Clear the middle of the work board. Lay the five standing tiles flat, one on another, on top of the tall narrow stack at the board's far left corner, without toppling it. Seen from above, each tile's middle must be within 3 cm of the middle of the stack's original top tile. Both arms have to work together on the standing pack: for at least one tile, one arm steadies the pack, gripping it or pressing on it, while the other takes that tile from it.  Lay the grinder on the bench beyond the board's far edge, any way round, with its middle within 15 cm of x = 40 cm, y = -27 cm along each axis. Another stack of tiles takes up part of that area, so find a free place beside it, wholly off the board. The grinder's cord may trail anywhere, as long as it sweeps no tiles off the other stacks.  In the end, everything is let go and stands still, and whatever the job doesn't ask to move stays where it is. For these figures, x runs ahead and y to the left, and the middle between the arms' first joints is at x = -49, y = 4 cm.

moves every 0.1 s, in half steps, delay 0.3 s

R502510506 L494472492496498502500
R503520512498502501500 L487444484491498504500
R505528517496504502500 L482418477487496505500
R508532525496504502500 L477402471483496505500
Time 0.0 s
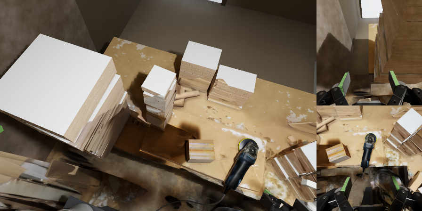C565 R595666252517586547593501464088e526626117 L347669316529555578594497467088e382641160

R508534529496506502500 L474400469483494505500
R509534531496506502500 L473404470481494506500
R507532532496508502500 L473406472481494506500
R506532530496508502500 L474408474480494504500
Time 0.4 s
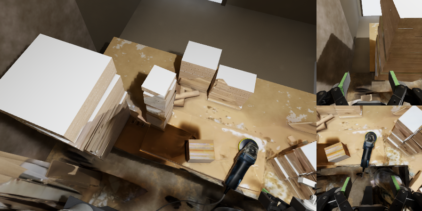C565 R595670253517587546593501464088e527625119 L345658313527558577595499467088e384640160

R504532531496508502500 L475406476480492504500
R504532531496508502500 L482404488476492505500
R504532531497508503500 L491400499474494506500
R504532531497508503500 L498402510472494505500
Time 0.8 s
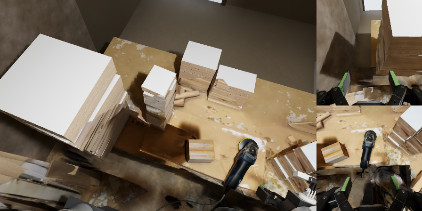C565 R597675256516589543593501463088e529620123 L342644309523564573595500469088e386635162

R505534533497508503500 L512410534470496506500
R504538535497508503500 L527418554467496505500
R502530532498506501500 L527438556473498503500
R502532532496506502500 L535448563473498503500
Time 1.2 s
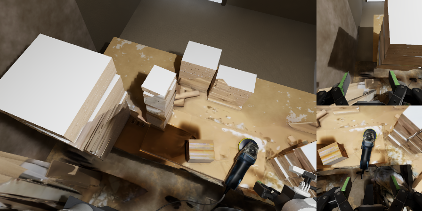C565 R597680259516590540592501461088e531616127 L340631306518573566596501473088e387627168

R503534533497508503500 L538454566473498503500
R501528530499508503500 L536460555477498501500
R503530533497508503500 L540460559477498501500
R504532535497508503500 L546462565475498502500
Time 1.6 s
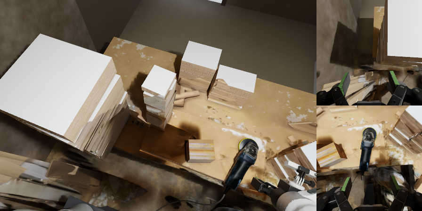C565 R598685262516591538591501459088e533612133 L344623314514581556596502473088e387617180

R503526533497508503500 L540466555479498502500
R504530537497508503500 L545464562477498503500
R505532539497508503500 L547464567477498503500
R506522534499506503500 L539468553481498501500
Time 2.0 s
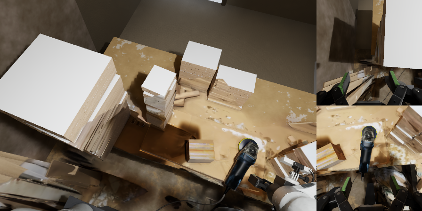C565 R599691265516592535590501457088e535609138 L350620323511588547596502473088e388609192

R507526538497508503500 L545468557481500501500
R506528541497508503500 L552468558479500502500
R504522537497508503500 L545470546483500501500
R505526539497508503500 L554468551481500501500
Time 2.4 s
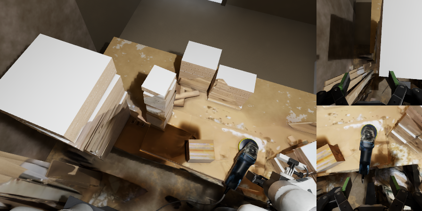C565 R599696267516593533590501456088e537605144 L357617331509592538596502473088e390604204

R507528538497508503500 L562468555481500501500
R506524536499508503500 L557470548484500502500
R506524536499508503500 L566472549484500504500
R507526538499508503500 L576472547484502502500
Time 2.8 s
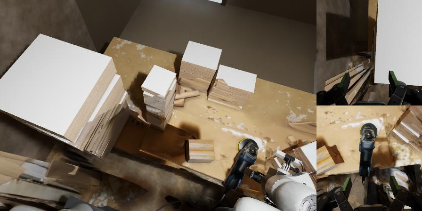C565 R600701270515594530589500454088e540603150 L364615338508595530596501471088e392601216

R507526538497508503500 L578474543486504502500
R509526537497508503500 L585474538488506503500
R509528537497508503500 L588478535488506503500
R509528537497508503500 L595480530490506502500
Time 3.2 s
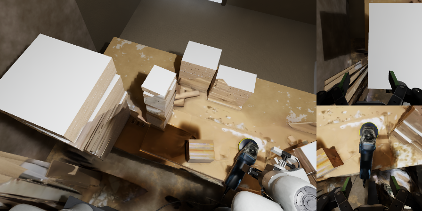C565 R600706273515595528588501453088e542601157 L373613345507597522595501468088e396599228

R509530537499508503500 L598482522492508501500
R509530537498508501500 L599484515494510500500
R509530537498508501500 L600488511496510500500
R511530537496508502500 L599490504497510499500
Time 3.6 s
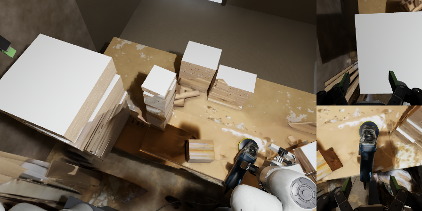C565 R601710276514596526587501451088e545599163 L387611351506598516593501463088e400600237

R513530536496508502500 L600492500498510496500
R515530537496508502500 L601494497498512496500
R515530537498508501500 L602494495500512496500
R515530537498508501500 L602498495501512497500
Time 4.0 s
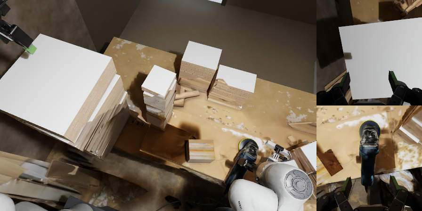C565 R601715279513596524586501450088e548599170 L401611353505599514590501457088e403600241

R515530535498508501500 L602500497501512497500
R515530535496508502500 L603502498501512497500
R515532535496508502500 L602504501500512496500
R515530535497506499500 L594504502500510496500
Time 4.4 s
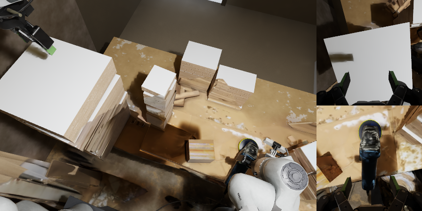C565 R602720283512597521585501448088e551599177 L416611353507599514586501450088e405600241

R513522531 L571502505500506496500
R512512523 L561498505503506497500
R511504517 L554496506503504497500
R510498513 L552494505503504497500
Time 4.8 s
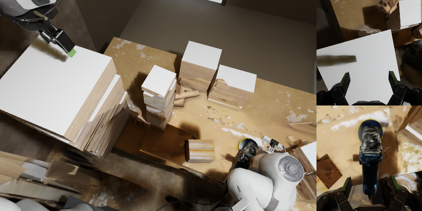C565 R602725286511598519584501446088e554599183 L430612352508599513582501443088e407600242

R509494511 L549494504
R509494511 L543494504502502495500
R508496510 L537494506
R507500506 L533492506502502495500
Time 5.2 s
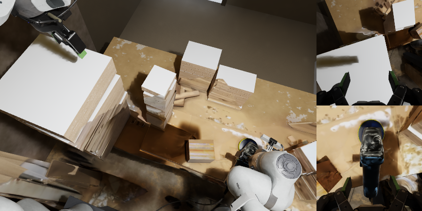C565 R603727287511598518584501446088e555600186 L437612352508599513580501440088e408600242

R503502503 L533492506
L533492506
L533492506
L526492506
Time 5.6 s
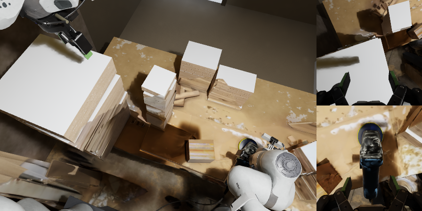C565 R604726288513597519583500445088e555600186 L441613352509599513579501438088e409600243

L520490507
L516490507
L514490507
L513490505
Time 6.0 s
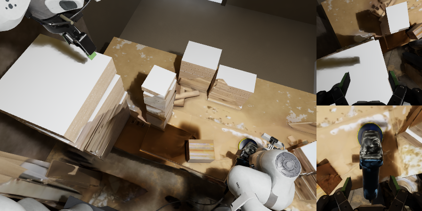C565 R604726288513597519583500445088e555600187 L444613352509599513578501438088e409600243

L513490505
L511490506
L509494505
L503496503
hold
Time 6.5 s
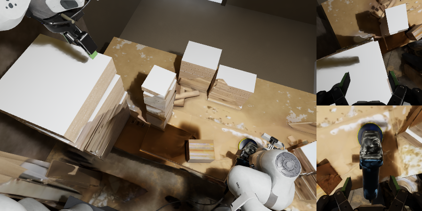C565 R604726288513597519583500445088e555600187 L445612352510599514579500438088e410600243

hold
hold
hold
hold
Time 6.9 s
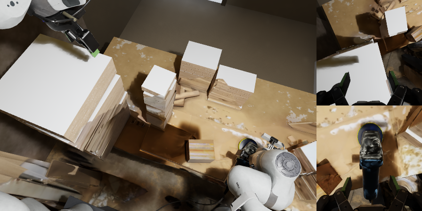C565 R604726288513597519583500445088e555600187 L446612353511598514579500439088e410600244

hold
hold
hold
hold
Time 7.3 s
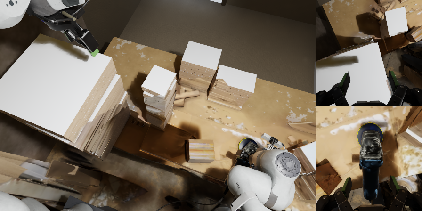C565 R604726288513597519583500445088e555600187 L446612353511598514579500439088e410600244

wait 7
R501528502
R503558503
R503562503
R503580503
R506580504
R508574503
R509566501
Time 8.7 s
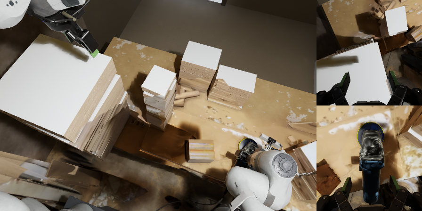C565 R604731289513597519584500445088e557601190 L446612353511598514579500439088e410600244

R511556500
R512546502
R512534502
R512530502
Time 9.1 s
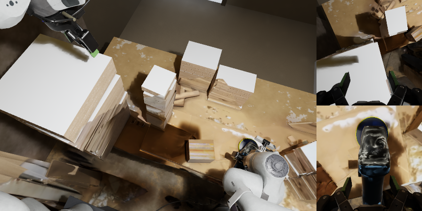C565 R603740289513597519584500446088e560603197 L446612353511598514579500439088e410600244

R512528504
R514528503
R512530504
R512530504
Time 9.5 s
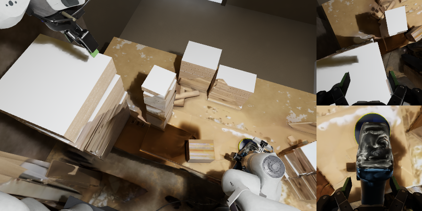C565 R603745289512597519584500446088e562604201 L446612353511598514579500439088e410600244

R512526504
R512520504
R512516504
R510512504
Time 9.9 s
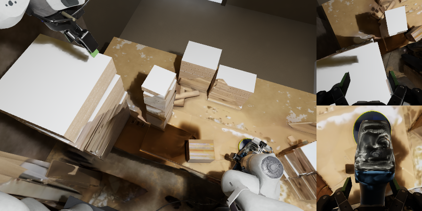C565 R603747289512597519584500446088e563605203 L446611353511598514579500439088e410600244

R510510504
R508510503
R505508502
R501506502
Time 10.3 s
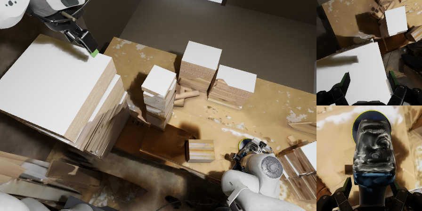C565 R604748290513597519584500445088e564606204 L446611353511598514579500439088e410600244

hold
hold
hold
hold
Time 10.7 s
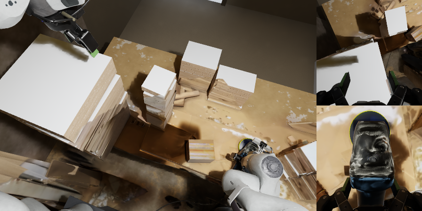C565 R605750290513597519583500445088e565606205 L446611353511598514579500439088e410600244

hold
hold
hold
hold
hold
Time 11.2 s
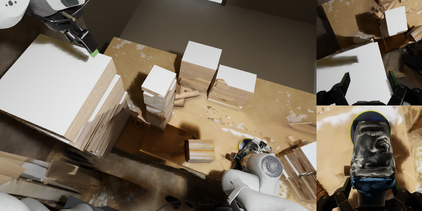C565 R605750290513597519583500445088e565606205 L446611353511598514579500439088e410600244

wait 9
R499498498500500500460 L527510491499506503500
R499498498500500500460 L554516480497508503500
R499498498500500500460 L578524470495510504500
R499498498500500500460 L564518476497508503500
R497498499498500501460 L564520476498504505500
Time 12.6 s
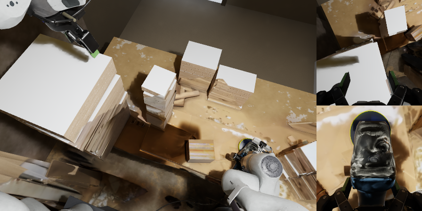C565 R605750290513597519583500445080e565606205 L447612352511599513578500438088e410600244

R497498499498500501460 L565520475498502505500
R497498499498500501460 L575522473499502507500
L560518482499500507500
L560518484500500506500
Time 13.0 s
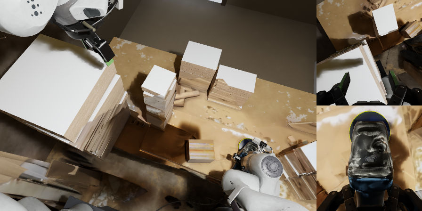C565 R605750290513597519583500445068e565606205 L458615348511599510573499432088e412600243

L561522486501502508500
L573526483499502509500
L558520493501500508500
R502474499 L560524495501500508500
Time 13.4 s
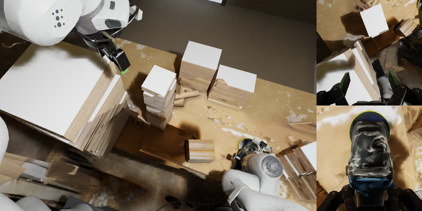C565 R605750290513597519583500445068e565606205 L468618342510599507569498428088e413600243

R504450500 L564526493503502507500
R508426499 L573530487503502507500
R510424504 L558524493505500507500
R517404515510500498490 L560526493505502507500
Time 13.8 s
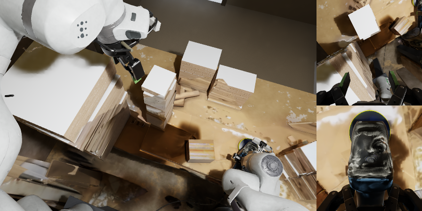C565 R605750290512598517583499445068e564606205 L478621337509600504566497425088e416601243

R522388521512498497490 L563530491506502504500
R523376523514498497490 L572534485506504504500
R523390523514498497490 L558528493506502504500
R525386529514498497490 L558530489506502504500
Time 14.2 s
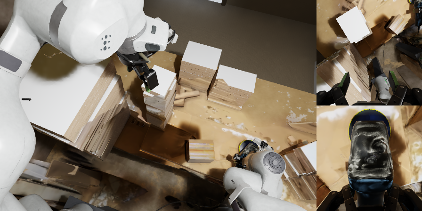C565 R604746287511599513583498444068e562604201 L488625332508600502562497421088e418601243

R529384533514496497490 L562534487508504503500
R534380540512496497490 L570538482507506501500
R534394540514496497490 L554532489507502501500
R539396553514496497490 L554534484507504501500
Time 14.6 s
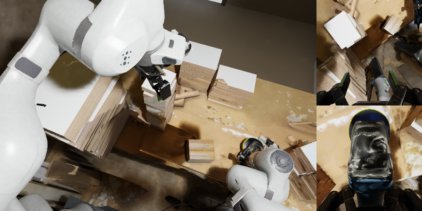C565 R605736287512598513582498443068e559602195 L497630327507600501557496418088e419601242

R546400565516496496490 L555536482506504500500
R553398576516496496490 L565540473508508499500
R550410568516496496490 L551532481508504499500
R554420579516498496490 L549536478508506499500
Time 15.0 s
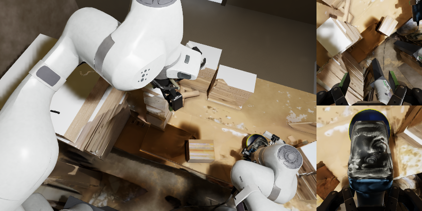C565 R607727290512598514582498443068e558601191 L505635322508600500552496415088e420601241

R561428590516498496490 L550538475507506497500
R569434604516498496490 L554546469507508497500
R562444593516498496490 L540534477507506497500
R567450600516498496490 L539540475507508497500
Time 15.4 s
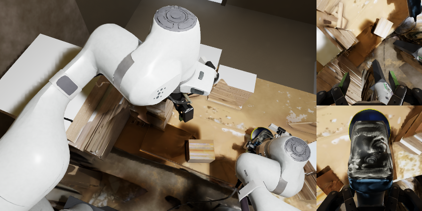C565 R610720296513598516582498443068e558601192 L514641316508600501546497411088e421601240

R570452605515498494490 L538546478507508495500
R575448614515498494490 L545556473507512495500
R567450600513498495490 L533544480507510495500
R571450603515498494490 L529552481507512495500
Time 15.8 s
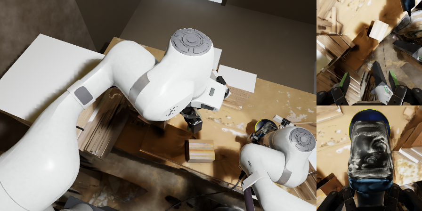C565 R615716305515597519582498443068e560602196 L522648311509600501541497409088e422601239

R574450606515498494490 L528558484506514493500
R579450612517498493490 L530570483506516493500
R572452596515498494490 L523552486504512494500
R576456601517498493490 L519558488504512494500
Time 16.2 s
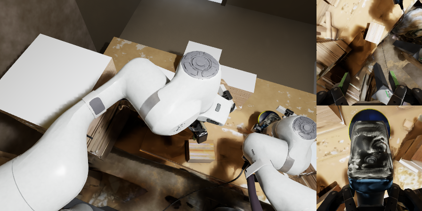C565 R620714315516596521582499443068e563605203 L527657306511599501535498406088e422601238

R580458603516498491490 L518562491503512492500
R587456611518498491490 L518574492503514492500
R576458596516498491490 L514556492503510492500
R582460598516498491490 L511560495501512493500
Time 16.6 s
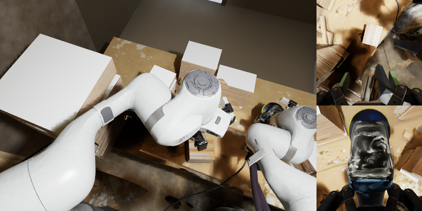C565 R625713324518596524582499443068e566609209 L531667303512599502528498404088e422601237

R585464601516498491490 L512566497501512491500
R590464608518498491490 L510576498501514491500
R580464595518496491490 L509560501501510493500
R583466596517496489490 L510564502501510493500
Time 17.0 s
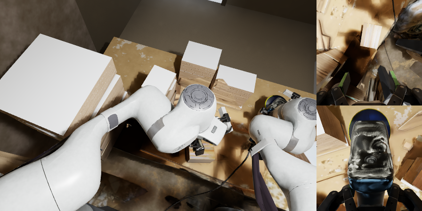C565 R631712334519595526582499442068e570613216 L532679302513599502521499402088e422601237

R585468597519496488490 L513568505501510493500
R590466603519496488490 L514580507501512491500
R582466589517496489490 L514564507501510493500
R582468589519496488490 L515570509501510493500
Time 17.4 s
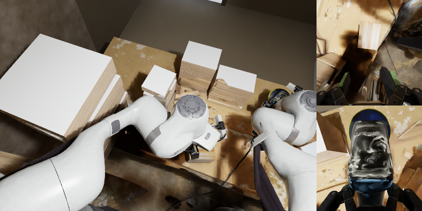C565 R637713343521593529581499442068e573619222 L531690301515599501515499401088e422601237

R584470589519496488490 L517574510501510493500
R586472594519496488490 L517584510501512493500
R579470582517496489490 L518566512500510494500
R579474582517496489490 L518570512500510494500
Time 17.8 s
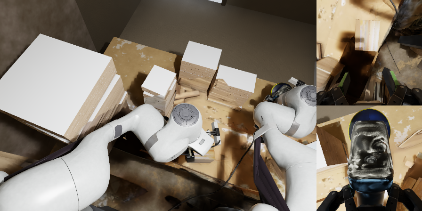C565 R642714351523592531581499442068e576625228 L530701300516599501509500400088e424601238

R579480582517496489490 L519574514501510493500
R580482584519496488490 L519584514501510493500
R580500584519496488490 L516588513501508493500
R576512579517496489490 L518582512500504494500
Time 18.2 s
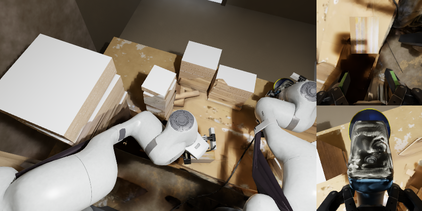C565 R648716358525591534581499441068e579632233 L530712300518598500503499400088e427602240

R571518572518496491490 L519568514
R562506561516496491490 L519544514
R556500552516496491490 L521522513
R551490546516496491490 L520508511
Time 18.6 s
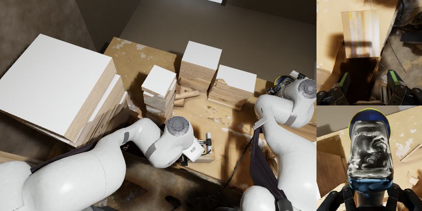C565 R652721365527590535581499441068e582641238 L530725300519598499498500400088e431604243

R549486540516496491490 L520500511
R548484537516496491490 L520498511
R545482536516496491490 L520500511
R547482535516496491490 L520500511
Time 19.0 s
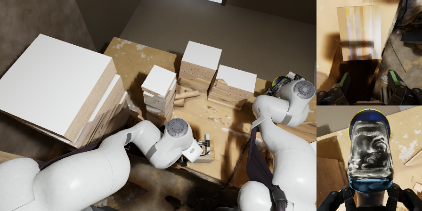C565 R654728368527590535581499441068e583649241 L530729300519598499498499400088e434605245

R545482536516496491490 L517500510
R545482536516496491490 L514502507
R545480536516496491490 L511502506
R544474534516496491490 L509502507
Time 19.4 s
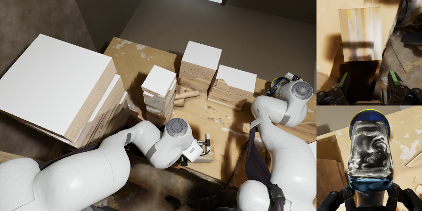C565 R654731369527590535581499441068e584651242 L531729301520598500498500400088e434605245

R546470533516496491490 L507500506
R545466531516496491490 L502500506
R545464531516496491490
R543464530516496491490
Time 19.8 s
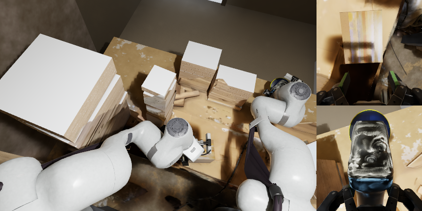C565 R655733369527590535581499441068e584653243 L532729301521598500499500400088e434606246

R543464530516496491490 L497498497
R539466527516498491490 L497498497
R529474523513498495490 L497498497
R515482515507498497490 L497498497
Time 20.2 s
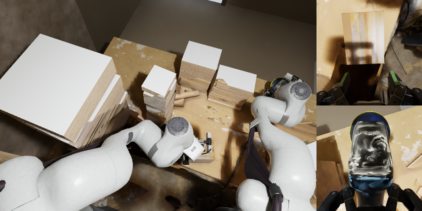C565 R656732370528589536581499442068e585654243 L533729302521598500499500400088e435606246

R502490510 L497498497
R493496505 L497498497
R492500501 L497498497
R492500501 L497498497
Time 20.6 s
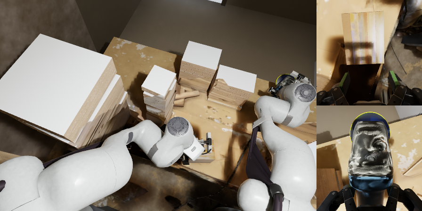C565 R661729373530586541582499442067e586656243 L533729302521598500499500400088e435606246

R492500501 L497498497
R494500500 L497498497
R496500500 L497498497
L497498497
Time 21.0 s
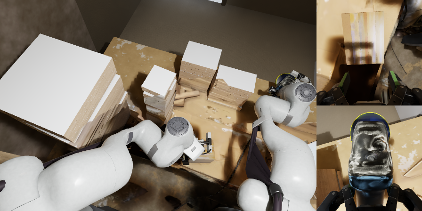C565 R661729373530586542582499442067e586657243 L533729302521598500499500400088e435606246

L497498499
hold
hold
hold
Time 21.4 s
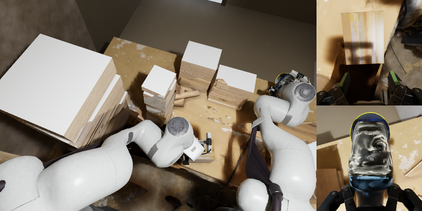C565 R660729374530586542582500443067e586657243 L533729302521598499498500400088e435606246

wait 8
R500526496 L496518500
R500552496 L494536500
R501576497 L492552501
R502594499 L495562504
R503598503 L501562508
R503596503 L506560510
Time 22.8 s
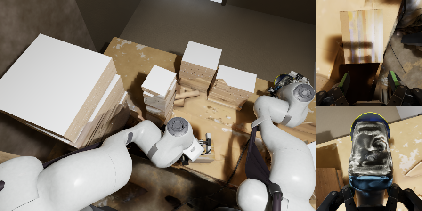C565 R660731373529586541582499443067e586658244 L532730301520598499499499400088e435606246

R506580504 L513552510
R509564507 L519544509
R510550509 L525534509
R511544511 L534524508
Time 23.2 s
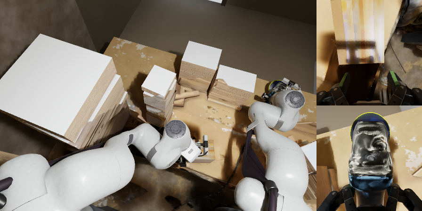C565 R659746372529587540582499443067e587664245 L530737301519598498499499400088e437607248

R510540509 L540518507
R510538509 L547514509
R508536508 L550516510
R507536506 L549518508
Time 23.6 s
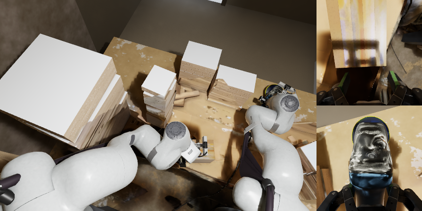C565 R659753372528587541582499443067e587669246 L530740301519598498499499400088e439609249

R507530506 L542518507
R506524504 L535518505
R506518504 L528518506
R506514504 L524518505
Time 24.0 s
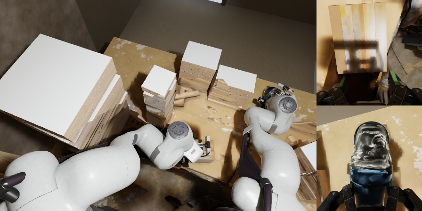C565 R659756373529587541582500443067e587672246 L534739301521598499498499400088e440609250

R506512504502504499520 L524516505
R506512504502504499520 L521516504
R506510504502504499520 L517512504
R503512501500502500517 L509508507
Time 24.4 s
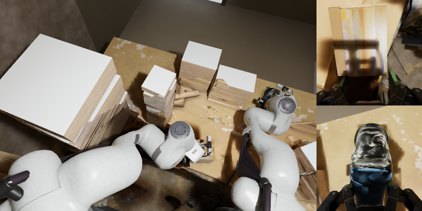C565 R659757373529587541582500443067e587673246 L535740301521598498498499400088e441610250

R492540486494502502500 L502502506
R487556479491500504500 L496498506
R490550480493500503500 L495494504
R492532486494500502500 L494496502
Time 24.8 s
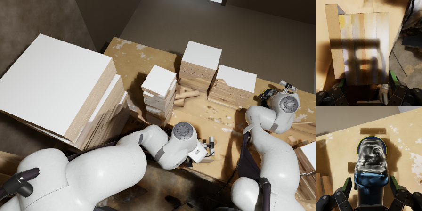C565 R662752376531584545582501442087e588674246 L538742301521598498498499400088e444612251

R494508492 L494496500
R497494497 L493496499
R497490499 L495496498
R497490499 L495496498
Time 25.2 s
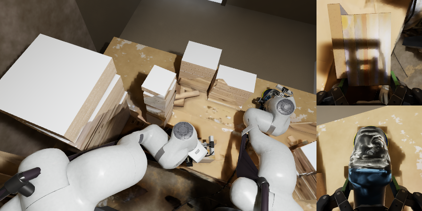C565 R661760374530586542582500442087e588677246 L538742302521598499499499400088e444612251

R495460493 L495496498501498502460
R493432488 L495496498500498500460
R489430485 L495496498500498500460
R486422477 L495498498500500500460
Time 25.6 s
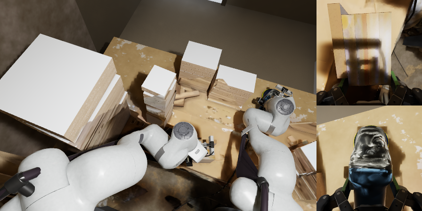C565 R660759374530586542582500442087e587676246 L538742302521598499499500400087e444612251

R482420473 L495496498500500500460
R481434471 L495496498500500500460
R475434461493504505500 L490498498
R468434448492508508500 L486498497
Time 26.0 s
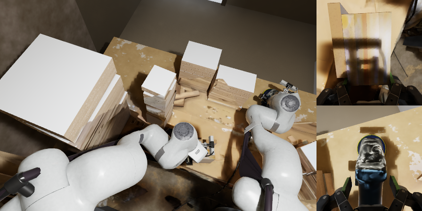C565 R661748374531585543582500442087e587668245 L538742302521598500499500400076e444612251

R467448451491506510500 L486500497
R459452437490510513500 L481500497
R450456426489516515500 L480502498
R454468430489514515500 L480502498
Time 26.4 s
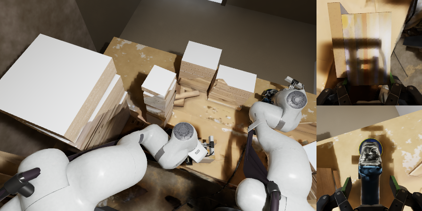C565 R659737371531585542580501440087e585656243 L538742302521598500499500400076e444612251

R445470423488518518500 L482502499
R440472417489520520500 L487502499
R442474418488520518500 L488502498
R438474413489520520500 L488502498
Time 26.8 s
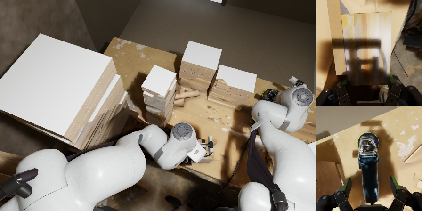C565 R655730364528588537575503434087e582644240 L537742302520598500500500400076e443611251

R435472410487522521500 L489502500
R436474414489522520500 L491502499
R432472413489522520500 L494502500
R427474413489522522500
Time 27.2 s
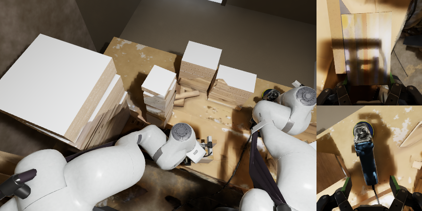C565 R649725354524592530566507426087e578634235 L536742302521598500500500400076e443611251

R429476417489522522500
R424480421489522522500
R419482423489522520500
R417486430491520519500
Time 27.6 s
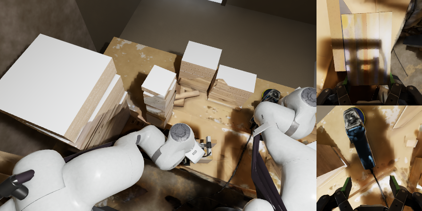C565 R641721343518596522555509417087e574625229 L535742302520598500500500400076e442611250

R411490437491520519500
R406496439491520519500
R405498444491520519500
R402504452490520517500
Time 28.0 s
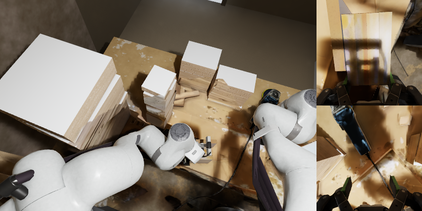C565 R631719333510598515543509410087e571619223 L535742302521598500499500400076e442611250

R400508457492520516500
R400510461492518516500
R399512464493516516500
R397512467493516516500
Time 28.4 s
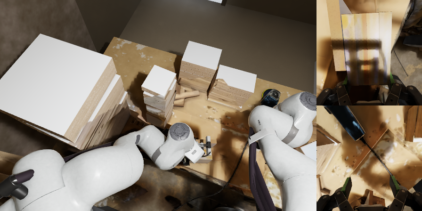C565 R619720325502600509530508405087e567614219 L535742302521598500499500400076e442611251

R398512468493516516500
R395512470493516516500
R395510470493516516500
R402510471493516516500
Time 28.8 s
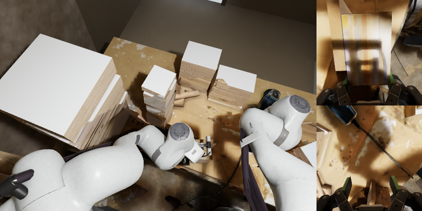C565 R605723321495600505519506402087e564612217 L535742302521598500499500400076e442611251

R424504477496510510500
R436500481498508510500
R443498482499506509500
R446498485499506507500
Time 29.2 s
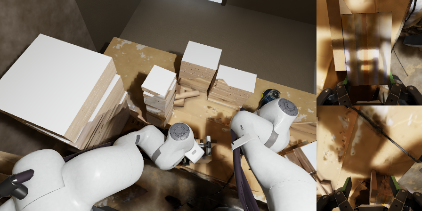C565 R592726317487599502508503400087e562611215 L535742302521598500499500400076e442611251

R449498486499506507500
R454498489498504505500
R459496491500502504500
R462494492500502504500
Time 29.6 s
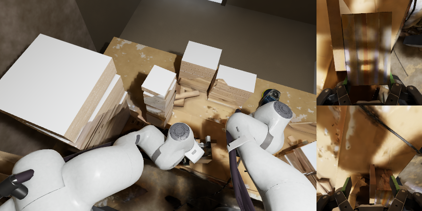C565 R585727315483599500503501400087e560610214 L535742302521598500499500400076e442611251

R465494493
R465494493502502504500
R465494495
R472492496
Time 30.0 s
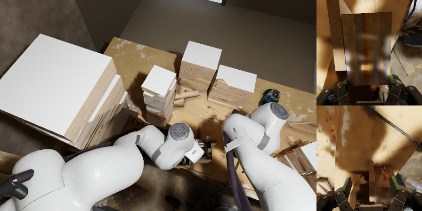C565 R581729314481598500500499400087e560609213 L535742302521598500499500400076e442611251

R478490498
R483490501
R483490501
R487492501
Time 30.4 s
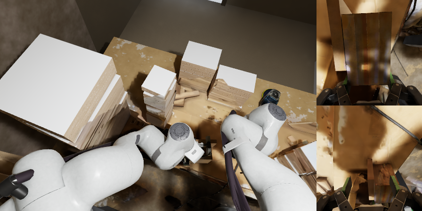C565 R579729313480598499498499400087e559609213 L535742302521598500499500400076e442611251

R492496501
hold
hold
R505502502
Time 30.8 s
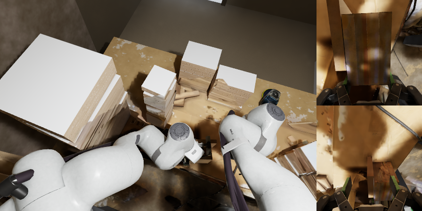C565 R577728313480598500499499400087e559608212 L535742302521598500499500400076e442611251

R505502502
R503502503
R503502501
hold
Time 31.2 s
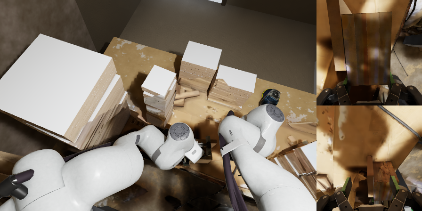C565 R576728313480598500499500400087e558608211 L535742302521598500499500400076e442611251

hold
hold
R488522503498500501460
R479538502498502501460
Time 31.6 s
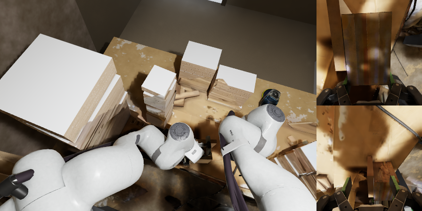C565 R577728313480598501499500400087e559608211 L535742302521598500499500400076e442611251

R475548502498502501460
R477556503498502501473
R481554506498502501488
R486548508
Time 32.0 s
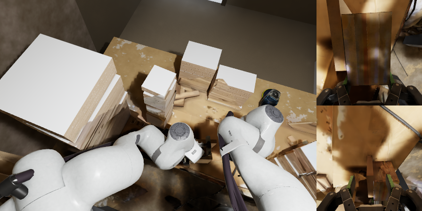C565 R575729312479598501499500400065e559608211 L535742302521598500499500400076e442611251

R490540508
R492534508
R492530508
R492530508
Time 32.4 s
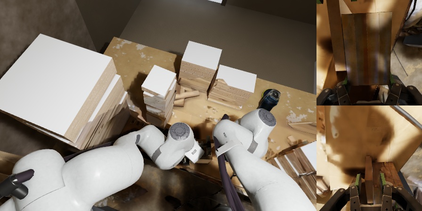C565 R572735312479598501498500400046e559609213 L535742302521598500499500400076e442611251

R490530508
R492530508
R493524509
R495520509
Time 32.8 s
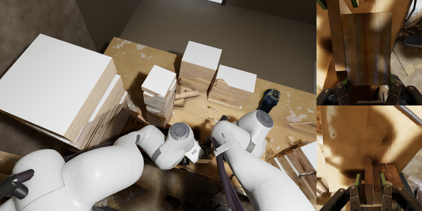C565 R571738312479598501498500400046e559610215 L535742302521598500499500400076e442611251

R497516508
R497514508
R497514508
R497514508
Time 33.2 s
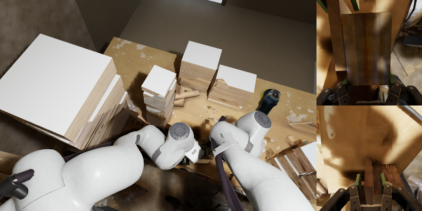C565 R571740312479598501497500400046e559611216 L535742302521598500499500400076e442611251

R497512508
R499510507
R503504507
R505500507
R505496507
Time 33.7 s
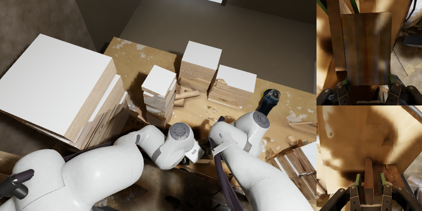C565 R570741312479598500498500400046e559611216 L535742302521598500499500400076e442611251

R503496503
hold
hold
hold
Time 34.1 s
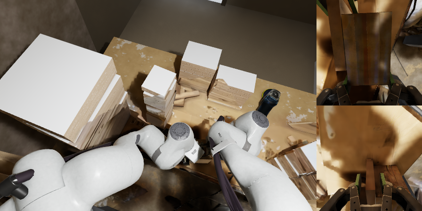C565 R571742313479598501498500400046e558611217 L535742302521598500499500400076e442611251

hold
hold
hold
hold
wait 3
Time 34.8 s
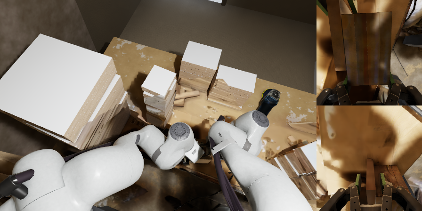C565 R571741313479598500498500400046e558612217 L535742302521598500499500400076e442611251

R500500500500500500460
R500500500500500500460
R500500500500500500460
R500500500500500500469
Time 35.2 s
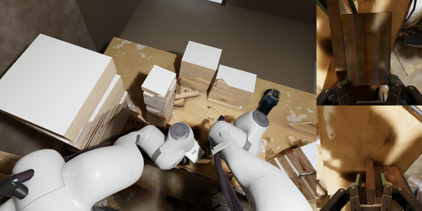C565 R571741313479598500498500400046e558612217 L535742302521598500499500400076e442611251

R500500500500500500480
R500500500502500499480
R500500500502500499480
hold
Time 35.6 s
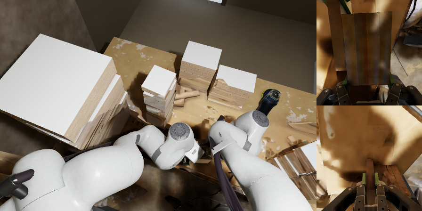C565 R571741313479598500498500400020e559612217 L535742302521598500499500400076e442611251

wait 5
R515488522
R528476542
R542460560500496500490
R549450573498494501490
R543460558496492500490
R543454552496484500490
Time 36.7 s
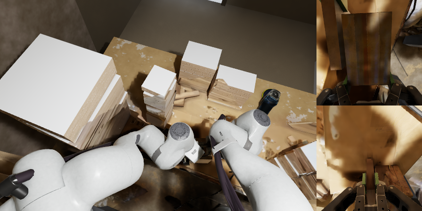C565 R572740315479598502497501400020e559612218 L535742302521598500499500400076e442611251

R544446544495476498490
R548436543495472498490
R551424544495470498490
R552420543494468496490
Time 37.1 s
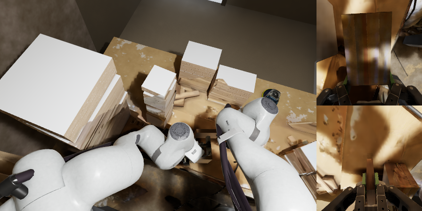C565 R576732324478598502500502400020e560614221 L535742302521598500499500400076e442611251

R552420543496466495490
R545446531496474495490
R540446533499472498490
R536442535501470502490
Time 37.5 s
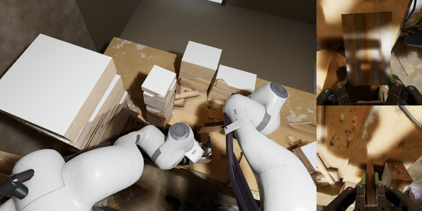C565 R580720331478597499513502401020e562616223 L535742302521598500499500400076e442611251

R535432537503468503490
R524422542513468510490 L502502499500500500514
R510420546520468518490 L502502499500500500512
R494426544528470525490 L502502499500500500512
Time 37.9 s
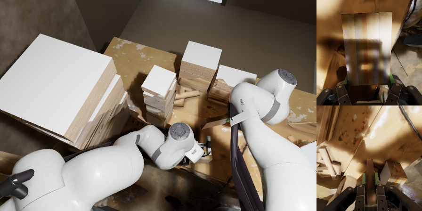C565 R582711336477597499525505403020e563618226 L535742302521598500499500400076e442611251

R483432537530472531490 L502500499500500500508
R476438531531474533490 L490480502
R471440529533476532490 L475460502
R468440528535478533490 L455444501
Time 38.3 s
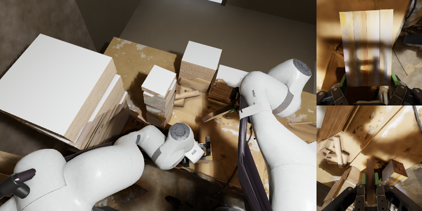C565 R582700344469595506538518409020e566620226 L535744302520598499499499400088e443611251

R466438527537480532490 L438432497
R469440524535482531490 L422432474502498499500
R470442521533482527490 L410436449503496501500
R476452514527486523490 L413446436503494503500
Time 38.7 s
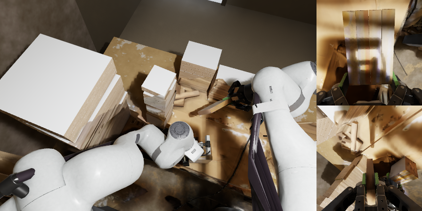C565 R576692349452586517543540419020e569620225 L534742303520598499500499400088e441610251

R477456512526486522490 L413454421502490504500
R475458513524486521490 L418460411502488506500
R475460513524486522490 L419464404502488506500
R483470507518490517490 L435470425504490505500
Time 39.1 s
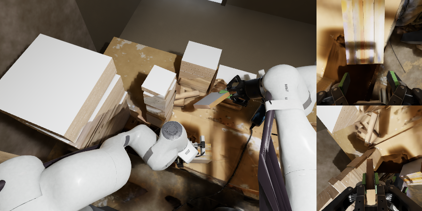C565 R570685354439575526542559431020e571620224 L526735299519598499500498400088e434606246

R483470507518490518490 L432470429505490507500
R480466508519488520490 L427470428507488506500
R474460511523486523490 L421468420507488506500
R483468505518488518490 L434470434507490506500
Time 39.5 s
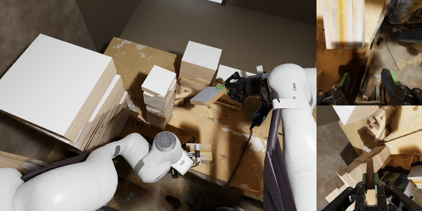C565 R566680357431566531539569439020e572620224 L519733287517598497505496400088e426602239

R482464508518488518490 L431470431507490506500
R479460511521486519490 L427470428507490506500
R473452513523484523490 L421470420507488506500
R483460511518486518490 L434474439508492503500
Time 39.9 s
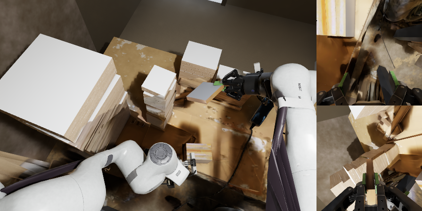C565 R562676359425557533536578448020e573621225 L513731278514599497510496401088e419600233

R483458516519486520490 L431472438508490503500
R482452518523486523490 L427472433508490503500
R476446521526484526490 L422472422509488505500
R485456515521488519490 L434476439508490503500
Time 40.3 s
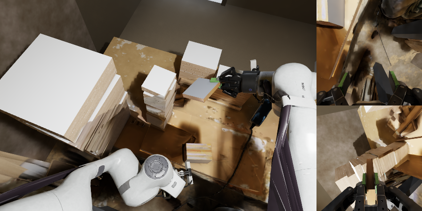C565 R557672361419548534532584457020e574622225 L506728268511599497514495401088e411599226

R485454515521488519490 L433474437507488501500
R481450517522486521490 L430474436507488501500
R475442519526484526490 L426476425505486502500
R486452514522488521490 L438478439506488500500
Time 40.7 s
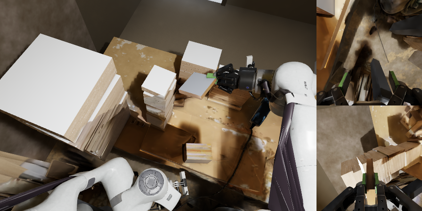C565 R552667364414537534526591467020e576624227 L500726258508600498517497402088e402599220

R481446521525486524490 L452484462506490498500
R471436525532482530490 L465488484505492496500
R454432530535482531490 L474494494505494496500
R443438534535482531490 L479496496505494496500
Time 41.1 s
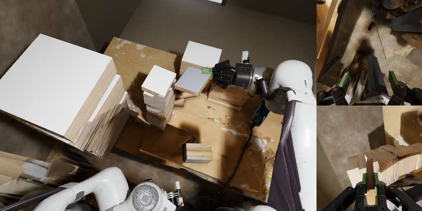C565 R546663366409526533519595476020e577628230 L493724249504600499521498402088e394601215

R448450532529484527490 L481496495503494497500
R441466531522488521490 L483494496505496496500
R441478529515492515490 L488492498504498494500
R443484524513494510490 L496492500
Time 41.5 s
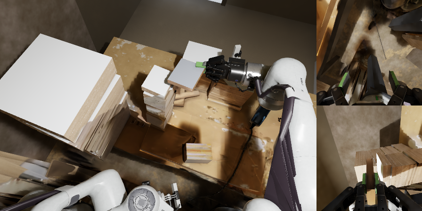C565 R537656370405510528508599491020e577633235 L491724248504600499522498402088e390602213

R463484520509498507490 L499494503
R472484520509500505490 L503498503
R480486519507502506490 L506500504
R482486518507502506490 L508504503
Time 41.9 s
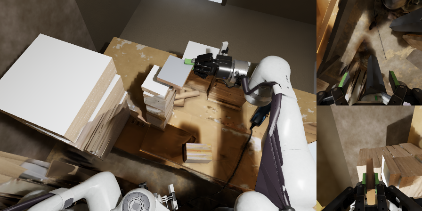C565 R526656373403503524503600497020e575638239 L489723247506600501523499403088e386603212

R483488518507502506490 L505504502
R487488516507502506490 L504504500
R491488515507502506490 L504506500
R493486516504502505490 L503506501
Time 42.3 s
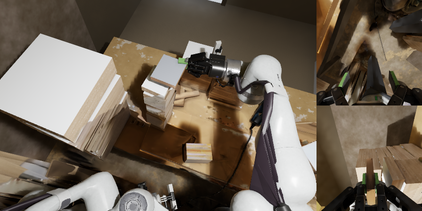C565 R521656375403503524502600497020e573639241 L489722247507600501524500403088e385603211

R493486516504502505490 L503506501
R491486515504502505490 L503506501
R495484515504502505490 L503504501
R501484513505502507490
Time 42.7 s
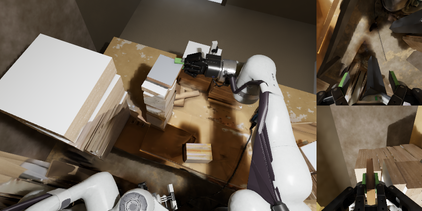C565 R518657375403503524502600498020e572640241 L489722247508600501524500403088e385603211

R507482512505502507490
R511482511507502506490 L503498501
R511480511506502504490 L503496501
R511480511506502504490 L503496501
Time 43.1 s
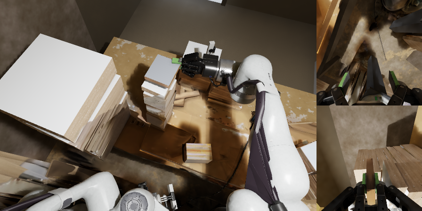C565 R515658376403503524502600497020e571640242 L489723247507600501524499403088e386603212

R510482509504502505490 L503496501
R510488504 L503496501
R510494502 L503496501
R506498500
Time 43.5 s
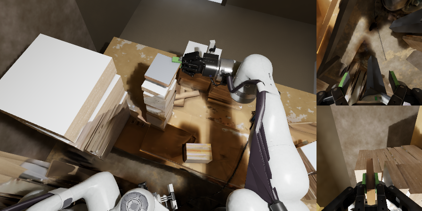C565 R516656377403502524502600499020e571640242 L489723247507600501524499403088e386603212

hold
R497500497
R496500495
R497500497
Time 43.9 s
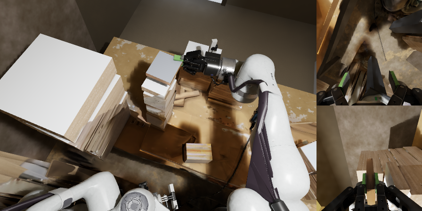C565 R517655378403500525500600500020e572641242 L490723247507600501524499403088e386603212

R498502496
hold
R498502496
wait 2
R498502496
hold
R498502496
hold
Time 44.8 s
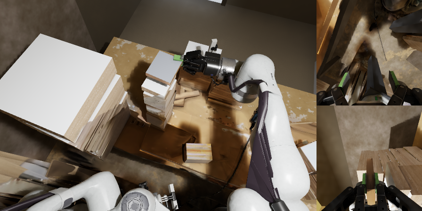C565 R517655378403499525499600500020e572642242 L490723247507600501523499403088e386603212

R498502496
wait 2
R497508497
R494512500
R492516501
R490518502499498498490
R491520504
R490520506
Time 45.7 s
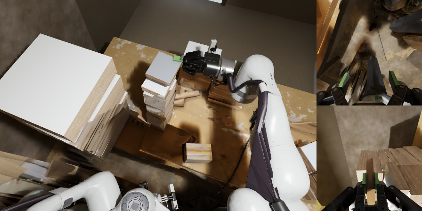C565 R516656377403500525499600500020e572642242 L490723247507600501523499403088e386603212

R492522508
R495524509
R496526510
R496528510
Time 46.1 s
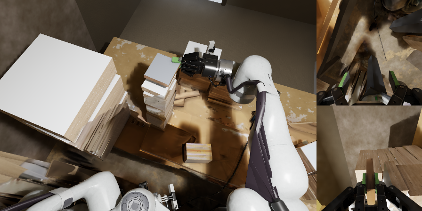C565 R515658377403500524499600499020e572642243 L490723247507600501523499403088e386603212

R496530510502500499490
R496530510
R496524510
R498522510
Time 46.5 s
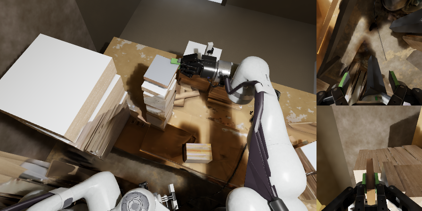C565 R514660377403499523499600499020e572643243 L490723247507600501523499403088e386603212

R499522509
R499524509
R499524509
R500524511
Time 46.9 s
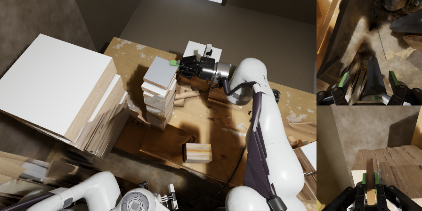C565 R514663377403499523499600500020e572644244 L490723247507600501523499403088e386603212

R500524511
R502526510
R499526509
R499522509
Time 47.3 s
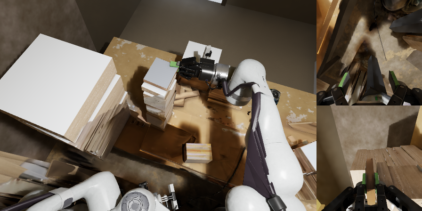C565 R514665377403499523499600500020e572644244 L490723247507600501523499403088e386603212

R499516509
R499512509
R499510509
R499510509
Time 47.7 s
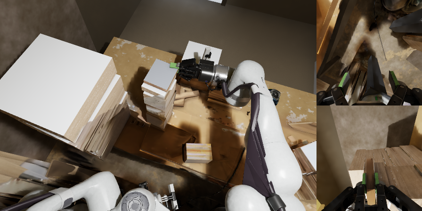C565 R514667377403499523499600500020e572645244 L490723247507600501523499403088e386603212

R499510509
R499508509
R499506509
R501506508
R501506508
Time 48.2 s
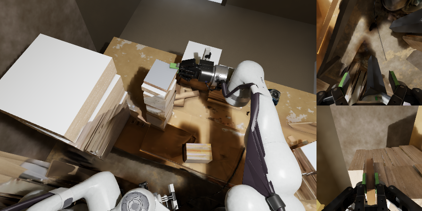C565 R514668377403499523499600500020e572645244 L490723247507600501523499403088e386603212

R501506508
R501506508
R502506506
R502506504
R503506501
R502506499
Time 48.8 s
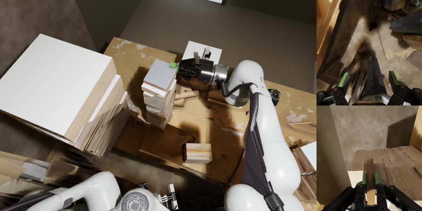C565 R513668378403499523499600500020e572646245 L490723247507600501523499403088e386603212

R502506499
R502506499
R502506499499498498526
R501506497499498498526
R501506497499498498526
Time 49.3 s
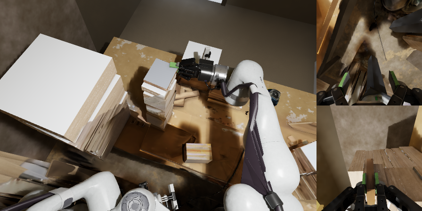C565 R514668379403499524499600501020e572647245 L490723247507600501523499403088e386603212

R499500498498500501519
R497488499499500503507
R497482497
R497482497
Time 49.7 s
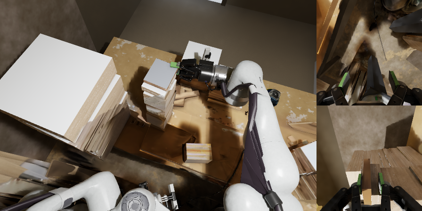C565 R514670379403501523501600500042e572647245 L490723247507600501523499403088e386603212

R497486497
R498488494
R498490494
R500492496
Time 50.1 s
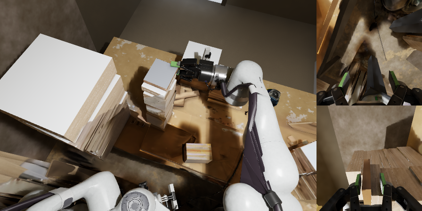C565 R514670379403501524501600501046e571647246 L490723247507600501523499403088e386603212

R500492496
R500494496
R502494495
R524496495
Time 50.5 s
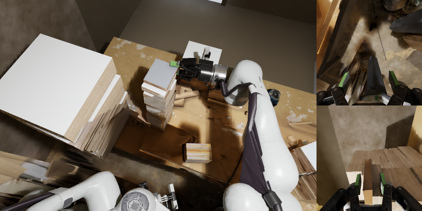C565 R514669379403500523500600500046e571647246 L490723247507600501523499403088e386603212

R544498492
R567500490
R582502488
R589506479496502495500
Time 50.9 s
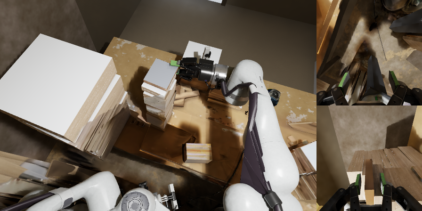C565 R514668379403500524500600500046e572647245 L490723247507600501523499403088e386603212

R593514473490504491500
R570516471489504489500
R550522460485508485500
R533528449478510479500
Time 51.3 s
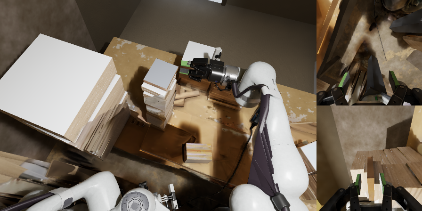C565 R526668378403499526499600499046e576646244 L490723247507600501523499403088e386603212

R525534440472516475500
R525538434470520469500
R528540426467524466540
R530542421464526465540
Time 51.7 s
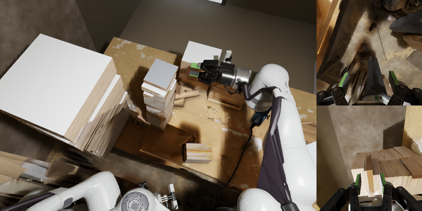C565 R535668375405505530502600492046e579641239 L490723247507600501523499403088e386603212

R532546415461528464540
R533548413461528464530
R534548410461528462518
R534548410462528461506
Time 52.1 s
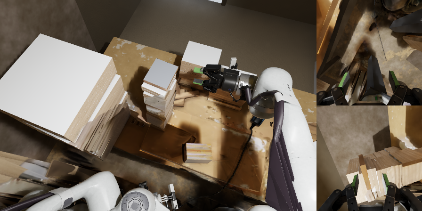C565 R539671368410521538512596475064e575626229 L490723247507600501523499403088e386603212

R535546412463528463500
R531544413463528463500
R528544417463526463500
R527544418463526463500
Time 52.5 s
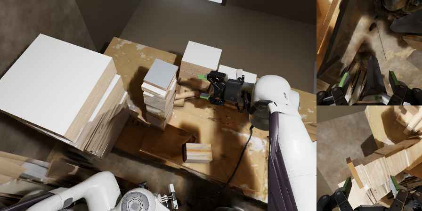C565 R543677358421542544521587455087e568614218 L490723247507600501523499403088e386603212

R525544418464526465500
R525544418464528465500
R522546417464528465500
R519548416467526466500
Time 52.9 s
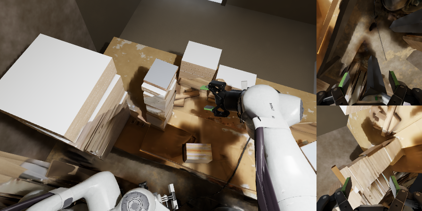C565 R547683347435562544525572436087e561607208 L490723247507600501523499403088e386603212

R515550416467526466500
R515552416467526466500
R511556416467526466500
R507558417467526468500
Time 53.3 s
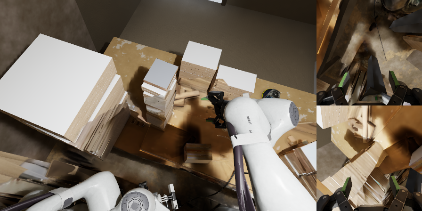C565 R550690336452579538524554419087e556603200 L490723247507600501523499403088e386603212

R505540439479516474500
R502540443479516476500
R499546440479516474500
R498540449482514477500
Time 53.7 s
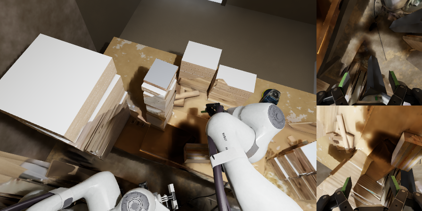C565 R551699324468591528517534408087e552601195 L490723247507600501523499403088e386603212

R492544445481514475500
R495548440479516474500
R496540448482512477500
R495542446480512478500
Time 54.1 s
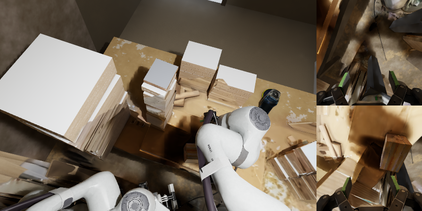C565 R550707316479596518511521403087e551601194 L490723247507600501523499403088e386603212

R496540448480512478500
R496540450481510480500
R497532462484506483500
R499530477490502487500
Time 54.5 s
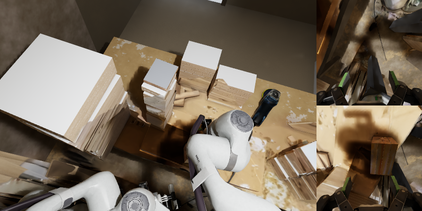C565 R549714308490599509503510401087e550601194 L490723247507600501523499403088e386603212

R502530488492500490500
R500530496495498493500
R500530500496496495500
R498530505498496494500
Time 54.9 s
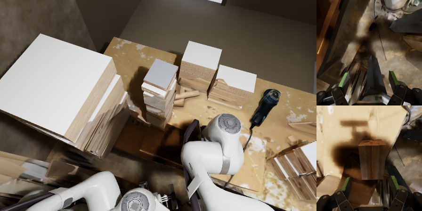C565 R549720302497600503498503400087e549601194 L490723247507600501523499403088e386603212

R499530509498496494500
R498530512500496494500
R496530512500496494500
R496524512500494496500
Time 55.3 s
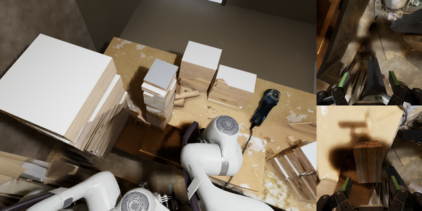C565 R549723300497600500496500400087e549601194 L490723247507600501523499403088e386603212

R496518512500494496500
R497512514500494496500
R499510513500494496500
R497510514500494496500
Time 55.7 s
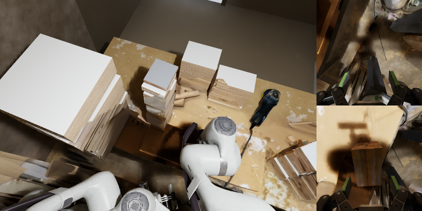C565 R549725300498600500496499400087e550602196 L490723247507600501523499403088e386603212

R497510514500494496500
R497508514
R498506512
R500500511
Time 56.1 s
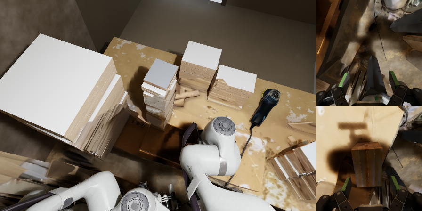C565 R549726300499600499497499400087e550602196 L490723247507600501523499403088e386603212

R501498508
R502496506
hold
hold
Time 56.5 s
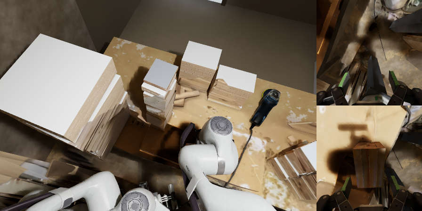C565 R548727301500600500499500400087e550602198 L490723247507600501523499403088e386603212

R502500495
R502500495
R500500496
R500500496
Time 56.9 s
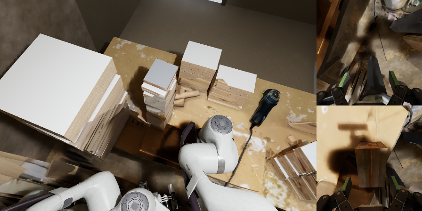C565 R548727302500600500498500400087e551602198 L490723247507600501523499403088e386603212

R500500496
R500500496
R500500496
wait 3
R501504497
R501510497
R501516497
R501522497
R501526497
R502528499
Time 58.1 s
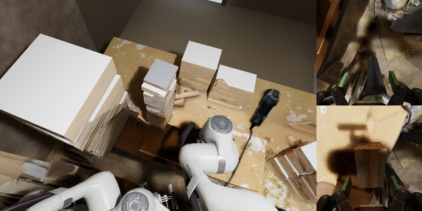C565 R549727301500600499498499400087e551602199 L490723247507600501523499403088e386603212

R503524501
R502524504
R500524504
R500526504
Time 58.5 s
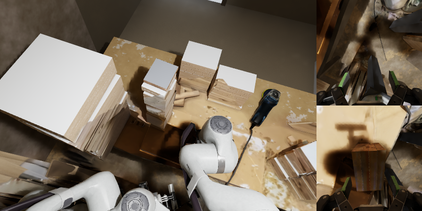C565 R549730300500600498499498400087e551603200 L490723247507600501523499403088e386603212

R500522504
R500524504
R500524504
R500524504
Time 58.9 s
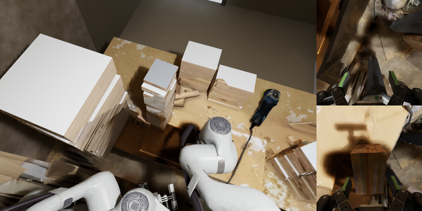C565 R549732300500600497499497400087e552603202 L490723247507600501523499403088e386603212

R497524503
R497524503
R497524503
R499518503
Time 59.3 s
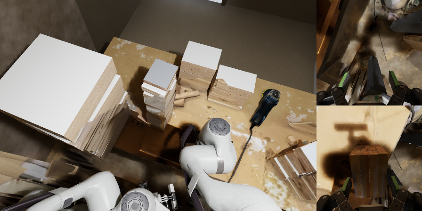C565 R550735300500600497499497400087e553604203 L490723247507600501523499403088e386603212

R500512504
R500508504506502500500
R500506504506502500500
R499506503
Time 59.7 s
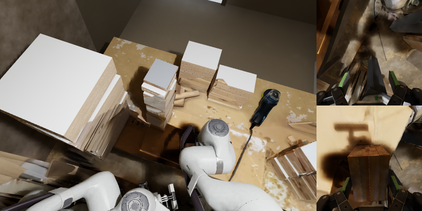C565 R549737300500600497499497400087e553605204 L490723247507600501523499403088e386603212

R499506503
R500506500
hold
hold
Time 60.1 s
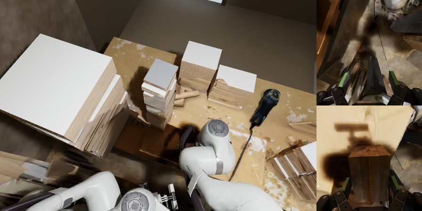C565 R549738301500600499498499400087e553605205 L490723247507600501523499403088e386603212

hold
hold
hold
hold
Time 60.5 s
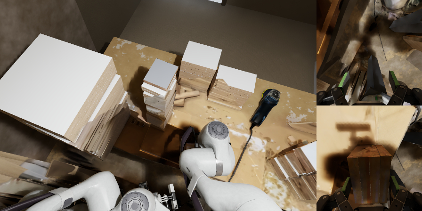C565 R549738301500600500498500400087e553605205 L490723247507600501523499403088e386603212

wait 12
R500496500500500500460
R500496500500500500460
R500496500500500500460
R500498500500500500460
R500498500500500500460
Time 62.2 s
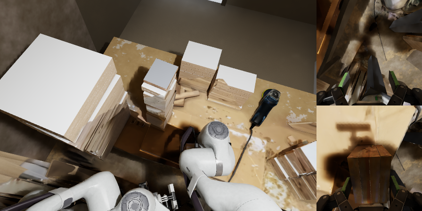C565 R549738301500600500498500400082e553605205 L490723247507600501523499403088e386603212

R500498500500500500460
hold
hold
hold
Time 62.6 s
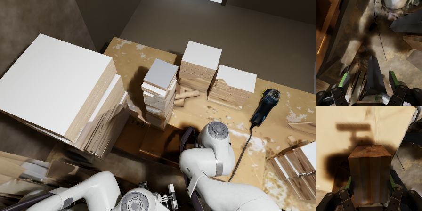C565 R549738301500600500498500400076e553604204 L490723247507600501523499403088e386603212

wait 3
R500468500
R500440500
R502408504503496503490
R499382509509494507490
R499370518521486515490
R500368522530478520490
R505380522536474524490
R508396518540474524490
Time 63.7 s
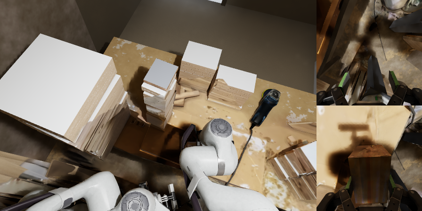C565 R549729302500600502498502400076e551603199 L490723247507600501523499403088e386603212

R510406520542474524490
R510412524544474523490
R507412527544474523490
R503408533547474524490
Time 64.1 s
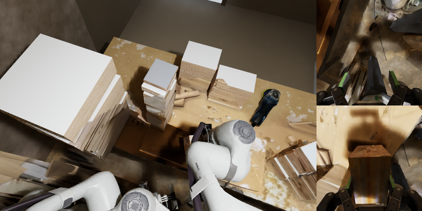C565 R549712306486597517509519402076e548600187 L490723247507600501523499403088e386603212

R499406535547474524490
R499404535547474524490
R497402536547474524490
R496398536546474527490
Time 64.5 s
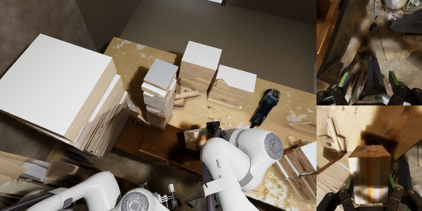C565 R551701309471590534517539410076e547599181 L490723247507600501523499403088e386603212

R493392542546474528490
R492386549548474528490
R492384555548474528490
R491382558548474528490
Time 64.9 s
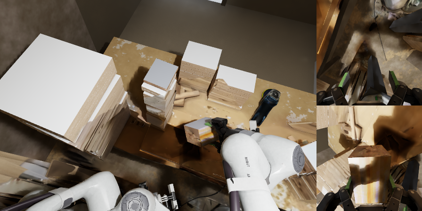C565 R552691313456577546522559422076e548599177 L490723247507600501523499403088e386603212

R492384564548474528490
R494386570548474528490
R496390580548474528490
R497394588549476530490
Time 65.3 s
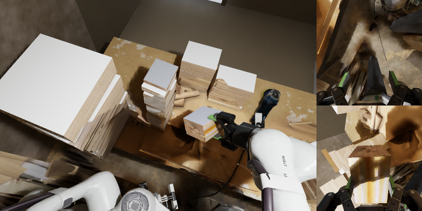C565 R551677316441560553523576439076e550599177 L490723247507600501523499403088e386603212

R498396594549476530490
R497396597549476530490
R497394598548476528490
R500392600549476530490
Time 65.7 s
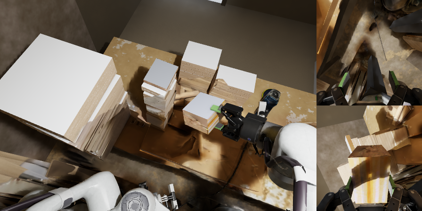C565 R549663322427540555519589460076e553599181 L490723247507600501523499403088e386603212

R485396606546478528490
R473402608546478528490
R455432605537484522490
R439460599527490517490
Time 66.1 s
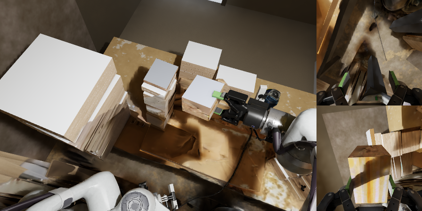C565 R546649330416520550511597480076e557601191 L490723247507600501523499403088e386603212

R437478584519496514490
R433488578515500511490
R438490575512504508490
R445490572512506508490
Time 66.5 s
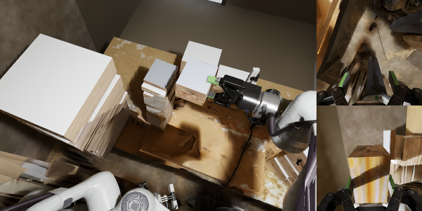C565 R538642340410506543504600494076e559604202 L490723247507600501523499403088e386603212

R467486561510506509490
R474486558510508509490
R482488557510508509490
R482488557510508509490
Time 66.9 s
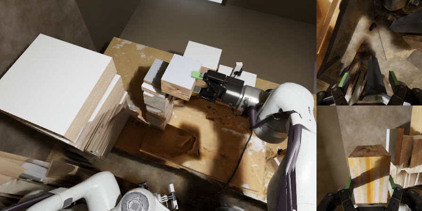C565 R527643346409505541504600496076e557606207 L490723247507600501523499403088e386603212

R482488555510508509490
R484488554510506509490
R487486553510506509490
R491486551510508509490
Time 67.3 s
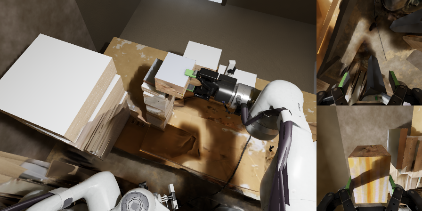C565 R522644348409505542504600496076e556606208 L490723247507600501523499403088e386603212

R494486552510508509490
R491486551510508509490
R494484548510508509490
R499484546508508510490
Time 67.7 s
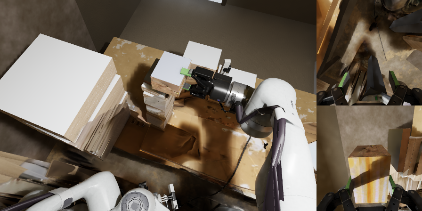C565 R519644350409505541504600496076e556607210 L490723247507600501523499403088e386603212

R503484544508508510490
R507482543508506510490
R508482540508506510490
R508482540508506510490
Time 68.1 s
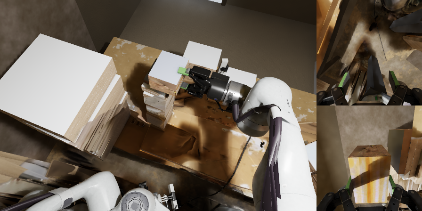C565 R517645351409505542504600496076e555607210 L490723247507600501523499403088e386603212

R506486536508506508490
R504492526506504504490
R503496514
R502496504
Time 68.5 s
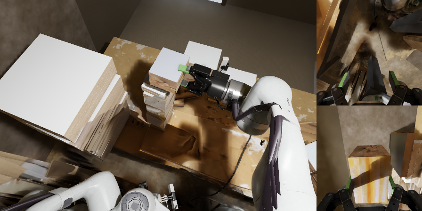C565 R517643353410502543502600498076e556608212 L490723247507600501523499403088e386603212

R503496497
R502496495
R502496495
R501498493
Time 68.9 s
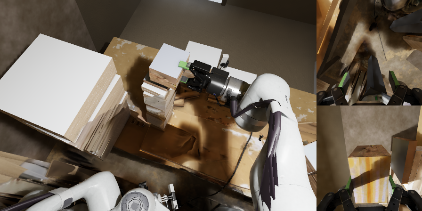C565 R517643357410500544500600500076e556609214 L490723247507600501523499403088e386603212

R501498493
R501498493
R500498494
R500498494
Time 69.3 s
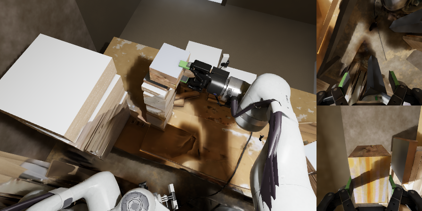C565 R518643357410500544500600500076e556609214 L490723247507600501523499403088e386603212

R500498494
R496504495
R494510496
R490514498
R489520500
R490524502
R491524504
R492524506498502501490
R490526508
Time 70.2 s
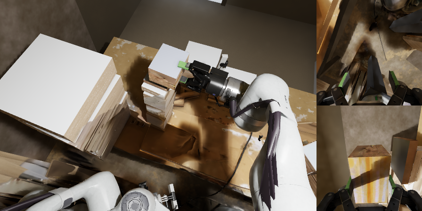C565 R517643356410500544501600500076e556609214 L490723247507600501523499403088e386603212

R489528511
R489528511
R490530513
R490526513501502502490
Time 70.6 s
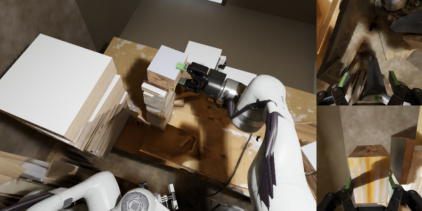C565 R516645356410501544501600500076e556609214 L490723247507600501523499403088e386603212

R492528512
R492530512
R494534511
R494532511
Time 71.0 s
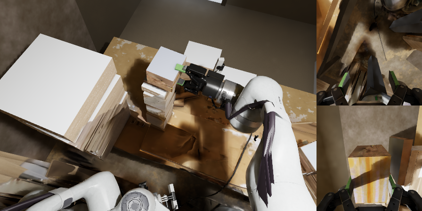C565 R515648357411500545500600500076e556610215 L490723247507600501523499403088e386603212

R500500500
R500500500
hold
hold
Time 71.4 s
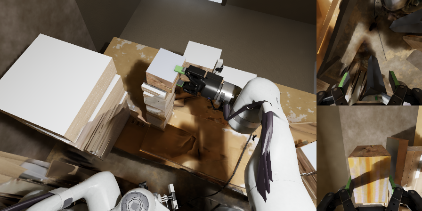C565 R514650357411500545500600500076e556610215 L490723247507600501523499403088e386603212

hold
R498504501
R497510503
R495514504
R494520507
R492526508
R492528508
R493530509
R493530509
R493532509
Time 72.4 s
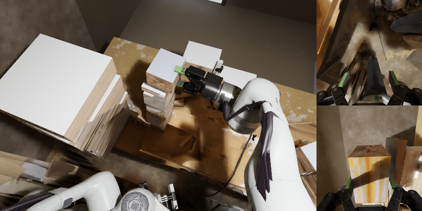C565 R514651357411500545500600500076e556610215 L490723247507600501523499403088e386603212

R492532508
R492526508
R492522508
R492516508
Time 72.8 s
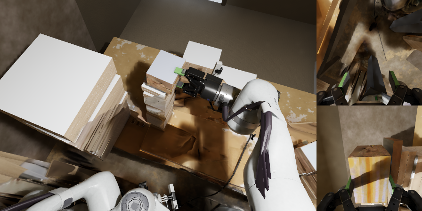C565 R515653357411500546500600500076e556610216 L490723247507600501523499403088e386603212

R492514508
R492514508
R492514508
R492514508
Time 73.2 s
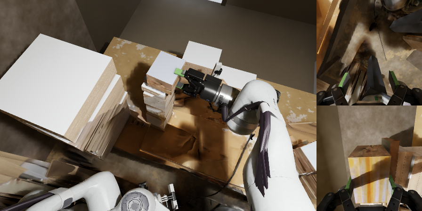C565 R515654357411500546500600500076e556611217 L490723247507600501523499403088e386603212

R494510507
R498504505
R500502504
R502502504499500498514
R502502504499500498512
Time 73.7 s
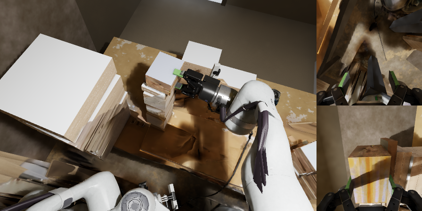C565 R514656357411499546499600500076e556611217 L490723247507600501523499403088e386603212

R501502502499500498512
R503502501499500498509
R501514497
R503516497
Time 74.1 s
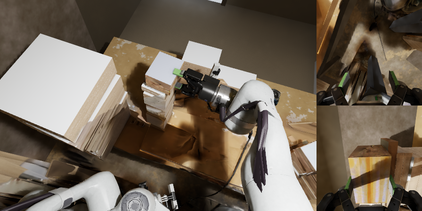C565 R513655358411499546499600501083e556611218 L490723247507600501523499403088e386603212

R503512497
R500512496
R500510496
R498510496
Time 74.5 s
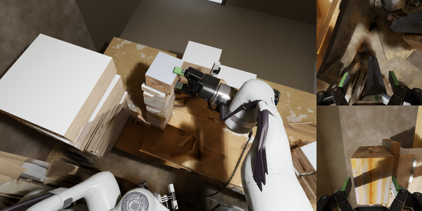C565 R513655358411499546499600501088e556612218 L490723247507600501523499403088e386603212

R498510496
R509510490
R520508485
R528504480
R533500475
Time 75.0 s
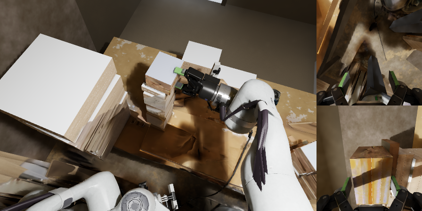C565 R514655358411499546499600501088e556612218 L490723247507600501523499403088e386603212

R549496460
R566494449
R575492441
R574488439
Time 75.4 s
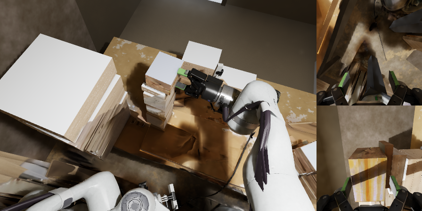C565 R517657358412500547500600500088e556612218 L490723247507600501523499403088e386603212

R561486443
R536484451
R525486455
R519488457
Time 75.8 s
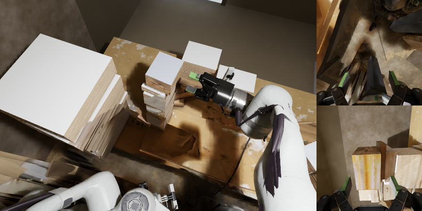C565 R528658354412500547500600500088e559611216 L490723247507600501523499403088e386603212

R522488459
R523488460
R521486461
R519486462
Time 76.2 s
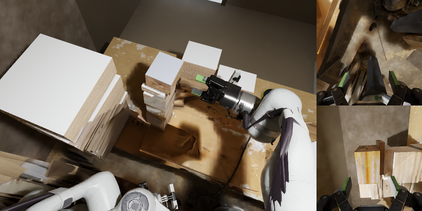C565 R533658351412500547500600500088e560610215 L490723247507600501523499403088e386603212

R517486463
R517488463
R513488464
R509488468
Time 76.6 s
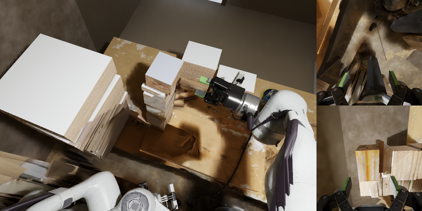C565 R536658350412500547500600500088e561610214 L490723247507600501523499403088e386603212

R503486471
R501486471
R499486472
R499488472
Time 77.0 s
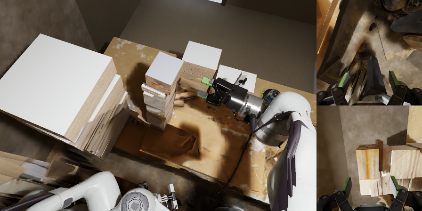C565 R538658349412500547500600500088e561610214 L490723247507600501523499403088e386603212

R501488476
R501492482
R498496490
R497500497
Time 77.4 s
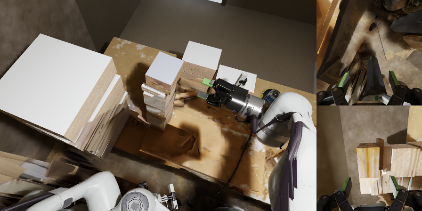C565 R538657347411500546500600500088e561609213 L490723247507600501523499403088e386603212

R496502502
R498504505
R500504506
R502502506
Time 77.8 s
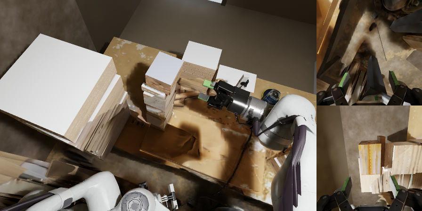C565 R538655345411500546500600500088e561608210 L490723247507600501523499403088e386603212

R503502507
R502502506
R502502506
R502502506
R500502506
R500502506
R500502506
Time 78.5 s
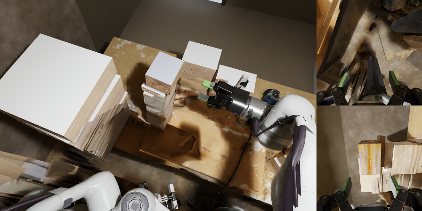C565 R538656345411500546500600500088e561608210 L490723247507600501523499403088e386603212

R500502506
R500502506
R500502506
R500502506
R500502506
R500502504
R500500504
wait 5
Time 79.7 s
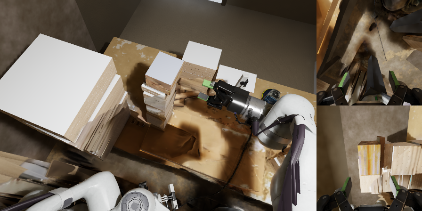C565 R538656345411500546500600500088e561608211 L490723247507600501523499403088e386603212

hold
hold
hold
hold
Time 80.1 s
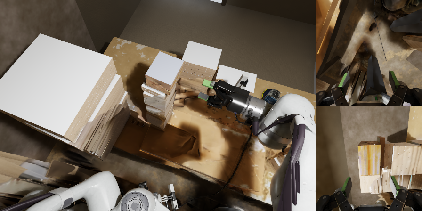C565 R538656345411500546500600500088e561608211 L490723247507600501523499403088e386603212

hold
hold
hold
hold
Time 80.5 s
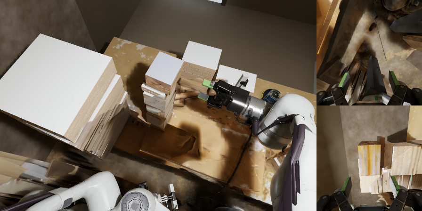C565 R538656345411500546500600500088e561608211 L490723247507600501523499403088e386603212

hold
hold
hold
hold
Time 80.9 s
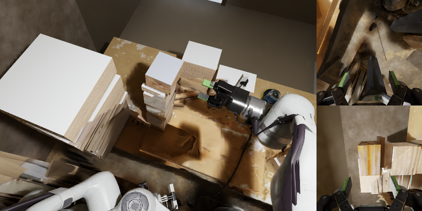C565 R538656345411500546500600500088e561608211 L490723247507600501523499403088e386603212

done
